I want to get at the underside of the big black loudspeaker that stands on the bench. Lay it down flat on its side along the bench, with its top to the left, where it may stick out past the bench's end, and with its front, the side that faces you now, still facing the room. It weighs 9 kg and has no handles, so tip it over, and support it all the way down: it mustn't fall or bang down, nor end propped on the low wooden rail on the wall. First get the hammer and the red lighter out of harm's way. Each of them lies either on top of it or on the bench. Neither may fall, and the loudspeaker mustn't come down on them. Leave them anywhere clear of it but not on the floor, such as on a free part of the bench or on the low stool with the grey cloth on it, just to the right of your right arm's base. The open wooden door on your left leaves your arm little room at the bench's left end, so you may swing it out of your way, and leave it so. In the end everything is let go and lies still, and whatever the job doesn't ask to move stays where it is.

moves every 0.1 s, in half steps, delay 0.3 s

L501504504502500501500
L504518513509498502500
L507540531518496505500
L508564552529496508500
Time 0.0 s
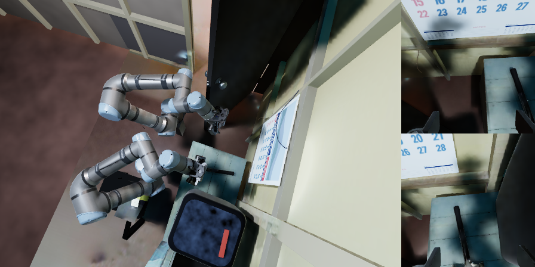C577 R504783260548587485463504407088 L530786326545588485466501406087

L510586574543494513500
L511600592554494516500
L510608609567494517500
L509608620575494516500
L506602627583496516500
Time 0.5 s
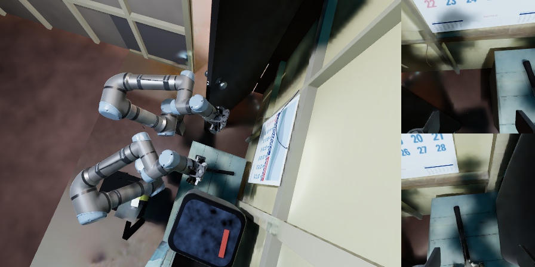C577 R504783260548587485463504407088 L531793331542590496467511406087

L505590629587498515500
L502572626591502514500
L502554618591504512500
L502534605590508510500
L504518588585510507500
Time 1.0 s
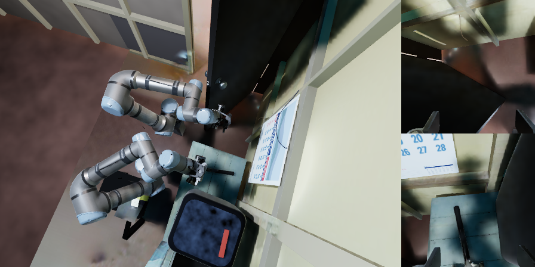C577 R504783260548587485463504407088 L533809349534588532468543416087

L505506571579510507500
L507496554568510504500
L507492540555510503500
L505492526540508501500
L504494515525506501500
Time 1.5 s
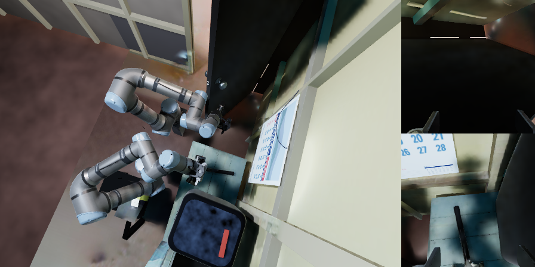C577 R504783260548587485463504407088 L533814365532567567462574444087

L502496508515504502500
L501498504509502502500
hold
hold
hold
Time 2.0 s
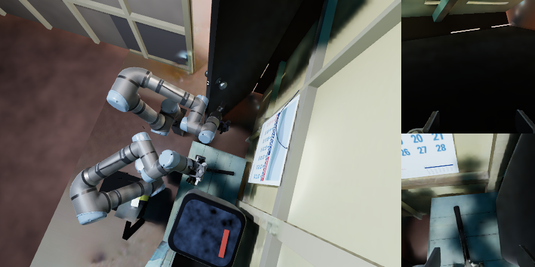C577 R504783260548587485463504407088 L534813369534553578460583461087

hold
L492504508500500500460
L484508517499500498460
L477512523499500498460
L473514528
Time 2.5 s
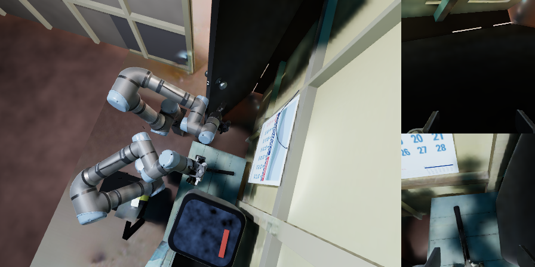C577 R504783260548587485463504407088 L534813369534551579459583463087

L469516531500500500460
L470516533500500500460
L468516534500500500464
L471514531500500500469
L471512531499498498460
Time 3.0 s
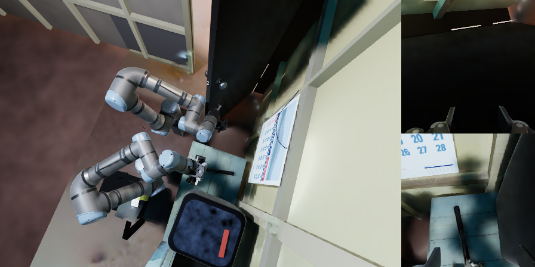C577 R504783260548587485463504407088 L531815372534551579459584463052

L472510533499494496465
L470508533499492496477
L468506536499492496483
L469506538498492494488
L467506538498492494500
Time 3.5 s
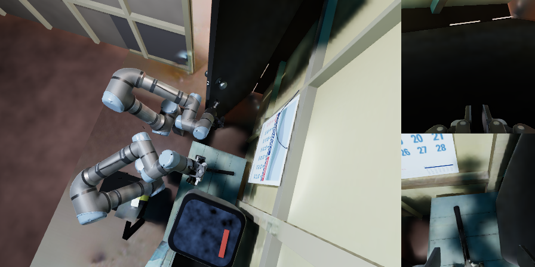C577 R504783260548587485463504407088 L526817377534551579460584463014

L467506538496492495500
L470506533497492497500
L472506535498486492500
L472508535497480490500
L473508537496474487500
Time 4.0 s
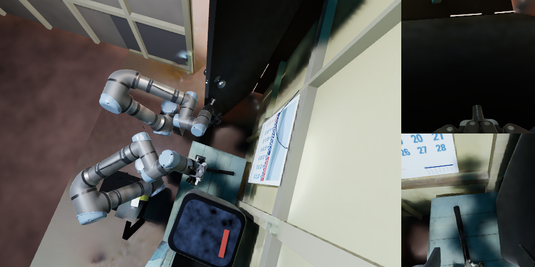C577 R504783260548587485463504407088 L521818382531550580463585461000

L476508534498474486500
L476508534498472484500
L475508536498470484500
L473510539497466482500
L479508531498472486500
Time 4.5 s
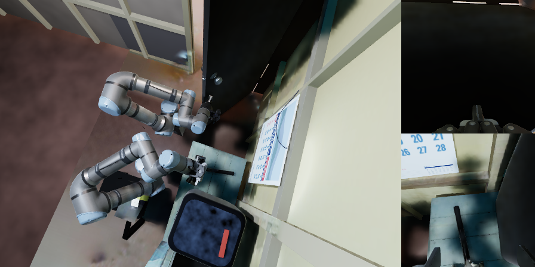C577 R504783260548587485463504407088 L517820387526550583472586457000

L479508531498472484500
L480508533498472484500
L479508535499470482500
L482506532498474484500
L480508533500472484500
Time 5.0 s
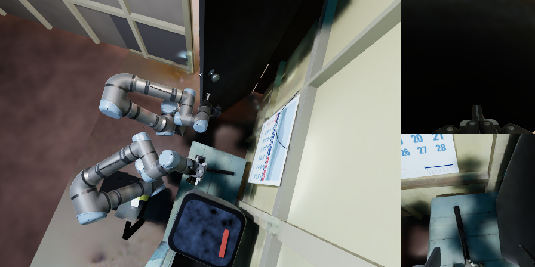C577 R504783260548587485463504407088 L514821392517549585484587453000

L479510535500472484500
L477510537499470482500
L480510533500474484500
L481510534500472484500
L479510537501472483500
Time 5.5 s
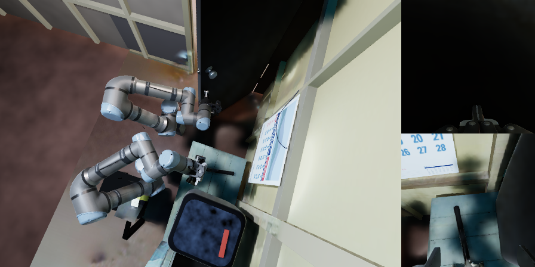C577 R504783260548587485463504407088 L511822397508548587500587451000

L480510539501470481500
L481510534501474483500
L481510536501472483500
L479510537501472483500
L480512541501470481500
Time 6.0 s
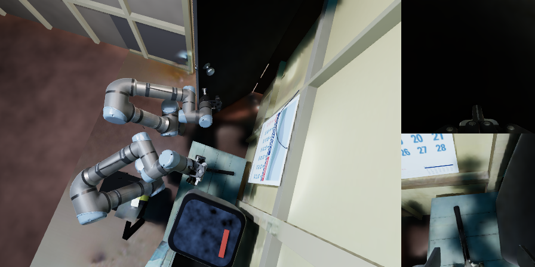C577 R504783260548587485463504407088 L508824402501548588513587453000

L481510536501474483500
L482510538503474481500
L482510538503474481500
L480512541505472480500
L482510540503474482500
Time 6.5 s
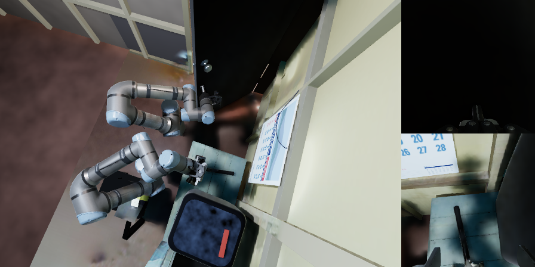C577 R504783260548587485463504407088 L505825408492547588529585457000

L482512540505474482500
L483512542505474480500
L481512543505472480500
L483510542505474480500
L483510542505474480500
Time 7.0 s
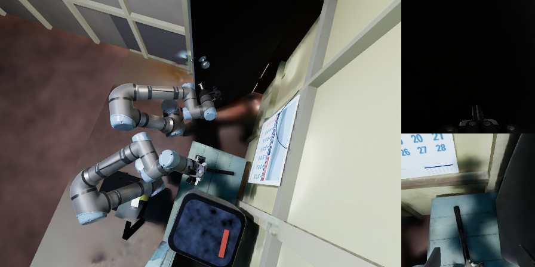C577 R504783260548587485463504407088 L502827414484547587542583463000

L483510544505474480500
L483512544505474480500
L483512544507474479500
L484512546507474479500
L484512546507476481500
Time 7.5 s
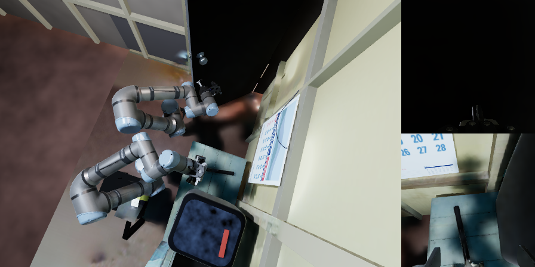C577 R504783260548587485463504407088 L499829421477546586555579472000

L484512546507476481500
L484512546507476481500
L487510537506480484500
L489510536506482484500
L490510538506482484500
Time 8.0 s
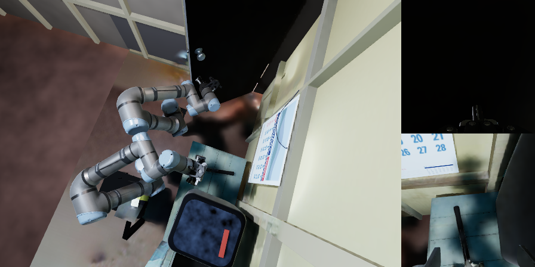C577 R504783260548587485463504407088 L497830427471546584565574483000

L488510541507480481500
L488512545507478481500
L490510538506482484500
L490510538508482483500
L490510540508482483500
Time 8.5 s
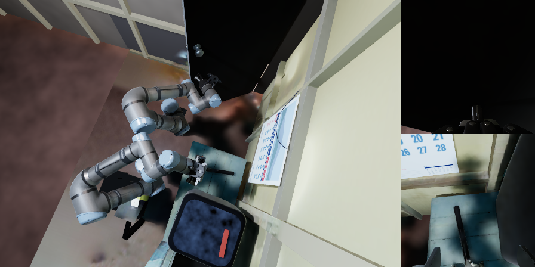C577 R504783260548587485463504407088 L495832433466545582573568492000

L491512542507482481500
L490512544509482481500
L491512542507484481500
L491512542507484481500
L493512543507484481500
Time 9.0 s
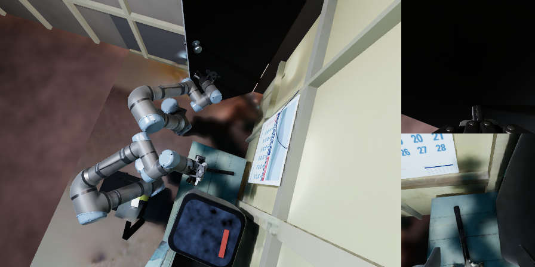C577 R504783260548587485463504407088 L494833439462545581578562502000

L494512545509482481500
L492512546509482481500
L494510545510482483500
L494510547509484481500
L494510547509484481500
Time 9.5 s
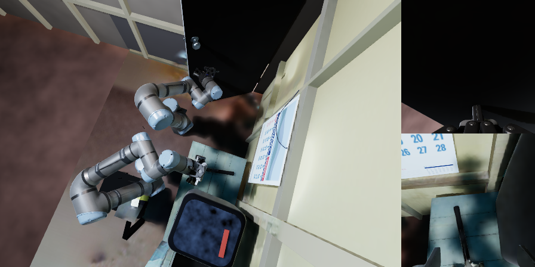C577 R504783260548587485463504407088 L492835446459546579583554512000

L495510549509484481500
L495512549511484480500
L495512549511484480500
L498508538508488485500
L498508538508490485500
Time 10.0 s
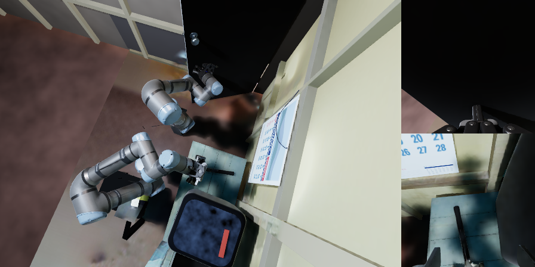C577 R504783260548587485463504407088 L491837452456546578586546522000

L499508540508490485500
L499508542508490483500
L499510542510490483500
L499508542508490483500
L499508540508490483500
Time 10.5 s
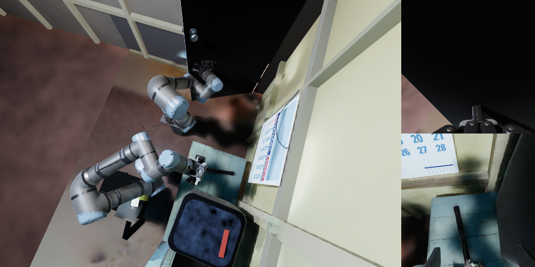C577 R504783260548587485463504407088 L491839458455546577588538529000

L498506532507492488500
L500506529507492488500
L501506527506494490500
L501504527506494490500
L501504525506494490500
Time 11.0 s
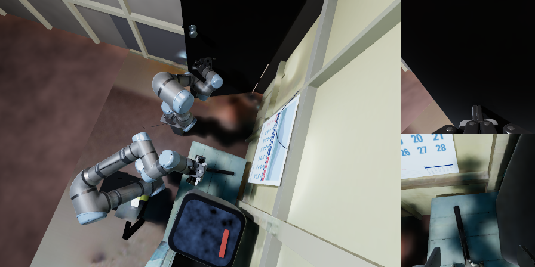C577 R504783260548587485463504407088 L490840464455546576589529535000

L501504525506496490500
L502504522504496491500
L502504520504496491500
L501502518504496493500
L500502516504496493500
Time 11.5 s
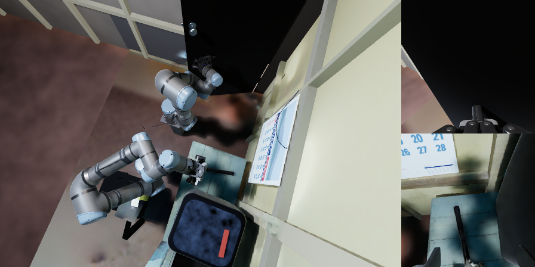C577 R504783260548587485463504407088 L490841468454546576589524539000

L500502515502498493500
L502502514503498495500
L501500512
L501500512503498495500
L501500512
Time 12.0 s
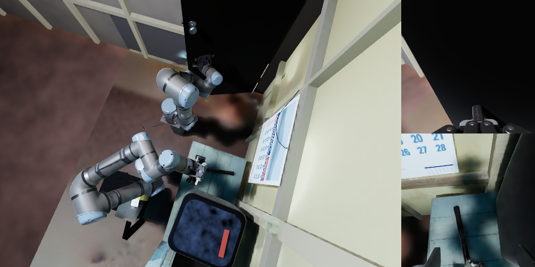C577 R504783260548587485463504407088 L490842470455546576589521541000

L501500512503498495500
L501500512
L501500510
L501500510503498495500
L501500510
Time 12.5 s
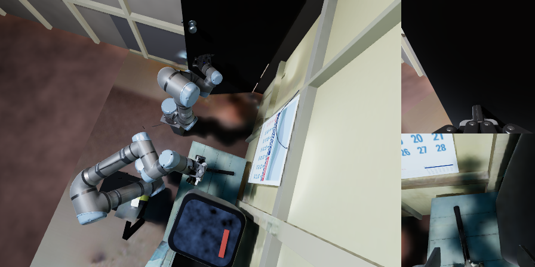C577 R504783260548587485463504407088 L490842471455546576589519541000

L501502510503498495500
L501502512
L503500510
L502500508
L502498506
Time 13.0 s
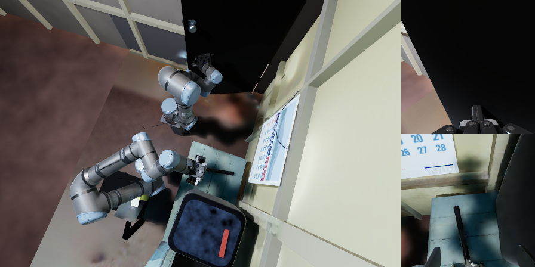C577 R504783260548587485463504407088 L490843472455546576589517543000

L501498504
L501498504
hold
hold
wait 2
R479464506500486500487
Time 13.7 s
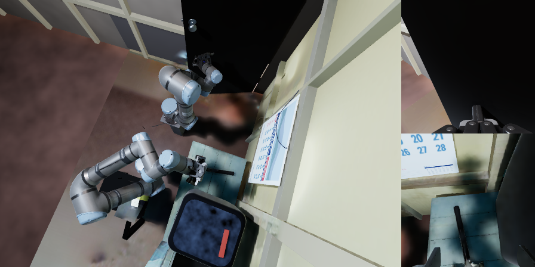C577 R504783260548587485463504407088 L490843473455546576589516543000

R458426512500470500487
R436392516500456500473
R422368520500446500473
R420358512500442500474
R424352504500440500477
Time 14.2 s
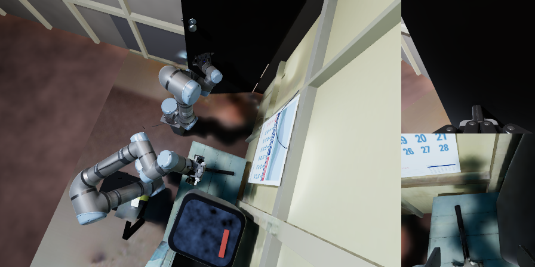C577 R502779261548587487468504405083 L490842474455546576589516543000

R441350481500438500484
R457350464500438500487
R476350442500438500494
R490350426499438498500
R501350413501438498500
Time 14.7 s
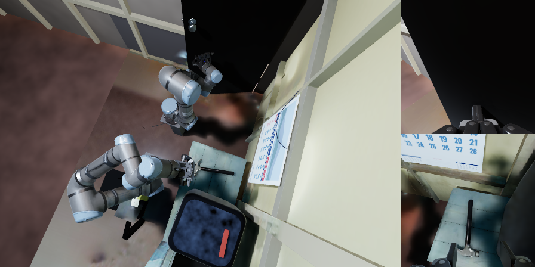C577 R492760262550587500494504400054 L490842474455546576589516543000

R507352405501438498500
R509352400501438498500
R511352397501440498500
R507388421501454498500
R506426446501470498500
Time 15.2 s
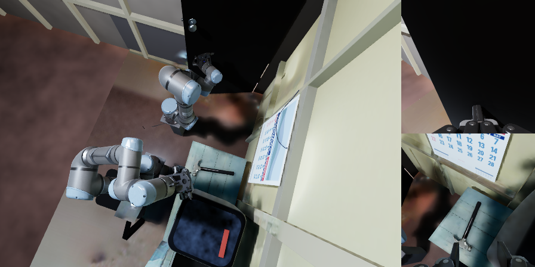C577 R489736251545587518529504405048 L490842474455546576589516543000

R502460468501482498500
R502482485501492498500
R500492494
R501496498
hold
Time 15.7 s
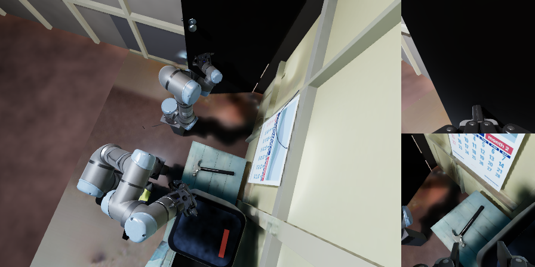C577 R491720241541587528550504413048 L490843474455546576589516543000

hold
hold
hold
R503502495496498501500
R514506477490494501500
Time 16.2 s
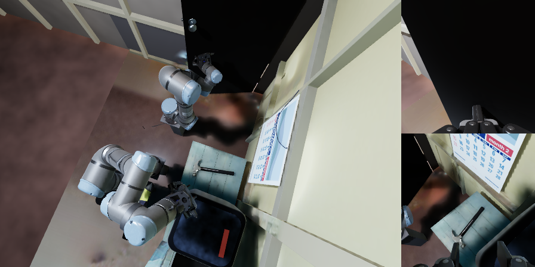C577 R491719240542586528551504414048 L490843474455546576589516543000

R532512452479486500500
R553520421468476498500
R573528390456468500500
R590534361446458500500
R602542337439452505500
R608546320434446508500
R609550310433442512500
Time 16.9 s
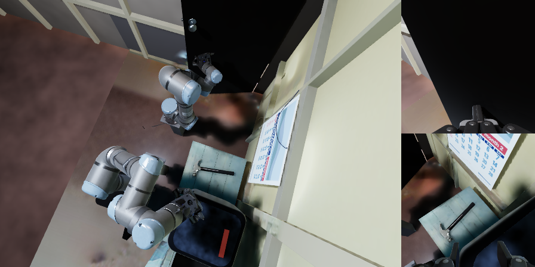C577 R496722232540589521558494419048 L490842474455546576589516543000

R606552306432440517500
R599554311435442520500
R589552321441444521500
R576546340448452521500
R560540367458460520500
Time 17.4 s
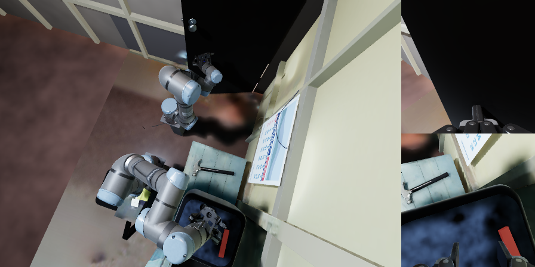C577 R512729205533595500578473444048 L490842474455546576589516543000

R543530401469470515500
R527520434480480512500
R516512462490488507500
R509506479495494504500
R504502491
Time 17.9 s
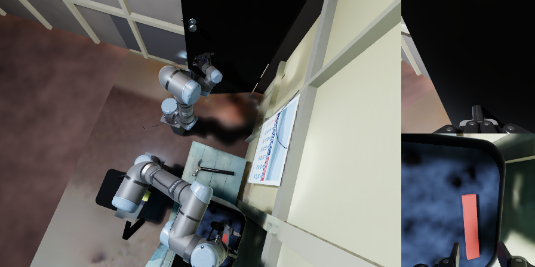C577 R523735183525595483591471472048 L490842474455546576589516543000

R501502496
hold
hold
hold
R501512502504500505500
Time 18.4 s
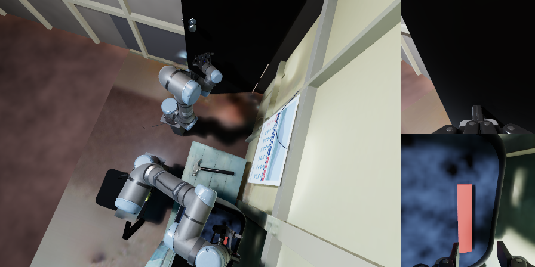C577 R525736180524595480593472476048 L490842474455546576589516543000

R501522504507500509500
R502530508510500512500
R503534510510500514500
R503534510512500513500
R502530508510500512500
R502526508508500508494
R500524506506500507494
R500524506505500505494
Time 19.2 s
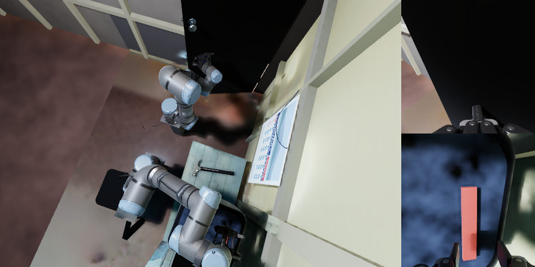C577 R525740180519597484594478475048 L490842474455546576589516543000

R499524504505500505490
R499522504504500505500
R499516504
R499514504
R499512504502500501500
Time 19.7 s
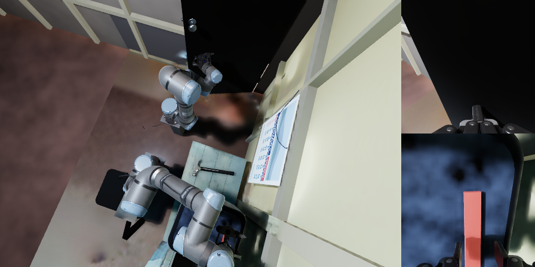C577 R525745181514598488595483475042 L490842474455546576589516543000

R501510504
R501510504502500501500
R501508504
R499508504
R499506504502500501500
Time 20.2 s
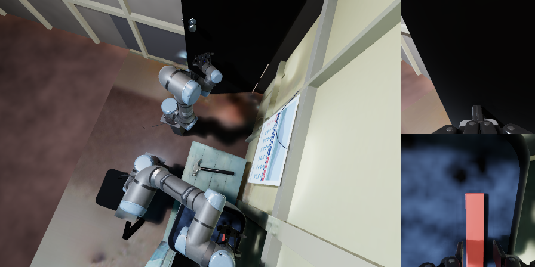C577 R525747181512599489596485475038 L490842474455546576589516543000

R499506504
R499504504
R499506502
R499506502502500501500
R499506502
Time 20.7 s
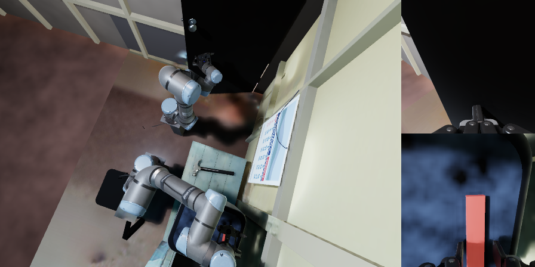C577 R525749181512599490596486475038 L490842474455546576589516543000

R499506502
R499506504502500501500
R499508504
R499504504
hold
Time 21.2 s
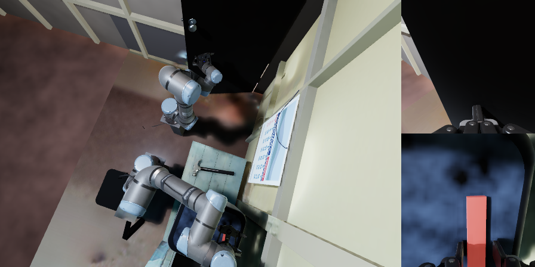C577 R525750181511599491596487474038 L490842474455546576589516543000

hold
hold
hold
hold
hold
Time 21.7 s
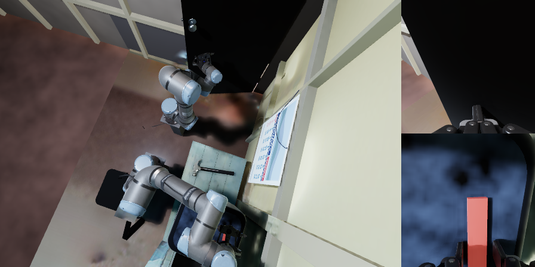C577 R525751182510599491596488474038 L490842474455546576589516543000

R501498502501500502462
R500498500501500502462
R500498500501500502462
hold
R500500500500500500475
R500500500500500500479
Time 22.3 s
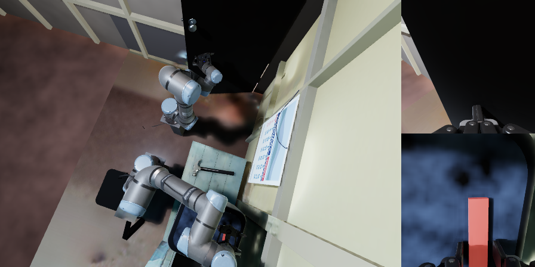C577 R525751182510599492596488474032 L490842474455546576589516543000

R500500500499500498479
R500500500499500498479
hold
hold
hold
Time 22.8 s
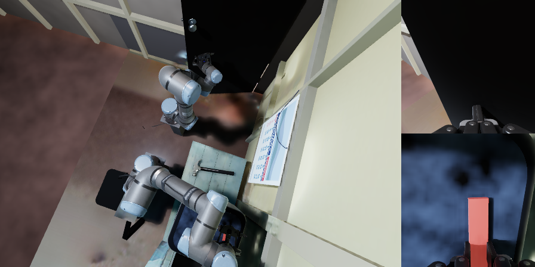C577 R525751182509599492596489474022 L490842474455546576589516543000

hold
R497466505494502493490
R494432508488502487490
R484398525484510480490
R476374540482520474490
R477398537485518477490
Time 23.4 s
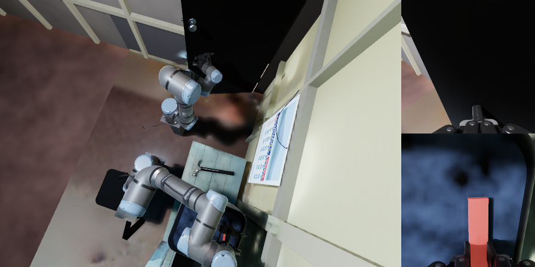C577 R525750182511599491596487474022 L490842474455546576589516543000

R481426528489516484490
R488456518495510489490
R492476508496504495490
R495488505
R497492503
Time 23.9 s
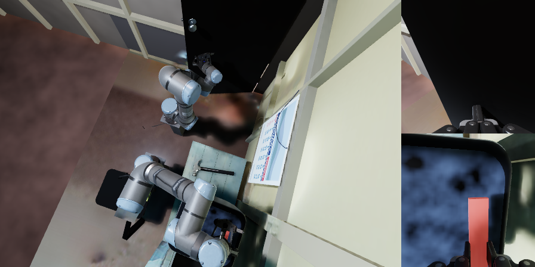C577 R523736186520596482592476469022 L490842474455546576589516543000

R498496501
hold
hold
hold
hold
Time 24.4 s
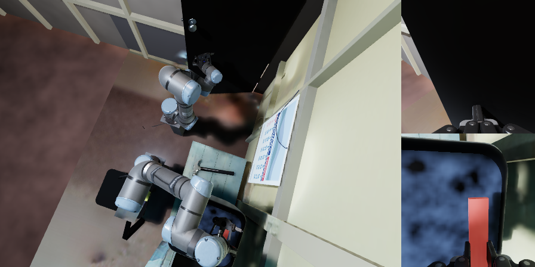C577 R522733187521596481591473468022 L490842474455546576589516543000

R502504522502500501490
R503508584509500504490
R496516673516500506490
R474526765524498512490
R471524732520500511490
R438538775523500516490
R444532702516500512490
R408548735517500518490
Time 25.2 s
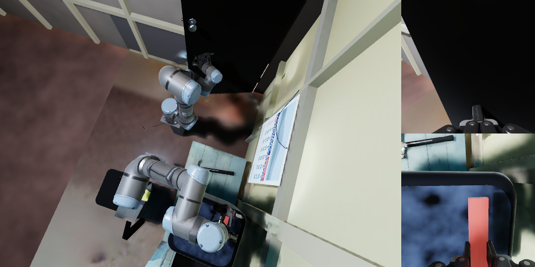C577 R522735204519597486592477467022 L490842474455546576589516543000

R371564746517500522490
R389556697512500520490
R366566689510500522490
R365568658508500521490
R383560624505502517490
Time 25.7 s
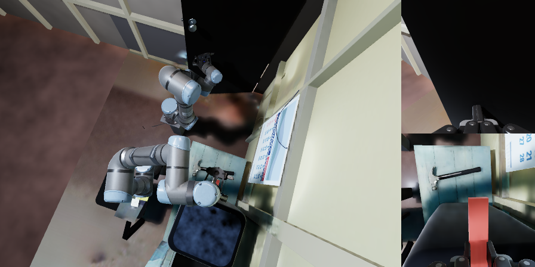C577 R511741241511599496593488466022 L490842474455546576589516543000

R413544584504502513490
R445528549500502508490
R470516525
R485508513
R493504506
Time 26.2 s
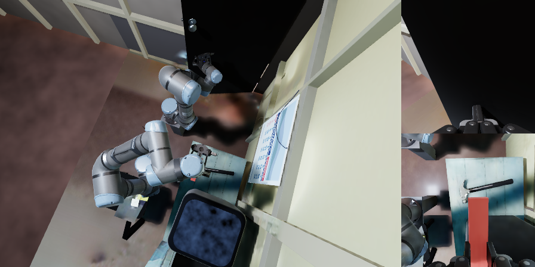C577 R494750263502600500594498465022 L490842474455546576589516543000

R497502503
hold
hold
hold
hold
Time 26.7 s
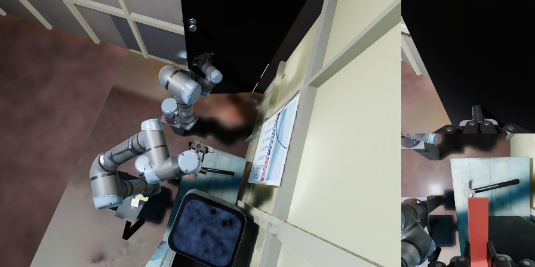C577 R491751266500600500594500465022 L490842474455546576589516543000

R507504502
R520520511
R540546526
R565580546498498499490
R585616568
R599654589496496499490
R603690608495496497490
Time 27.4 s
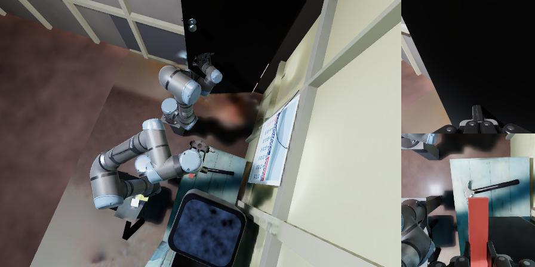C577 R492753266500600500594500465022 L490842474455546576589516543000

R599724624495496497490
R574682600
R559704606495498497490
R543728610495496497490
R529684588
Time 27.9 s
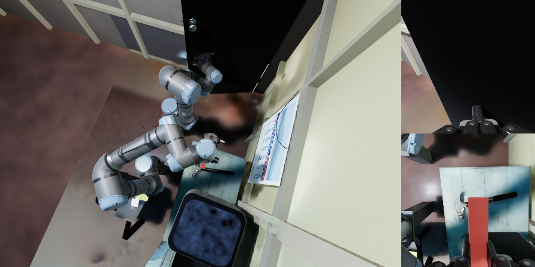C577 R507777280501600497594498466022 L490842474455546576589516543000

R514714594497496497490
R493738593496496495490
R489694574
R470716573496498495490
R451730563496498495490
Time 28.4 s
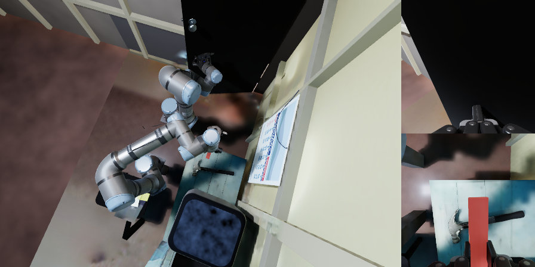C577 R513804294502600495595496468021 L490842474455546576589516543000

R431748557496498495490
R438698540496498495490
R425694527496498495490
R416686511496496495490
R406684499496496495490
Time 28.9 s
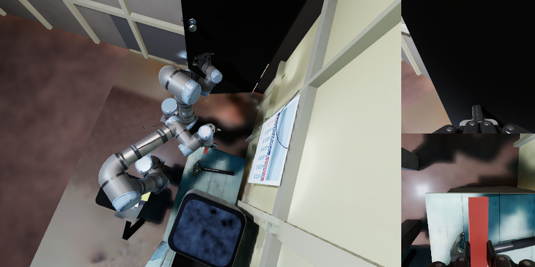C577 R509842307505600493595493469021 L490842474455546576589516543000

R404672490498496494490
R410650482498498494490
R423618478
R443584481
R463554485
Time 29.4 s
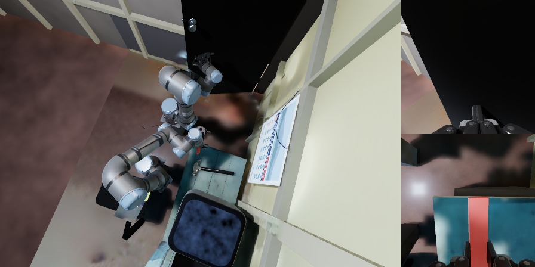C577 R496870309508599492595490471021 L490842474455546576589516543000

R479530491
R490516494
R495508497
R498504499
hold
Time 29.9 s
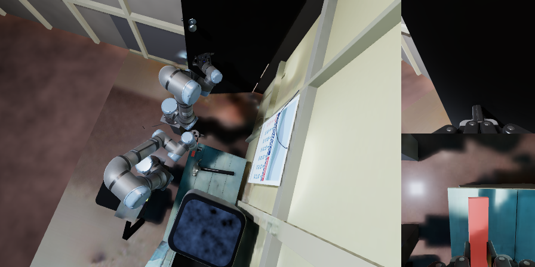C577 R488882306510599491595488471021 L490842474455546576589516543000

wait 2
R502506499
R502510499
R502516499
R500518500
R500518500
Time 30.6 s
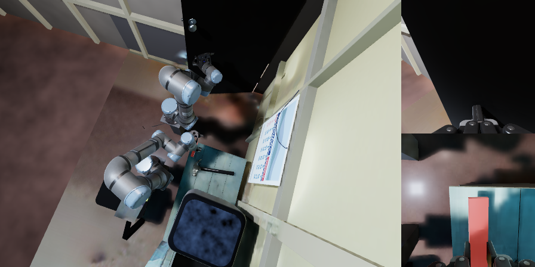C577 R487883306510599491595488471021 L490842474455546576589516543000

R500518500
R500516500
R500514500
R500512500
R500512500
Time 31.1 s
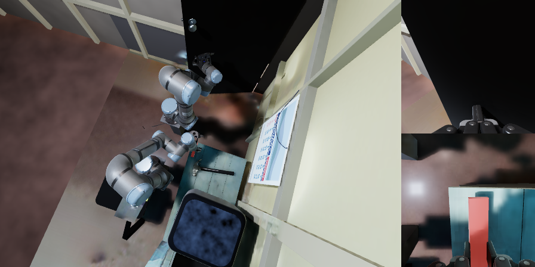C577 R488886306510599491595488471022 L490842474455546576589516543000

R500510500
R500510500
R500508500
R500508500
R500508500500498500490
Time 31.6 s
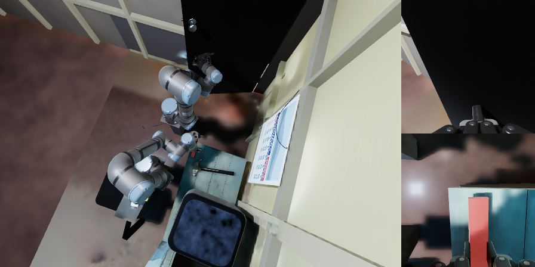C577 R488888306510599491595488471022 L490842474455546576589516543000

R501508502
R501508502
R500508500
R500508500
R502508499
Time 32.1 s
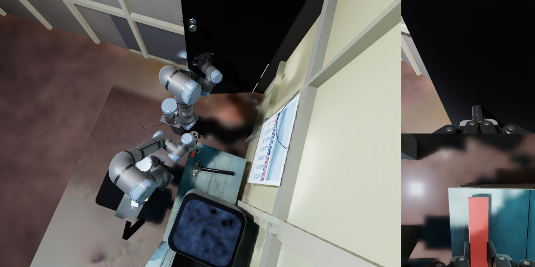C577 R488889306510599491595488471022 L490842474455546576589516543000

R502508499
R502506499
hold
hold
hold
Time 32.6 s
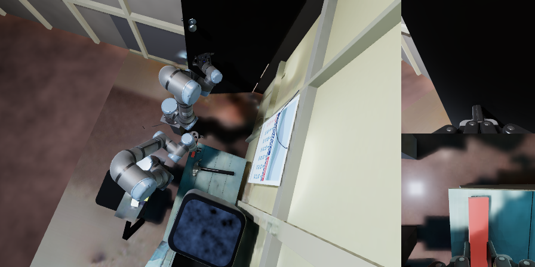C577 R488890306510599492595488472022 L490842474455546576589516543000

hold
hold
R500500500500500500524
R500500500500500500524
R500500500500500500524
R500500500500500500524
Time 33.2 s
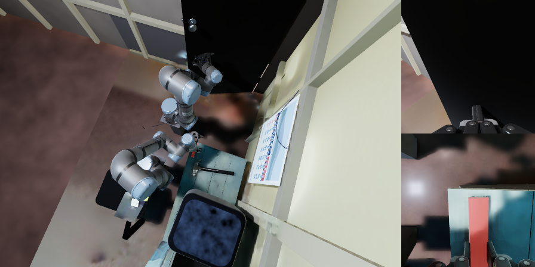C577 R488891306510599492595488472022 L490842474455546576589516543000

R500500500500500500518
hold
hold
hold
hold
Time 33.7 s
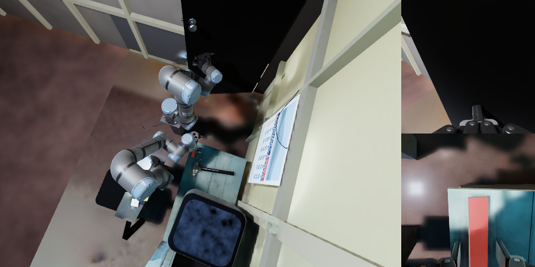C577 R488891306510599492595488472045 L490842474455546576589516543000

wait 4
R501466498500506500505
R504434493500512500505
R512418482500526500512
R520414474500536500512
R527410461500544500509
R534408451500548500508
R528428459500538500500
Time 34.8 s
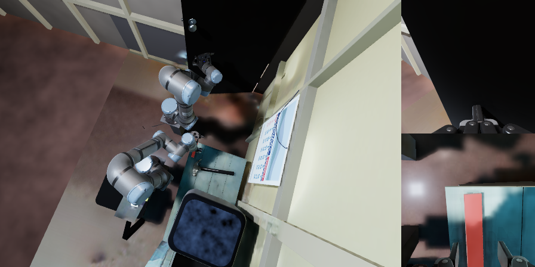C577 R488885305509599491594488468050 L490842474455546576589516543000

R519450472500526500500
R510470483500516500500
R504486493500508500500
R503492497
R502496499
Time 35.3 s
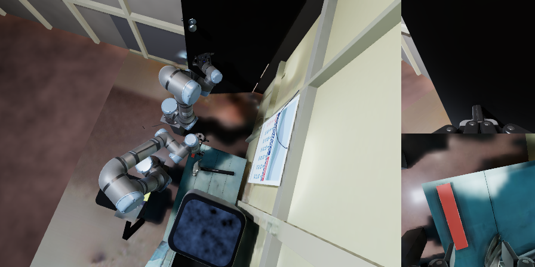C577 R492874299507599489585488449058 L490842474455546576589516543000

hold
hold
hold
hold
hold
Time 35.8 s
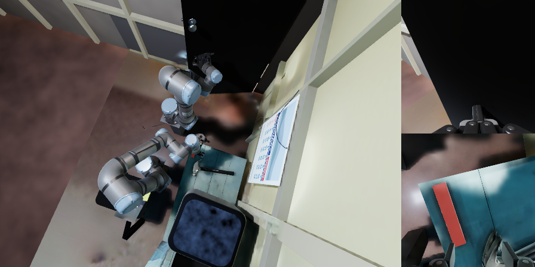C577 R493872298507599489584488447058 L490842474455546576589516543000

R503502495502506499500
R514502482504528499500
R527506461508556500500
R542508436512590499500
R557512414515618500500
R564514393516638500500
R566516378517646501500
R561518375517644501500
R553516384515628500500
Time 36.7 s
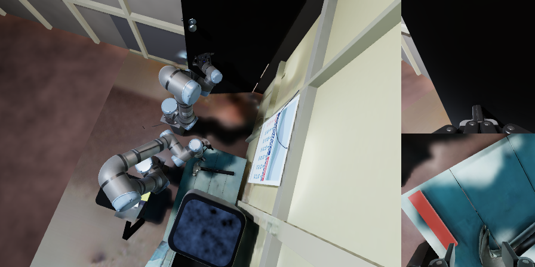C577 R497873292504600492562491422058 L490842474455546576589516543000

R538514406513600501500
R525510435508566500500
R514506461504538501500
R507504479502520499500
R504502491500510500500
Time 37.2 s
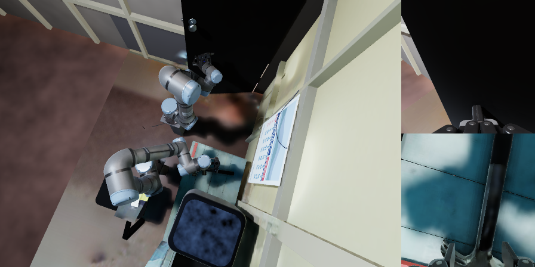C577 R506875275500600499498499400058 L490842474455546576589516543000

R503502495
hold
hold
hold
hold
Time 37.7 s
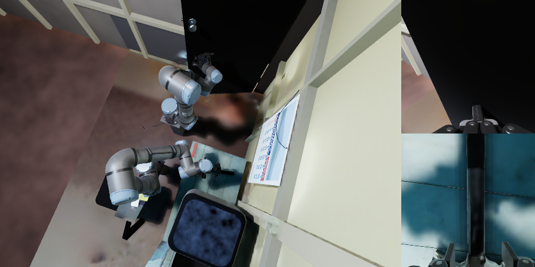C577 R507876271500600500485500401058 L490842474455546576589516543000

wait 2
R504510501
R508520500
R512528499
R513534496
R513534496
R512534497
R512530497
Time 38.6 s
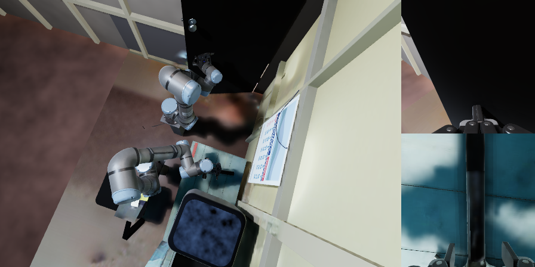C577 R508878271500600500485500401058 L490842474455546576589516543000

R508528498
R505526496
R503524497
R503522497501502502500
R501522498
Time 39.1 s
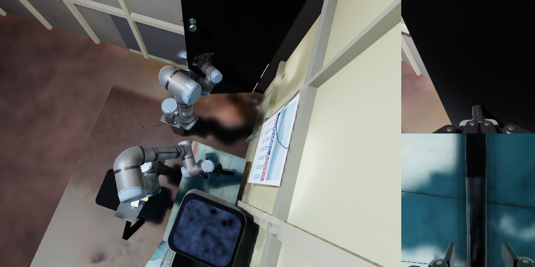C577 R511882271500600500485500401058 L490842474455546576589516543000

R502520499
R502518499
R502516499
R500514500
R500512500
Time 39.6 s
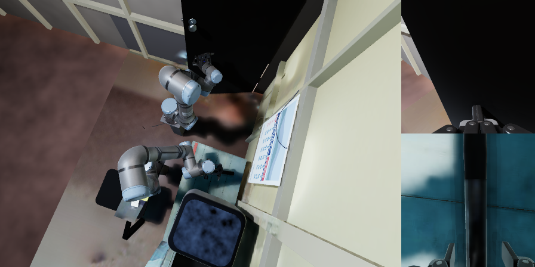C577 R511886270500600500484500401058 L490842474455546576589516543000

R500512500
R500512500
R500510500
R498510501
R498510501
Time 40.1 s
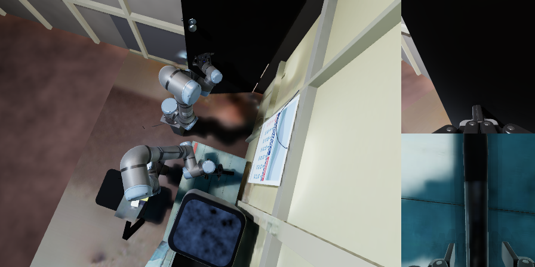C577 R512887270500600500484500401058 L490842474455546576589516543000

R498510501
R500510500
R500510500
R500510500
R499510498
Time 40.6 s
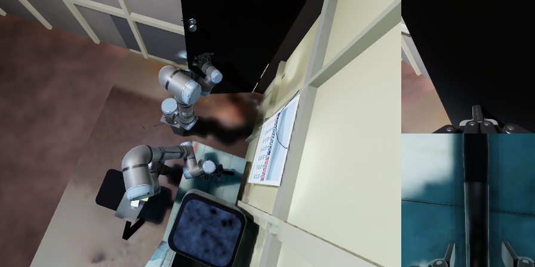C577 R512889270500600500484500401058 L490842474455546576589516543000

R498508499
R498506499
R498504501
R498504501
hold
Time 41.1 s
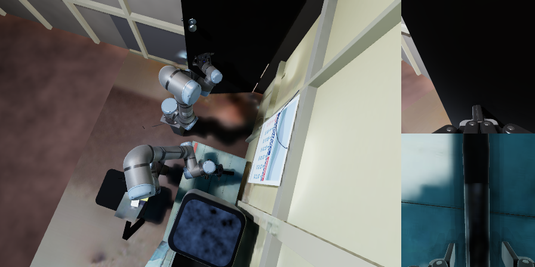C577 R512890270500600500484500401058 L490842474455546576589516543000

hold
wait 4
R498498501500500500460
R496498501499500498460
R487454499499494498460
R479410500501490498490
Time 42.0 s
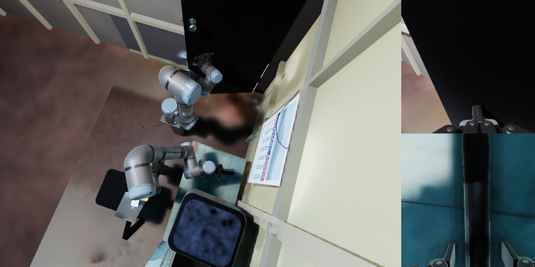C577 R512891270499600500484500401058 L490842474455546576589516543000

R451380495500474500460
R428364493500460500470
R406358491500450500474
R391358489500442500474
R381362483500438500474
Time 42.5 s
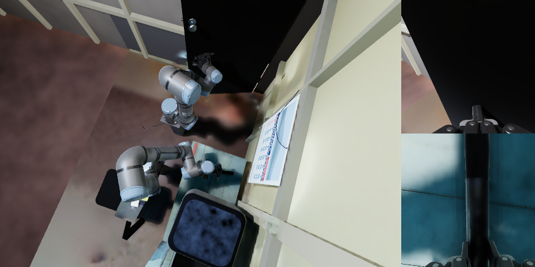C577 R509883270500600500489500401026 L490842474455546576589516543000

R378364480500436500490
R378364474501434498490
R379366469501434498490
R382364464501434498490
R383364460500434500490
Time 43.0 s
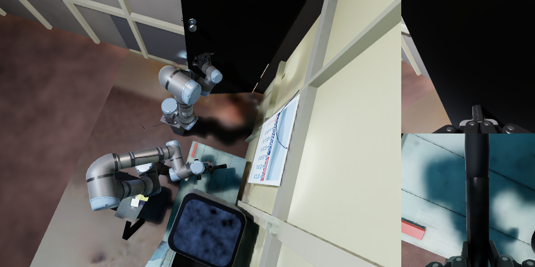C577 R493862268499600500518500402027 L490842474455546576589516543000

R412396466500450500490
R411396465500450500490
R409392463500448500490
R401382459499444498490
R392372455499440498490
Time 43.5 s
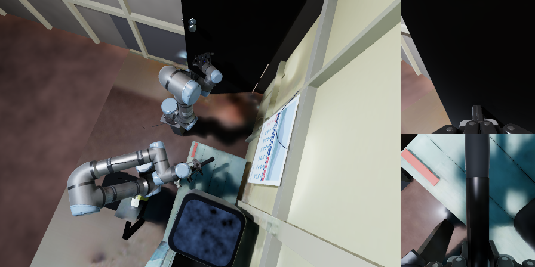C577 R476842263500600500549500413027 L490842474455546576589516543000

R416400465499452498490
R441430475499468498490
R465460487500482500490
R483478492500490500490
R493488496
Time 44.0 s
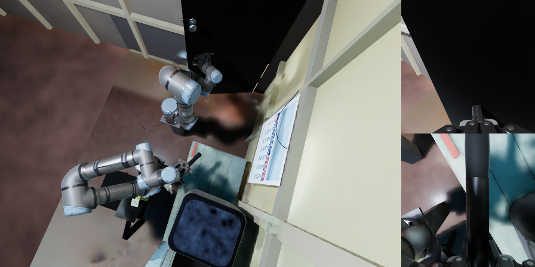C577 R462826257500600500571500430027 L490842474455546576589516543000

R498492499
R500496500
hold
hold
hold
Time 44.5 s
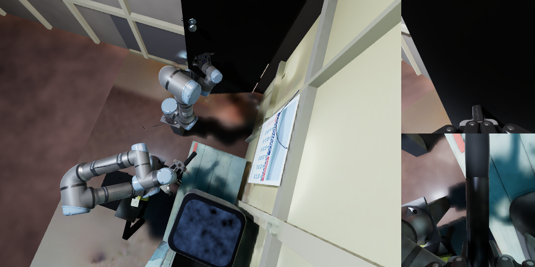C577 R459822256500600500575500434027 L490842474455546576589516543000

hold
R499504496
R495514483
R487528462
R476546438
R464564415
R446580397
R425594382
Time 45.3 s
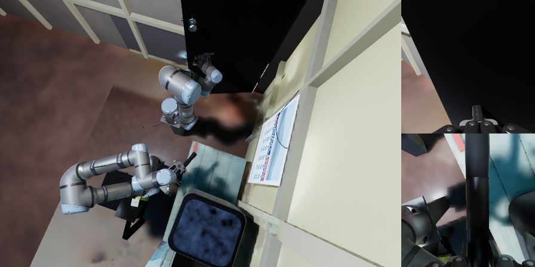C577 R459823254500600500575500434027 L490842474455546576589516543000

R403604375
R383610377
R364614384
R352614400
R344608419
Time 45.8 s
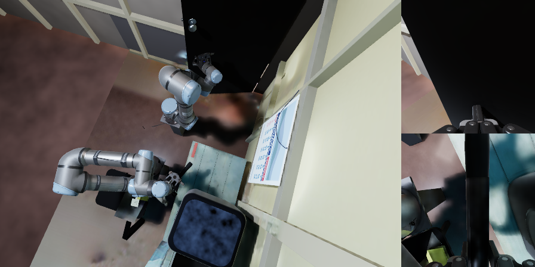C577 R450835238500600500575500434027 L490842474455546576589516543000

R348600439
R359588456500502500490
R380574473
R408556484
R440536492
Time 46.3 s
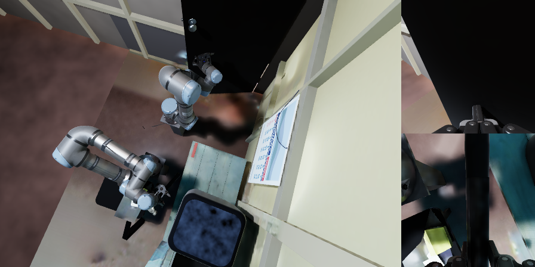C577 R429851224500600500575500434027 L490842474455546576589516543000

R464522498
R481512499
R490508501
R494504502
R496504501
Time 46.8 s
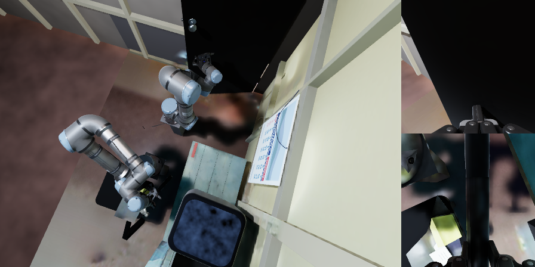C577 R417859221500600500575499434027 L490842474455546576589516543000

hold
hold
hold
hold
hold
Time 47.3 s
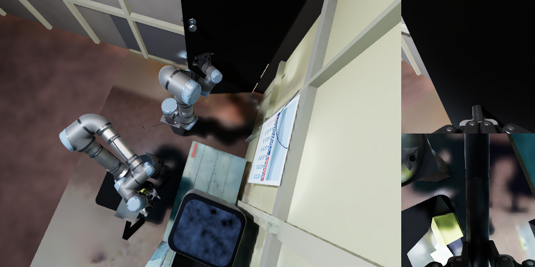C577 R416859221500600500575500434027 L490842474455546576589516543000

hold
R501500496500502500490
R500506484500510500490
R494514464500524500490
R485526440500540500490
R472540414500556500490
R454558394500568500490
R431578380500580500490
R405598375500588500490
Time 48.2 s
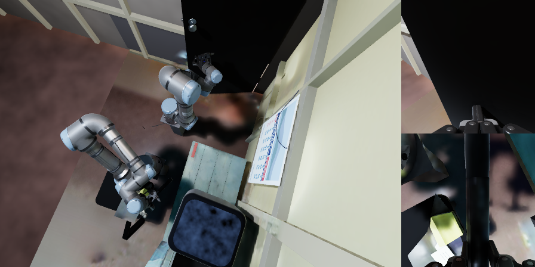C577 R415861217500600500569500428027 L490842474455546576589516543000

R377618379500594500490
R353634391500596500490
R336646411498596501490
R326650434498592501490
R329648459498586501490
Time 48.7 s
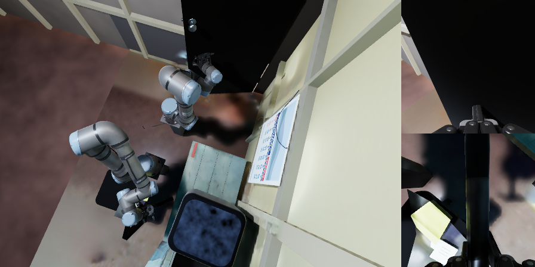C577 R404873200500600501534501406027 L490842474455546576589516543000

R341636480500576500490
R366616496500562500490
R399586503500546500490
R435556506500530500490
R461532503500518500490
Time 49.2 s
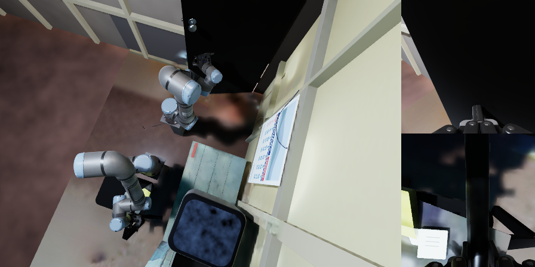C577 R380895190500600500488500401027 L490842474455546576589516543000

R480516502500510500490
R489506499
R496502499
hold
hold
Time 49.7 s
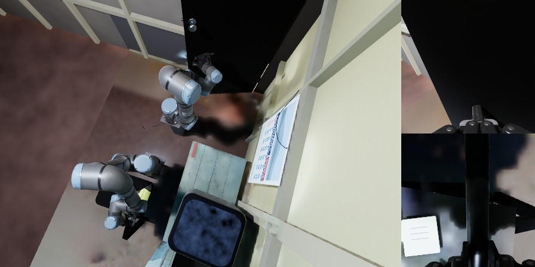C577 R370904191500600501473501404027 L490842474455546576589516543000

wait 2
R499506498
R499510498
R500516500
R500518500
R500518500
R499518502
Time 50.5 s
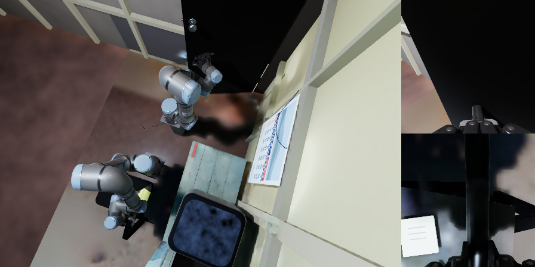C577 R369904191500600500472500404027 L490842474455546576589516543000

R499518502
R499516502
R499514502
R501512502498498501490
R501512504
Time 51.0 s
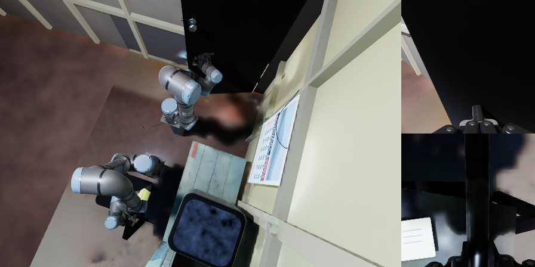C577 R369907190500600500471500404027 L490842474455546576589516543000

R501510504
R501510504
R501510504
R501510502
R500500500
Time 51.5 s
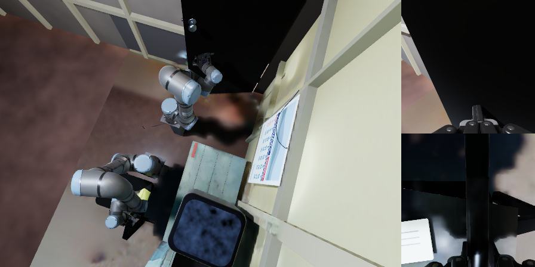C577 R369909190500600499472499404027 L490842474455546576589516543000

hold
R501498502
R501488502
R501488502500500500525
R500488500500500500525
R500492500500500500525
R500496500500500500525
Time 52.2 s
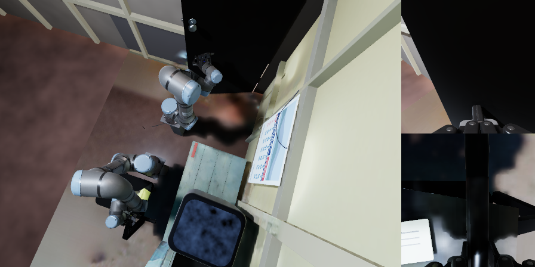C577 R369909190500600499472499404027 L490842474455546576589516543000

R500498500500500500520
R501500502500500500505
hold
hold
hold
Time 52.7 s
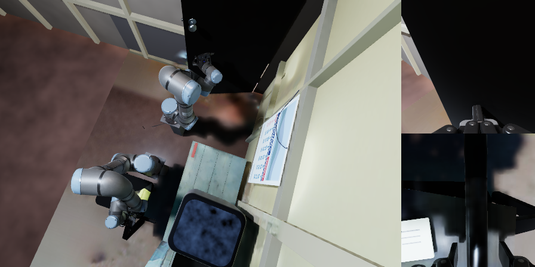C577 R369907190500600499472499404051 L490842474455546576589516543000

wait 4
R499452498
R499404498
R499406498
R499424498
R500452500
R500476500
R500488500
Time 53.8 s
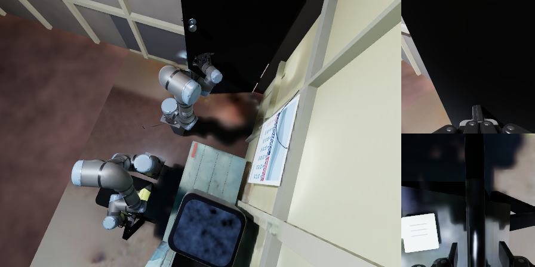C577 R369901190500600499472499404051 L490842474455546576589516543000

R500496500
hold
hold
R500504500
R500504500
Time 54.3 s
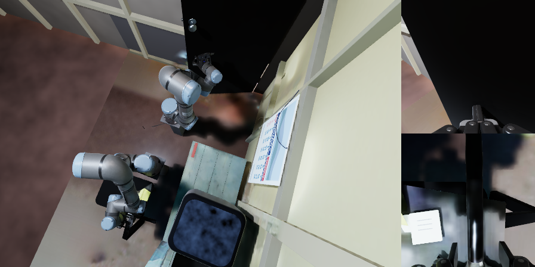C577 R369895191500600499472499404051 L490842474455546576589516543000

hold
hold
hold
hold
hold
hold
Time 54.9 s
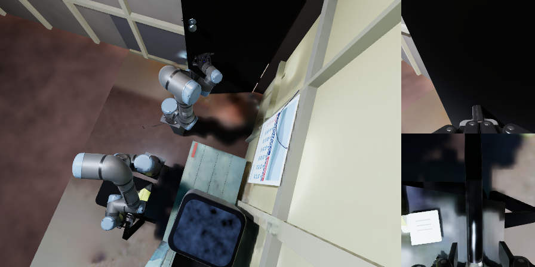C577 R369895190500600499472499404051 L490842474455546576589516543000

hold
L520510482498504494500
L566532430495518481500
L617566355486536464500
L653598273475552449500
L627586299477546456500
L615602258469548455500
L574576319474534468500
L559580303471534469500
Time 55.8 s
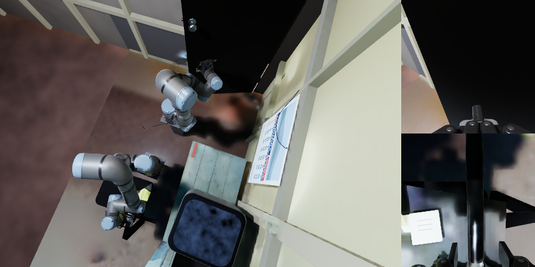C577 R369895191500600499472499404051 L502849460471554579595506531000

L540568331475528476500
L527552372481520483500
L514534415487514489500
L506520453492508494500
L502510477497504497500
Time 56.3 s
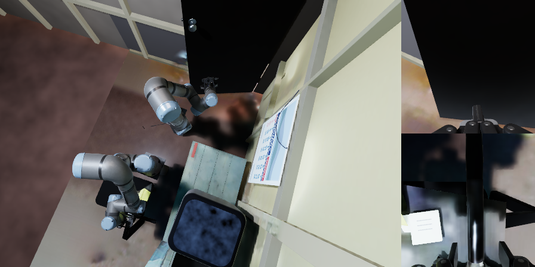C577 R369895191500600499472499404051 L515861430498568573599491512000

L501504489
L501502496
hold
hold
hold
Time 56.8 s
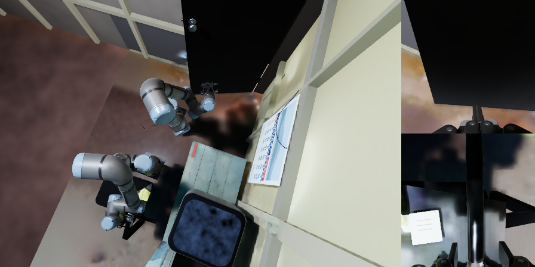C577 R369895191500600499472499404051 L516864422504571570599487508000

hold
L509502495498502499500
L534506474494508493500
L572512438486516485500
L617518391475526476500
L655522332462536469500
L682526267451544464500
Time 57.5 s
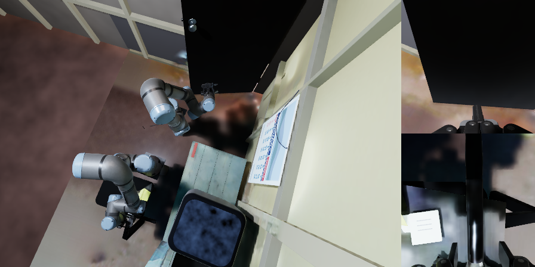C577 R369895190500600499472499404051 L517865421504571570599487507000

L646520301459536472500
L643518246449540473500
L597512305462530482500
L595510239449538481500
L567506294459528488500
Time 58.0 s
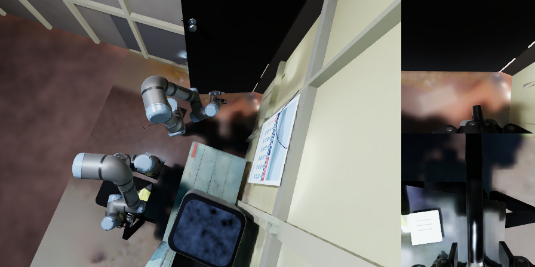C577 R369895190500600499472499404051 L539868396528580552596471493000

L560504215445538490500
L537500276459528493500
L517496196443538497500
L505496264456528500500
L474490190443538505500
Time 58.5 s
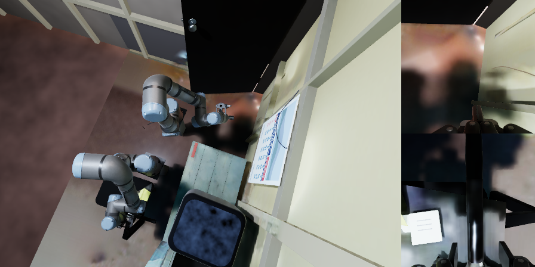C577 R369895190500600499472499404051 L553870361542587526591460485000

L470490259458528506500
L429482194447536513500
L437484266460528513500
L391476213452536522500
L408482283464528518500
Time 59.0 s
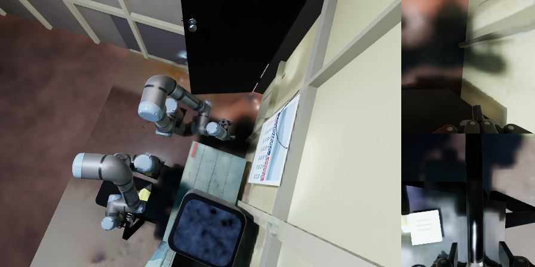C577 R369895190500600499472499404051 L553869321544590495588456481000

L362472244458534526500
L388478307469524521500
L347470279464530527500
L380476336473522522500
L348470320472526526500
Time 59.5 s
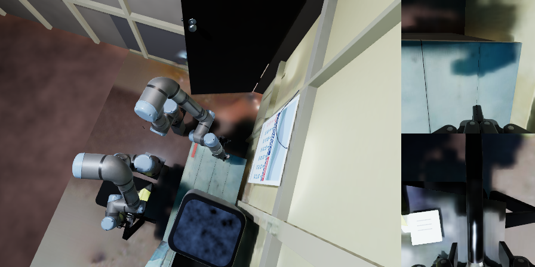C577 R369895190500600499472499404051 L539867282533589469588459476000

L333468324473528530500
L328466336475526530500
L353472369480522526500
L397480413486516518500
L438488449493510510500
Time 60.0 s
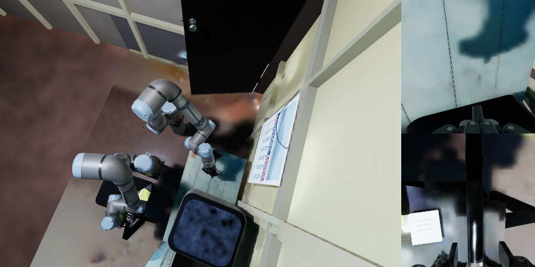C577 R369895190500600499472499404051 L518863254516586451589466470000

L468492474495504505500
L484496488
L495496495
L497498497
L499498498
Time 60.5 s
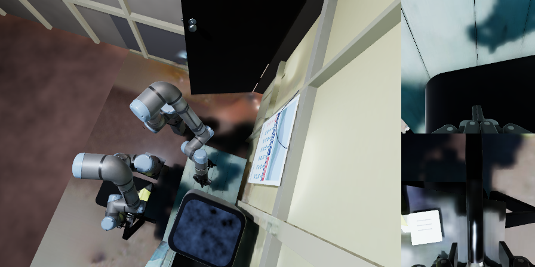C577 R369895191500600499472499404051 L503860241504583445589472465000

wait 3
L499494496
L497488490
L494484487
L493480483
L493476481
L492476479
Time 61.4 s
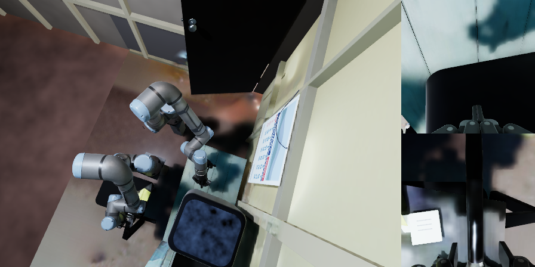C577 R369895191500600499472499404051 L502859240504583444590473465000

L490474480
L490474480
L489474482
L487472485
L486472485
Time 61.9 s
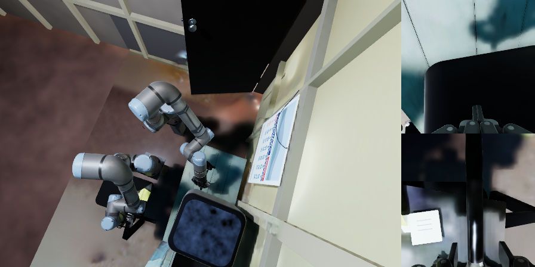C577 R369895191500600499472499404051 L501856237504583444590473465000

L483468482
L482464480
L482462480
L482462480
L484466480
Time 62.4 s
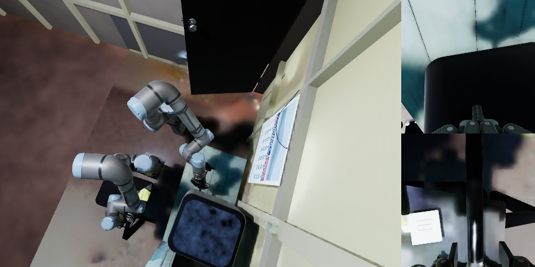C577 R369895191500600499472499404051 L500854236504583445590473465000

L487470483
L487470483
L500500500500500500500
L500500500
L501500502
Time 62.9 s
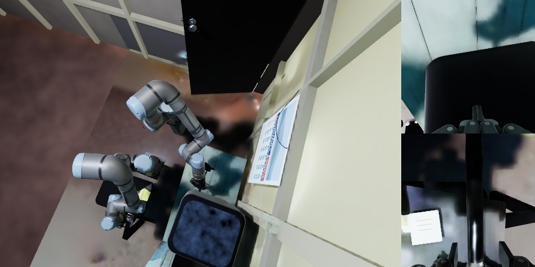C577 R369895191500600499472499404051 L499852235504584446590474465000

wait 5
L507458519499500496500
L514416534496500495500
L522388542488500480500
L526374542483500467500
L529378536476500457500
L529388529473500449500
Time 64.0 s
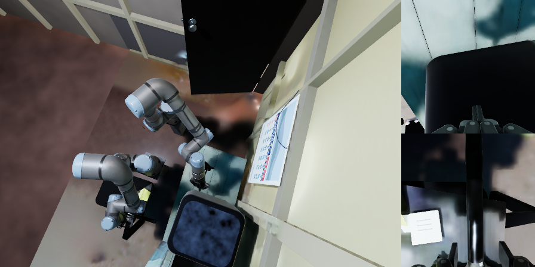C577 R369895191500600499472499404051 L499849236504584445590473465000

L530394525470500446500
L529398521470500444500
L527402522469502442500
L527402522469502442500
L527402522467502443500
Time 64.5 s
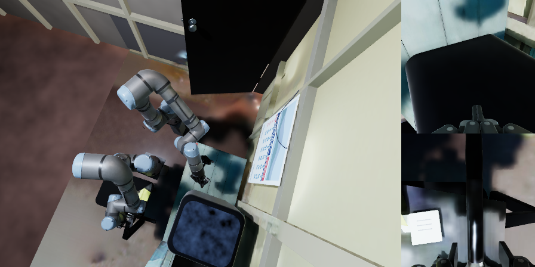C577 R369895191500600499472499404051 L503830242522574436581450470000

L527402522467500443500
L527402522467500443500
L525402522469500442500
L525402522469500442500
L525404522469500442500
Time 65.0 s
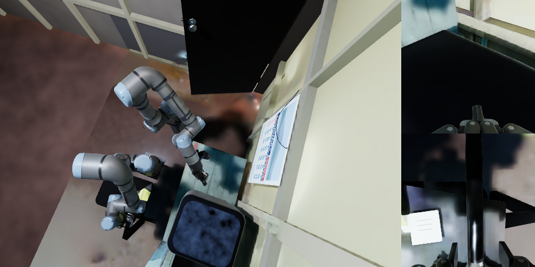C577 R369895191500600499472499404051 L507815245540552425562424480000

L525404522469500442500
L525406522469500442500
L523406523469500442500
L523406523469500442500
L523406523469500442500
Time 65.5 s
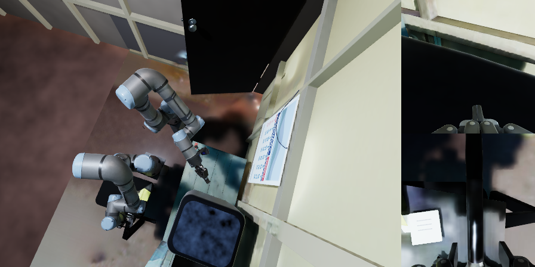C577 R369895191500600499472499404051 L511800248552525418536407494000

L523406523469500442500
L523404523469502442500
L523404523467502443500
L523404523469502442500
L521404523469500442500
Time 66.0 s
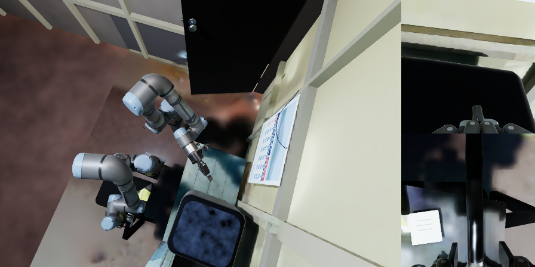C577 R369895191500600499472499404051 L515787251555498417510401509000

L515428517477500456500
L510452512483500469500
L506474507491500482500
L503488503495500491500
L502496501
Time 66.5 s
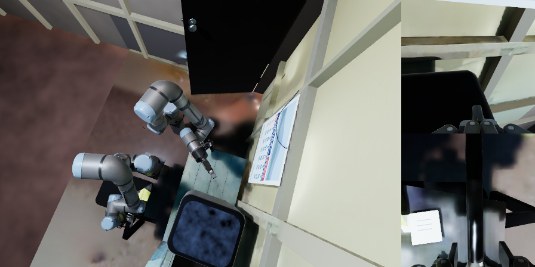C577 R369895191500600499472499404051 L518772254549467419479406526000

hold
hold
hold
hold
R522458498500488500492
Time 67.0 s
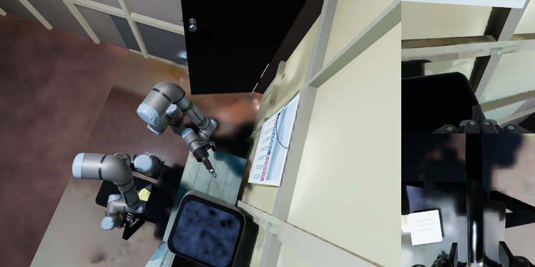C577 R369895191500600499472499404051 L519769255547462421474408528000

R543416496500474500492
R562376493500462500484
R575348494500456500484
R581334494500452500482
R563370497500462500484
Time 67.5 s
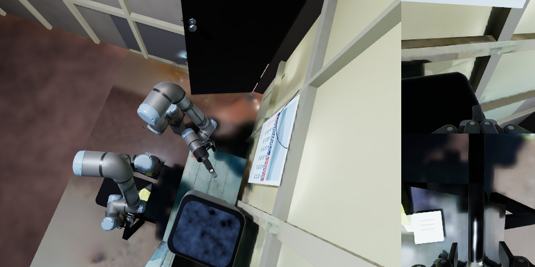C577 R371891190500600499476499403048 L519769255547462421474408528000

R565368496500462500490
R568364498500460500484
R574350496500456500490
R580336496500452500484
R563372497500462500484
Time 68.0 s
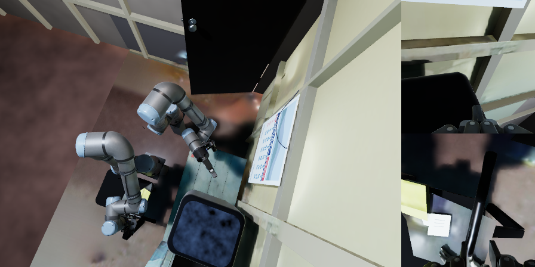C577 R382870189500600499497499400028 L519770255547462420474408528000

R566368498500460500490
R568364498500460500485
R574350496500456500491
R579338493500452500489
R562372493500464500489
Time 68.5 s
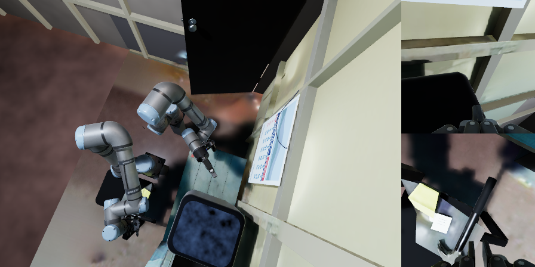C577 R392849188500600499519499402012 L519770255547462421474408528000

R564368492500462500494
R565364488500462500500
R572350484500458500500
R580338480500454500500
R562374485500464500500
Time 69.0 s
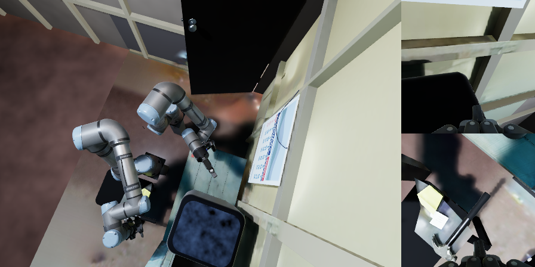C577 R402830187500600499538499408001 L519770255547462421474408528000

R564370482500462500500
R565366482500462500500
R573352480500458500500
R579338478500454500500
R562374483500464500500
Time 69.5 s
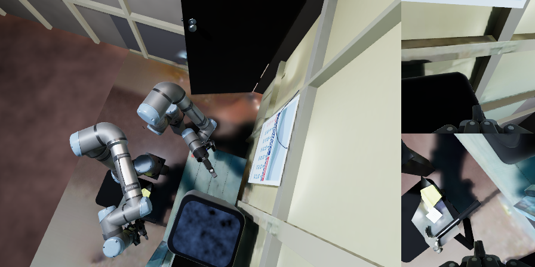C577 R413807184500600499558499419000 L519770255547462421474408528000

R564370482500464500500
R565366482500462500500
R571352480500458500500
R579340478500454500500
R562376483500464500500
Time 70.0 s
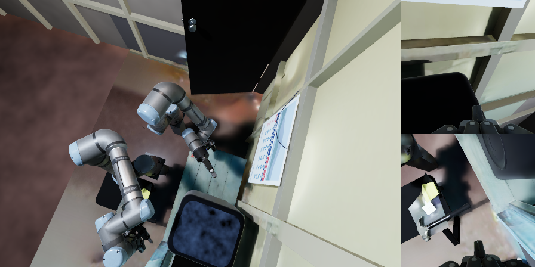C577 R423786181500600499573499432000 L519770255547462421474408528000

R564372482500464500500
R544410488500474500500
R531436491502482499500
R517464495502490499500
R510482497
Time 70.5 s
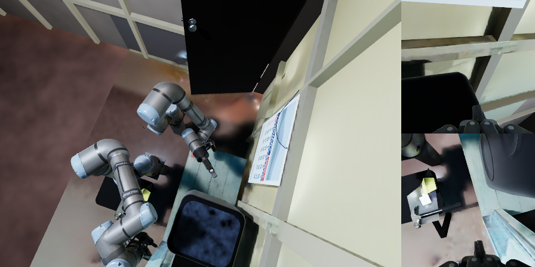C577 R434765178501600499586499449000 L519770255547462421474408528000

R504492499
R502496499
hold
hold
hold
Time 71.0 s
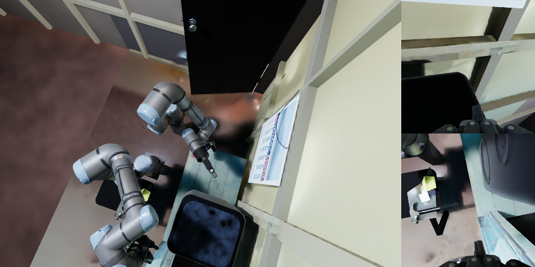C577 R436759177501600500589499454000 L519770255547462421474408528000

hold
R532494481495498495500
R613478435488494487500
R722456386476486473500
R707458394478488475500
R780448380474482466500
R717460415482486474500
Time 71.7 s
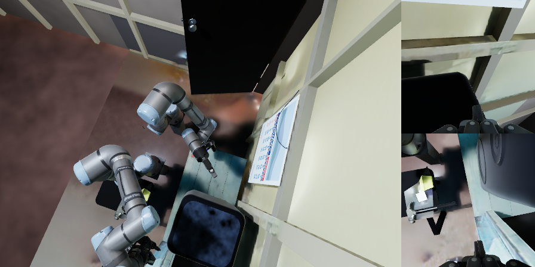C577 R441758174503600498589497455000 L519770255547462421474408528000

R751458418481484468500
R725464435484486471500
R672474454488490478500
R615482472492494486500
R565490486496498493500
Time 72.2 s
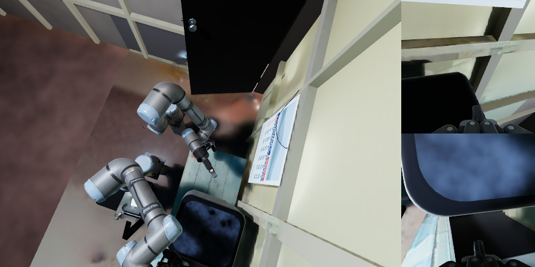C577 R477751159518598488591478464000 L519770255547462421474408528000

R531496493
R516498498
R506500498
R502500499
hold
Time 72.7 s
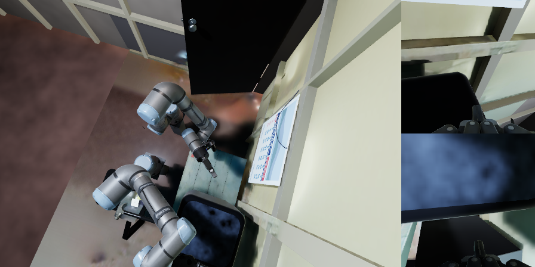C577 R494748154526595485590470468000 L519770255547462421474408528000

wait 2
R498512501 L499500498
R498524501
R498534501
R496540501
R496544501 L499500498
R496536501
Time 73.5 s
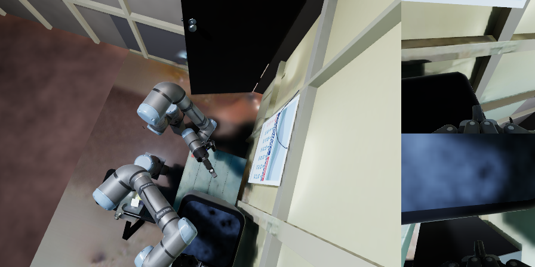C577 R495750154526595484590470467000 L519770255547462421474408528000

R498538501
R498538501
R498542501
R496546501
R496546501
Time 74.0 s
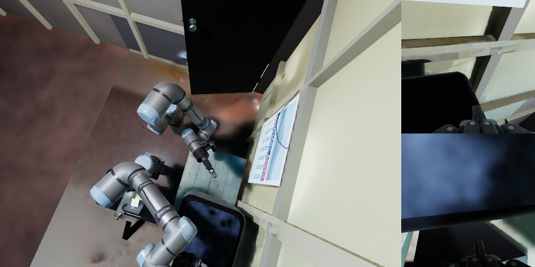C577 R495756154526595484590470467000 L519770254547462421474408528000

R496536501
R500524506
R502512514
R505500517
R506494521
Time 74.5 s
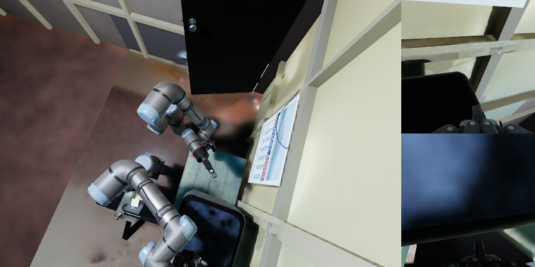C577 R495762154526595484590470467000 L519770254547462421474408528000

R506490521
R505490519
R505490519
R505490517
R503490518
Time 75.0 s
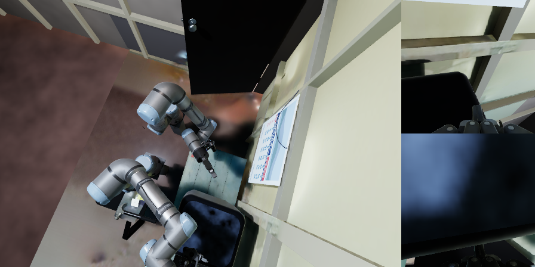C577 R496763156526595484590470467000 L519770254547462421474408528000

R503488518
R505486519
R507484525
R509480533
R513476538
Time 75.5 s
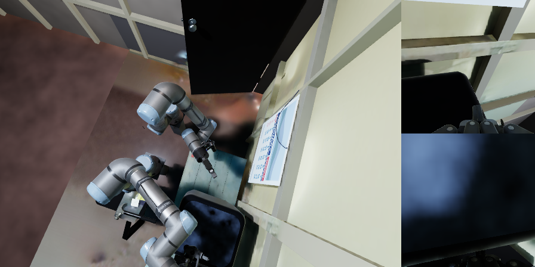C577 R496762158526595484590470467000 L519770254547462421474408528000

R513476538
R514476542
R514476544
R515476546
R515476548
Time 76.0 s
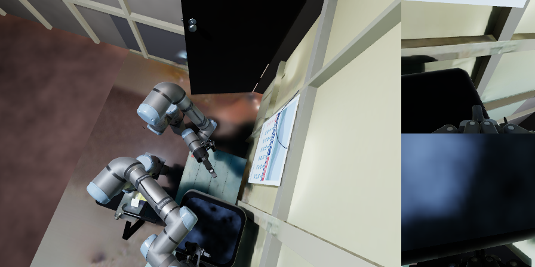C577 R498759162525595484590471467000 L519770254547462421474408528000

R516476550
R514478544
R514478544
R515480546
R515480548
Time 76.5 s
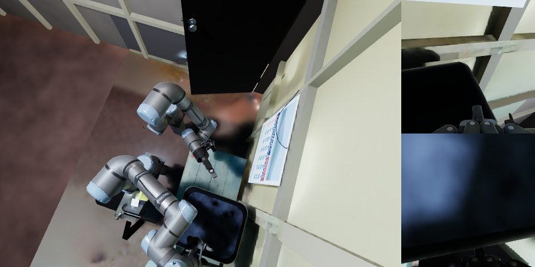C577 R499757167525595484590471467000 L519770254547462421474408528000

R516480550
R516480550
R516480550
R515480548
R515482548 L504502507498500501500
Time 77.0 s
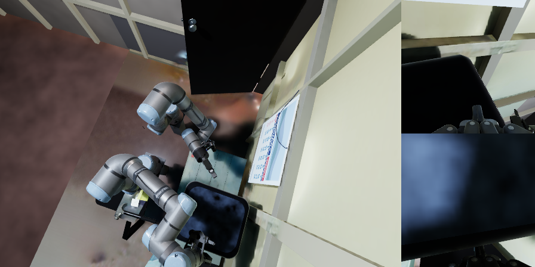C577 R502754173526595484590470467000 L519770254547462421474408528000

R515482548 L506504515497502503500
R518482549 L508506521495502504500
R518484549 L509508526495502505500
R518484549 L510508528495502505500
R516484550 L512510528496504507500
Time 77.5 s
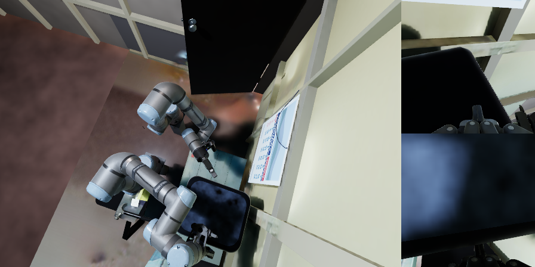C577 R504752180526595484590470467000 L519769255547462421474408529000

R516484550 L511508530496504507500
R514488544 L509506525495504505500
R514488544 L509508526495502505500
R514488544 L510510528495502505500
R515488546 L511510532494502508500
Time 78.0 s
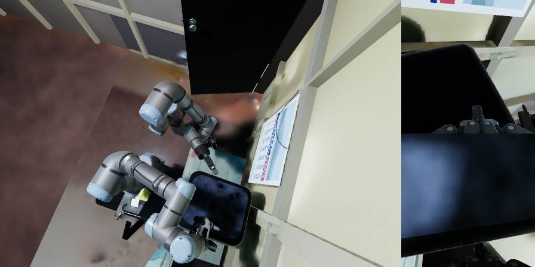C577 R506750187526595484590470467000 L521771259548461421477408531000

R515488548 L512512534494504508500
R515490548 L512512536494504508500
R516490550 L512512536494504508500
R516490550 L512512536494504508500
R514492542 L511510530494502508500
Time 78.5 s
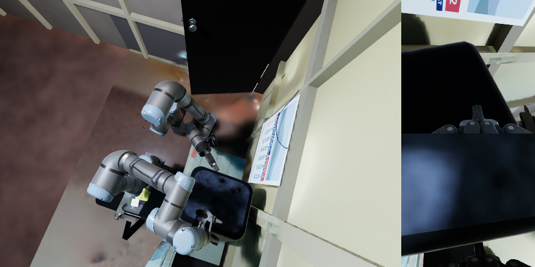C577 R509748194526595484590470467000 L522772264548461421481408534000

R514492542 L511512530494502508500
R514494542 L511512530494504508500
R515494546 L511514532494504508500
R515494548 L514516534494504508500
R515494548 L514518534494504508500
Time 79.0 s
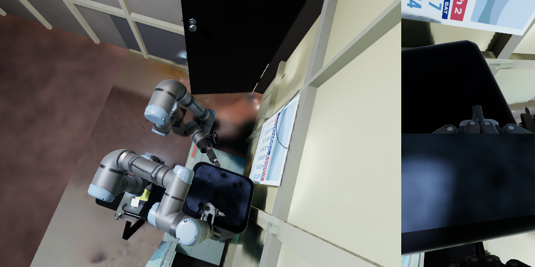C577 R511747200526595484590470467000 L524774269548460422486408538000

R515494548 L514518534494504508500
R515494548 L514518536492504508500
R511496540 L512514528493502506500
R511496540 L512516528494502508500
R511496540 L510516528494504508500
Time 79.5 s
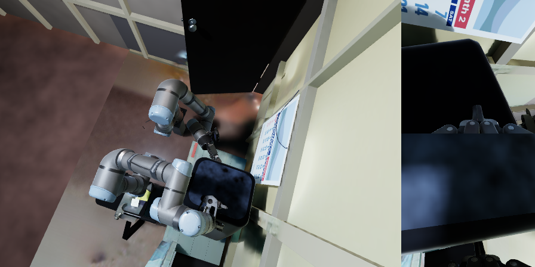C577 R514746207526595484590470467000 L526776274548460422490409541000

R512496542 L511518530494504508500
R515498546 L512520534494504508500
R515498548 L514520534494504508500
R515498548 L514520536494504508500
R515500548 L514520536494504508500
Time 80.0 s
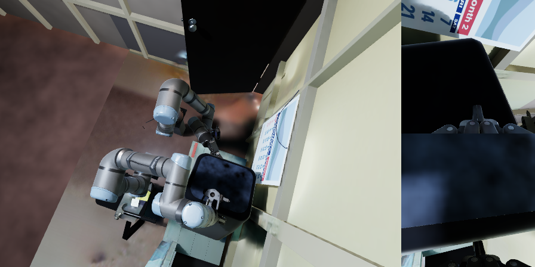C577 R516745213526595484590470467000 L527779278548459423494411544000

R513500548 L514522534494504508500
R513500548 L514522534492504508500
R513500548 L514522534493504510500
R513500548 L514522534493504510500
R515502546 L514522534493504510500
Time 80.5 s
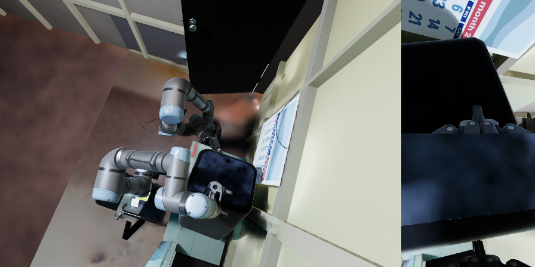C577 R518745220526595484590470467000 L529781284548458423499412547000

R500500500 L500500500500500500500
R500500500 L500500500
R496500493 L498496492
R499500496 L496496493
L496496495
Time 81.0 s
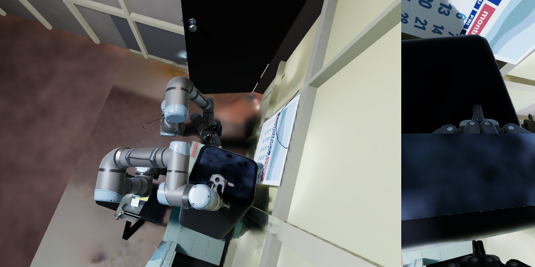C577 R520745226526595484590470467000 L531784287549458424502413550000

hold
hold
hold
hold
hold
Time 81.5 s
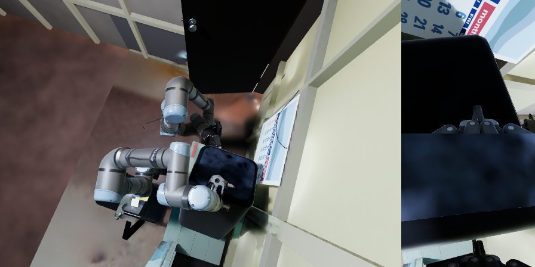C577 R520745225526595484590470467000 L530783286549458424501413549000

hold
R489494497500500500540 L505506509497502503500
R478488496500500500540 L507512519494504508500
R476486494500500500540 L508514521494504508500
R474484495500500500540 L512520528494504510500
R476484496500500500540 L513524532493504510500
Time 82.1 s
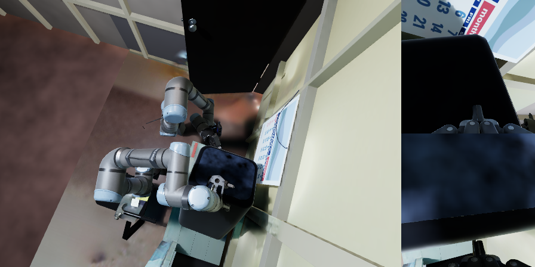C577 R520745225526595484590470467000 L530783286549458424502413549000

R476486496500500500540 L514526536493506510500
R476486496500500500540 L515528537493506510500
R481488497500500500540 L514526534494504510500
R481488497500500500530 L513528532494504508500
R482490497500500500516 L514528534492504508500
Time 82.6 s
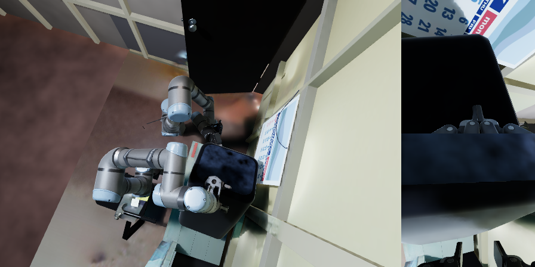C577 R517743224526595484590470468040 L532785290549457424506415552000

R482490497 L514530534493504510500
R482490497 L514532536493506510500
R482490497 L514532536493506510500
R482490497 L515532537493506510500
R485490498 L513528532494504508500
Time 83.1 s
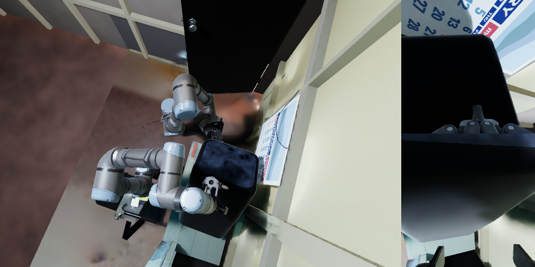C577 R514741224526595484590470468080 L534789296549456425512418555000

R485490498 L511528532494504508500
R485492498 L511530530492504508500
R485492498 L511532532493504510500
R485492498 L514534534493506510500
R485490498 L514534534493506510500
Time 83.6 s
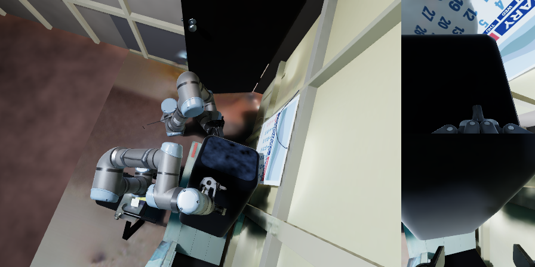C577 R512740223526595484590470468080 L536794301549456425517420558000

R485490498 L513534532493506510500
R485490498 L512532530493504510500
R489492499 L509526525494504508500
R489494499 L508524523494504508500
R489494499 L508522521495504505500
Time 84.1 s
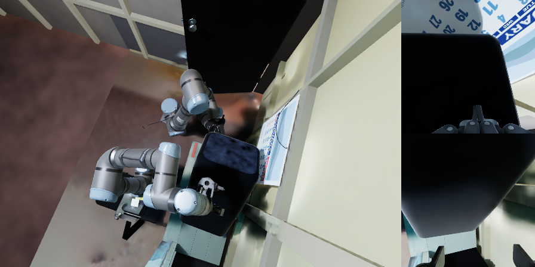C577 R510739223526595484590470468080 L537798306549455426522424561000

R489494499 L507522519495504505500
R489494499 L507522519495502505500
R491494498 L507520517495502505500
R491496498 L506520515497502505500
R491496498 L506518515497502505500
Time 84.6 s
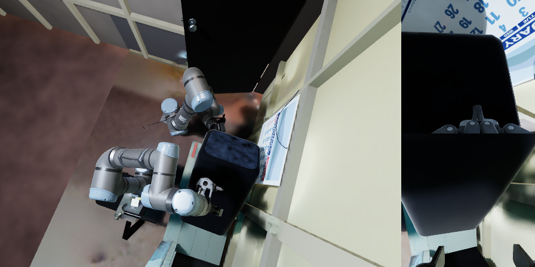C577 R509738223526595484590470468080 L539802309549454426526427563000

R491496498 L506516513
R494496500 L503514512497502505500
R494496500 L503514510
R494496500 L503512510
R494496500 L502510508
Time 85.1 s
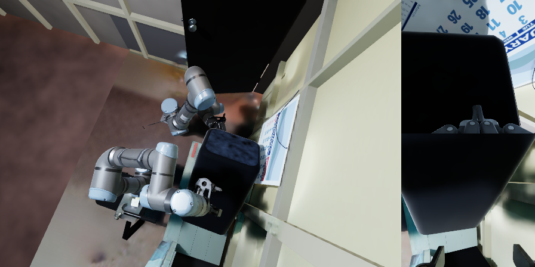C577 R508737222526595484590470468080 L539804311550454426528428564000

R494498500 L502510508499502502500
R496498499 L502510508
R496498499 L502508506
R496498499 L502508506497502503500
R496498499 L502508506
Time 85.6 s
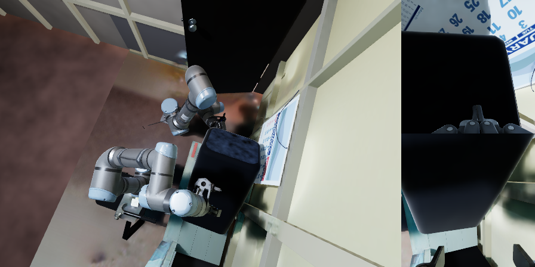C577 R507737222526595484590470468080 L540806313550454426530429564000

R496498499 L502508506
L502508506
R498498501 L502508506
L502506506
R498498501 L502506506499500502500
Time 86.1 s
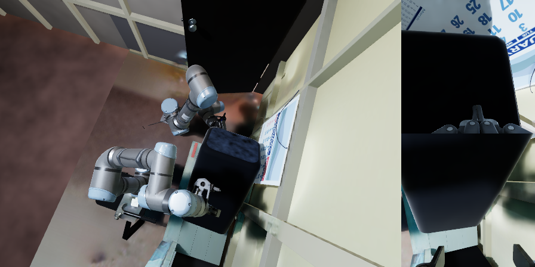C577 R506736222526595484590470468080 L540807314550454427531431565000

L504506505
L503506503
L503504503
L501504502
hold
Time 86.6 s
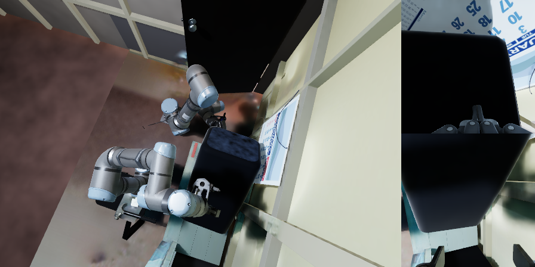C577 R506736222526595484590470468080 L540807314550454427532431565000

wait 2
L502510508497502503500
L506518515495504505500
L508528521494504508500
L508530523494504508500
L509534525492506508500
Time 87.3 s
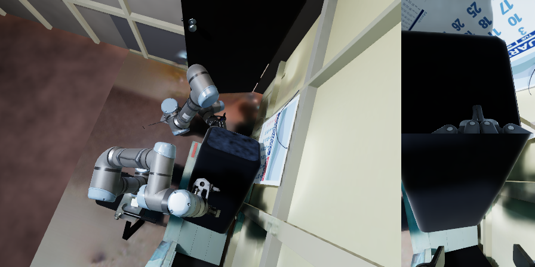C577 R506736222526595484590470468080 L541808315550454427532432565000

L509536526492506508500
L510538528492506508500
L510540528490506509500
L510540528491506511500
L510540528491506511500
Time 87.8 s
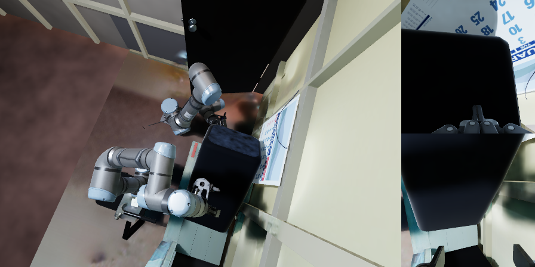C577 R506736222526595484590470468080 L542813318550453427537435567000

L509534525492504508500
L506534523492504508500
L506536523492504508500
L507538525492504508500
L507540525492506508500
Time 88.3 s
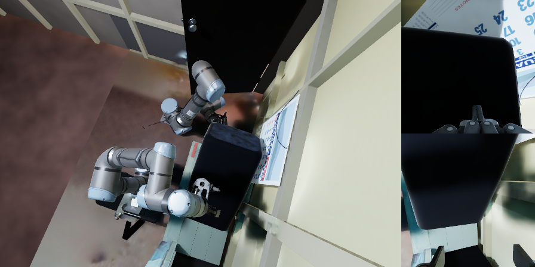C577 R506736222526595484590470468080 L543818322550453428542440568000

L508542527492506508500
L508542527490506509500
L505536524492504508500
L504536522492504508500
L504536522492504508500
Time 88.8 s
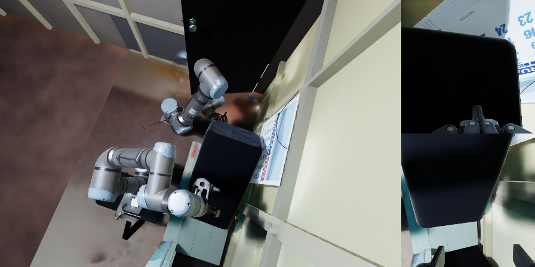C577 R506736222526595484590470468080 L545824326551452428546444569000

L504538522492506508500
L505540524490506509500
L505540524490506509500
L505542524490506509500
L504534522491504507500
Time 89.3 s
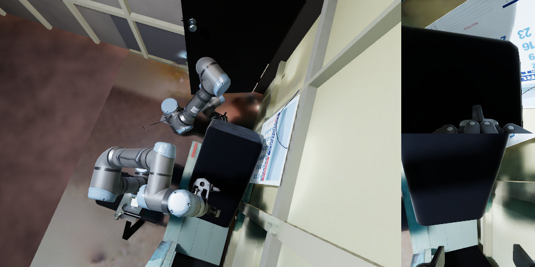C577 R506736222526595484590470468080 L546830329551452429550449570000

L503536520491504507500
L503536520491504507500
L504540522490506507500
L505548526488506510500
L503548526488506510500
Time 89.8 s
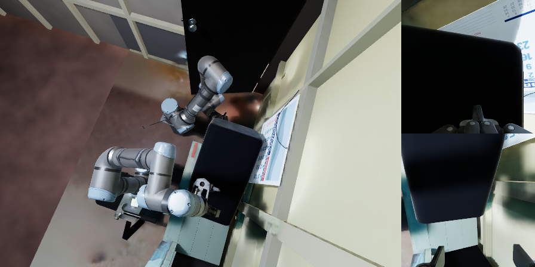C577 R506736222526595484590470468080 L547836332551451429553453571000

L503546524488506510500
L502536520490506507500
L501536518490506507500
L501536518490506507500
L501538518490506507500
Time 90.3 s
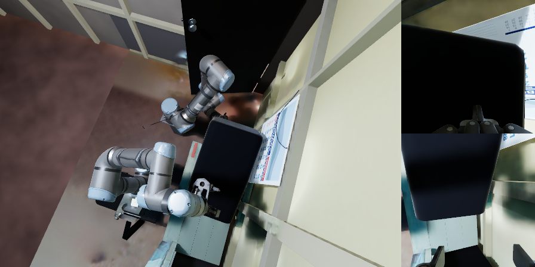C577 R506736222526595484590470468080 L547843335552451430557459571000

L502540520490504507500
L502540520490504507500
L502542520490504507500
L500534516490504507500
L500534516490506507500
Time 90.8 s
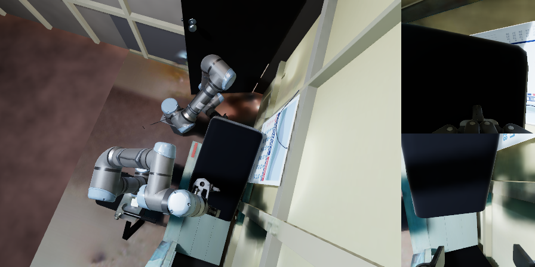C577 R506736222526595484590470468080 L548850338551450430561464571000

L500534516490506507500
L500536516490506507500
L500538516490506507500
L500540516490506507500
L499540517490506507500
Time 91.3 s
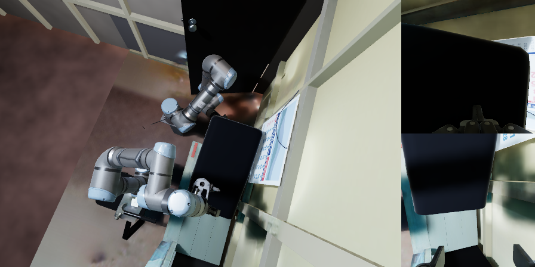C577 R506736222526595484590470468080 L549856340552450431564469570000

L498534515490504507500
L498534515490504507500
L498534515490506507500
L498536515490506507500
L500538515490506507500
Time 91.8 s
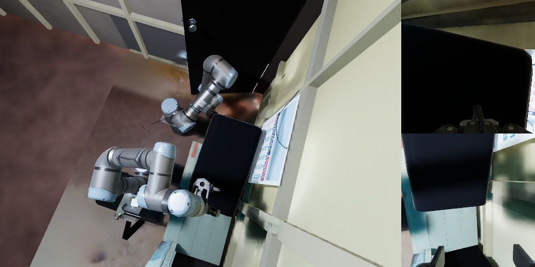C577 R506736222526595484590470468080 L549863342552449431567474570000

L500540515490506507500
L500540515490506507500
L497532513491506507500
L497532513491506507500
L497532511491506507500
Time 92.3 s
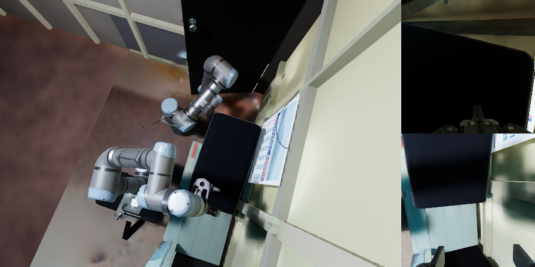C577 R506736222526595484590470468080 L549870343552449431570479568000

L497536511490506507500
L499538511490506507500
L499540511490506507500
L497530511491506507500
L496530509491506507500
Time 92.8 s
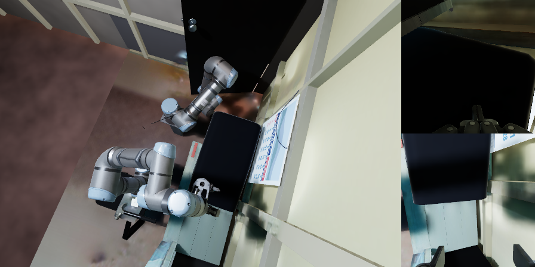C577 R506736222526595484590470468080 L549877345552449431573484567000

L496530509491506507500
L496534509490506507500
L498532509490504507500
L498532509490504507500
L498530507491504507500
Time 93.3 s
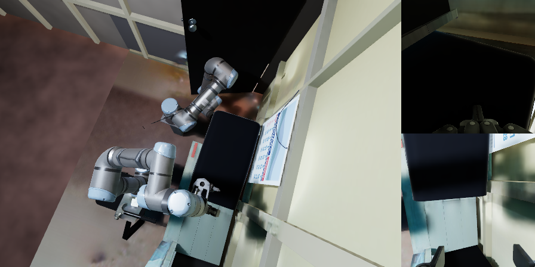C577 R506736222526595484590470468080 L549883345552449431575489565000

L498528507491504505500
L498520507493504504500
L498518507493504504500
L496516507493504504500
L496514507493504504500
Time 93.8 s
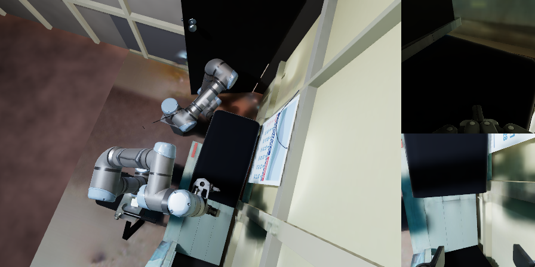C577 R506736222526595484590470468080 L549889346552449431577493563000

L496514507492502502500
L497514505494502502500
L499518502
L500516500497502503500
L501514498
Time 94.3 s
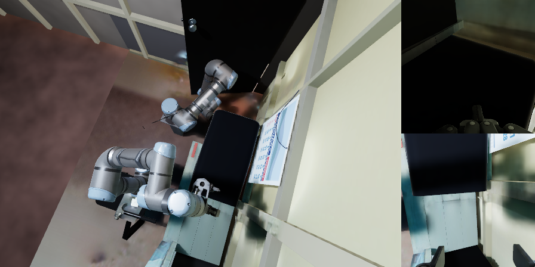C577 R506736222526595484590470467080 L549892346552448432578497562000

L501514498
L501512498
L501512498499502502500
L501512498
L501510498
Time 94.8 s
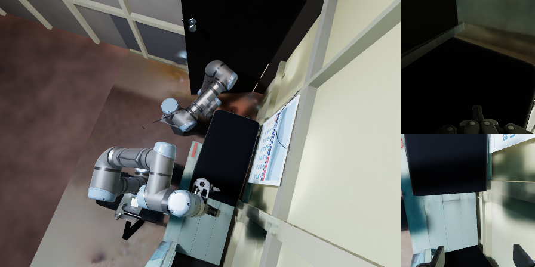C577 R506736222526595484590470467080 L549894346552448432579498561000

L501510498497502505500
L501510498
L501508498
L501508498
L501508496
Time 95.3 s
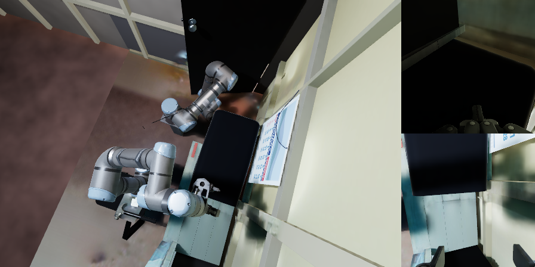C577 R506736222526595484590470468080 L549896346551448432579499561000

L501508496
L501508496
L501508498
L501508498499500502500
L501508498
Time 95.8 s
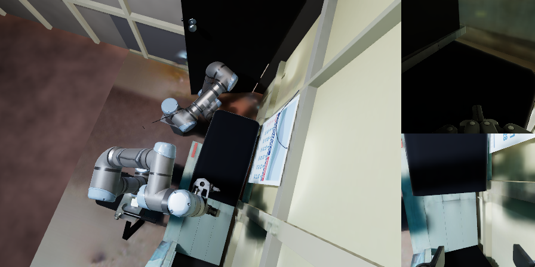C577 R506736222526595484590470468080 L550896346552448432580500560000

L501508498
L501506498
L501504498
hold
L501502498
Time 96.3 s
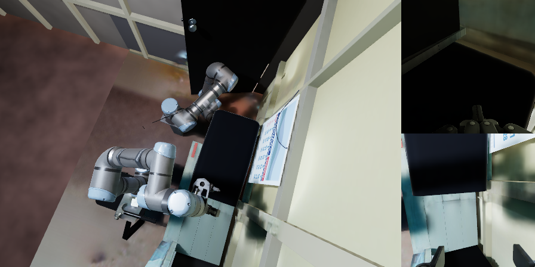C577 R506736222526595484590470468080 L550897345552448432580501560000

L500500500
hold
hold
hold
hold
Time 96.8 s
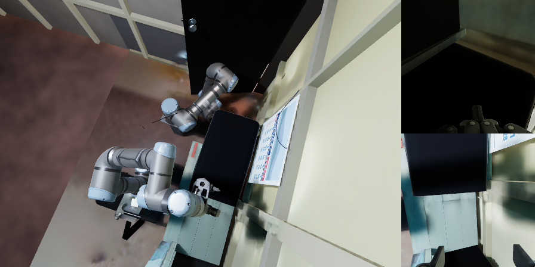C577 R506736222526595484590470468080 L550898345552448432580501560000

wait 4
L496506501500500500540
L492510502500500500540
L488514501500500500540
L486518502500500500540
L485518500500500500540
L486516502500500500540
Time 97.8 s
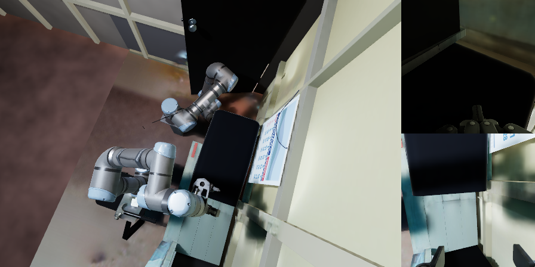C577 R506736222526595484590470467080 L550898345552448432580501560003

L488516501500500500540
L488514501500500500539
L490512501500500500537
L490512501500500500527
L492510500498500501514
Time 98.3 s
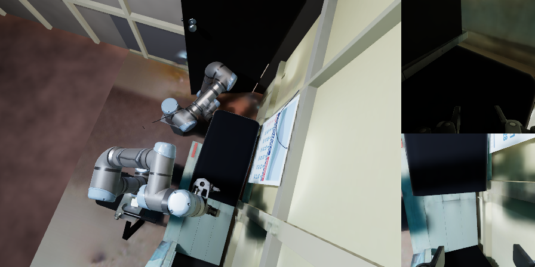C577 R506736222526595484590470467080 L548901346552448432580501560047

L492510500
L492508500
L494508500
L494508500
L494508500
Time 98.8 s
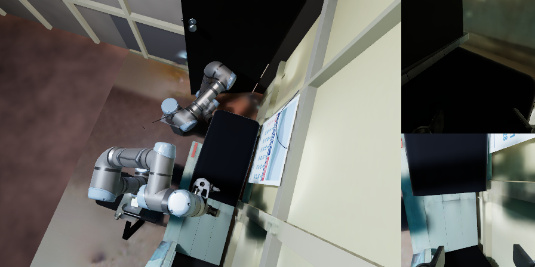C577 R506736222526595484590470467080 L547902346552448432580501561079

L494508500
L494508500
L494508500
L494506500
L494506500
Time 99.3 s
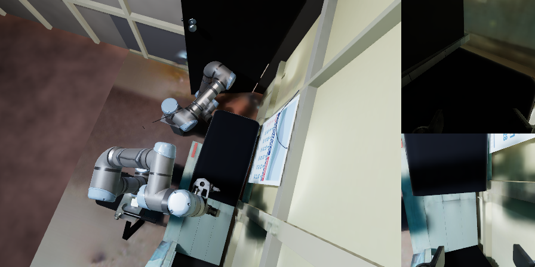C577 R506736222526595484590470467080 L546903346552448432580501561080

L494506500
L494506500
L496504499
L498502499
hold
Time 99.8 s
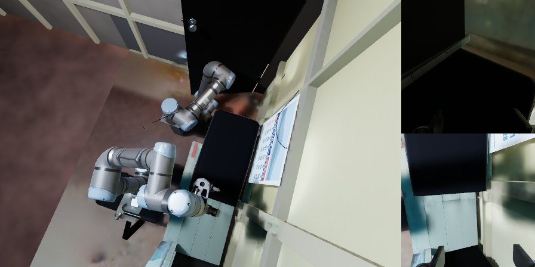C577 R506736222526595484590470468080 L545904346552448432580501561080

hold
hold
hold
hold
hold
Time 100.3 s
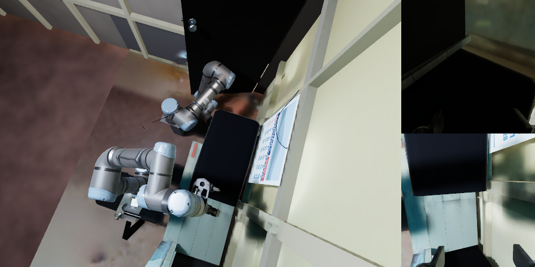C577 R506736222526595484590470468080 L545905346552448432580502561080

hold
hold
hold
hold
hold
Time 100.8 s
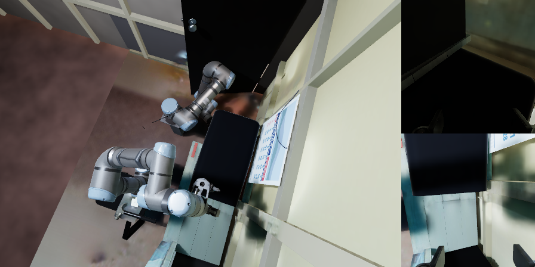C577 R506736222526595484590470468080 L545905346552448433580502561080

hold
hold
hold
hold
hold
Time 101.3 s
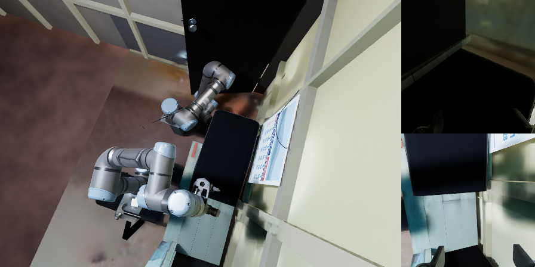C577 R506736222526595484590470468080 L545905346552448433580502560080

done
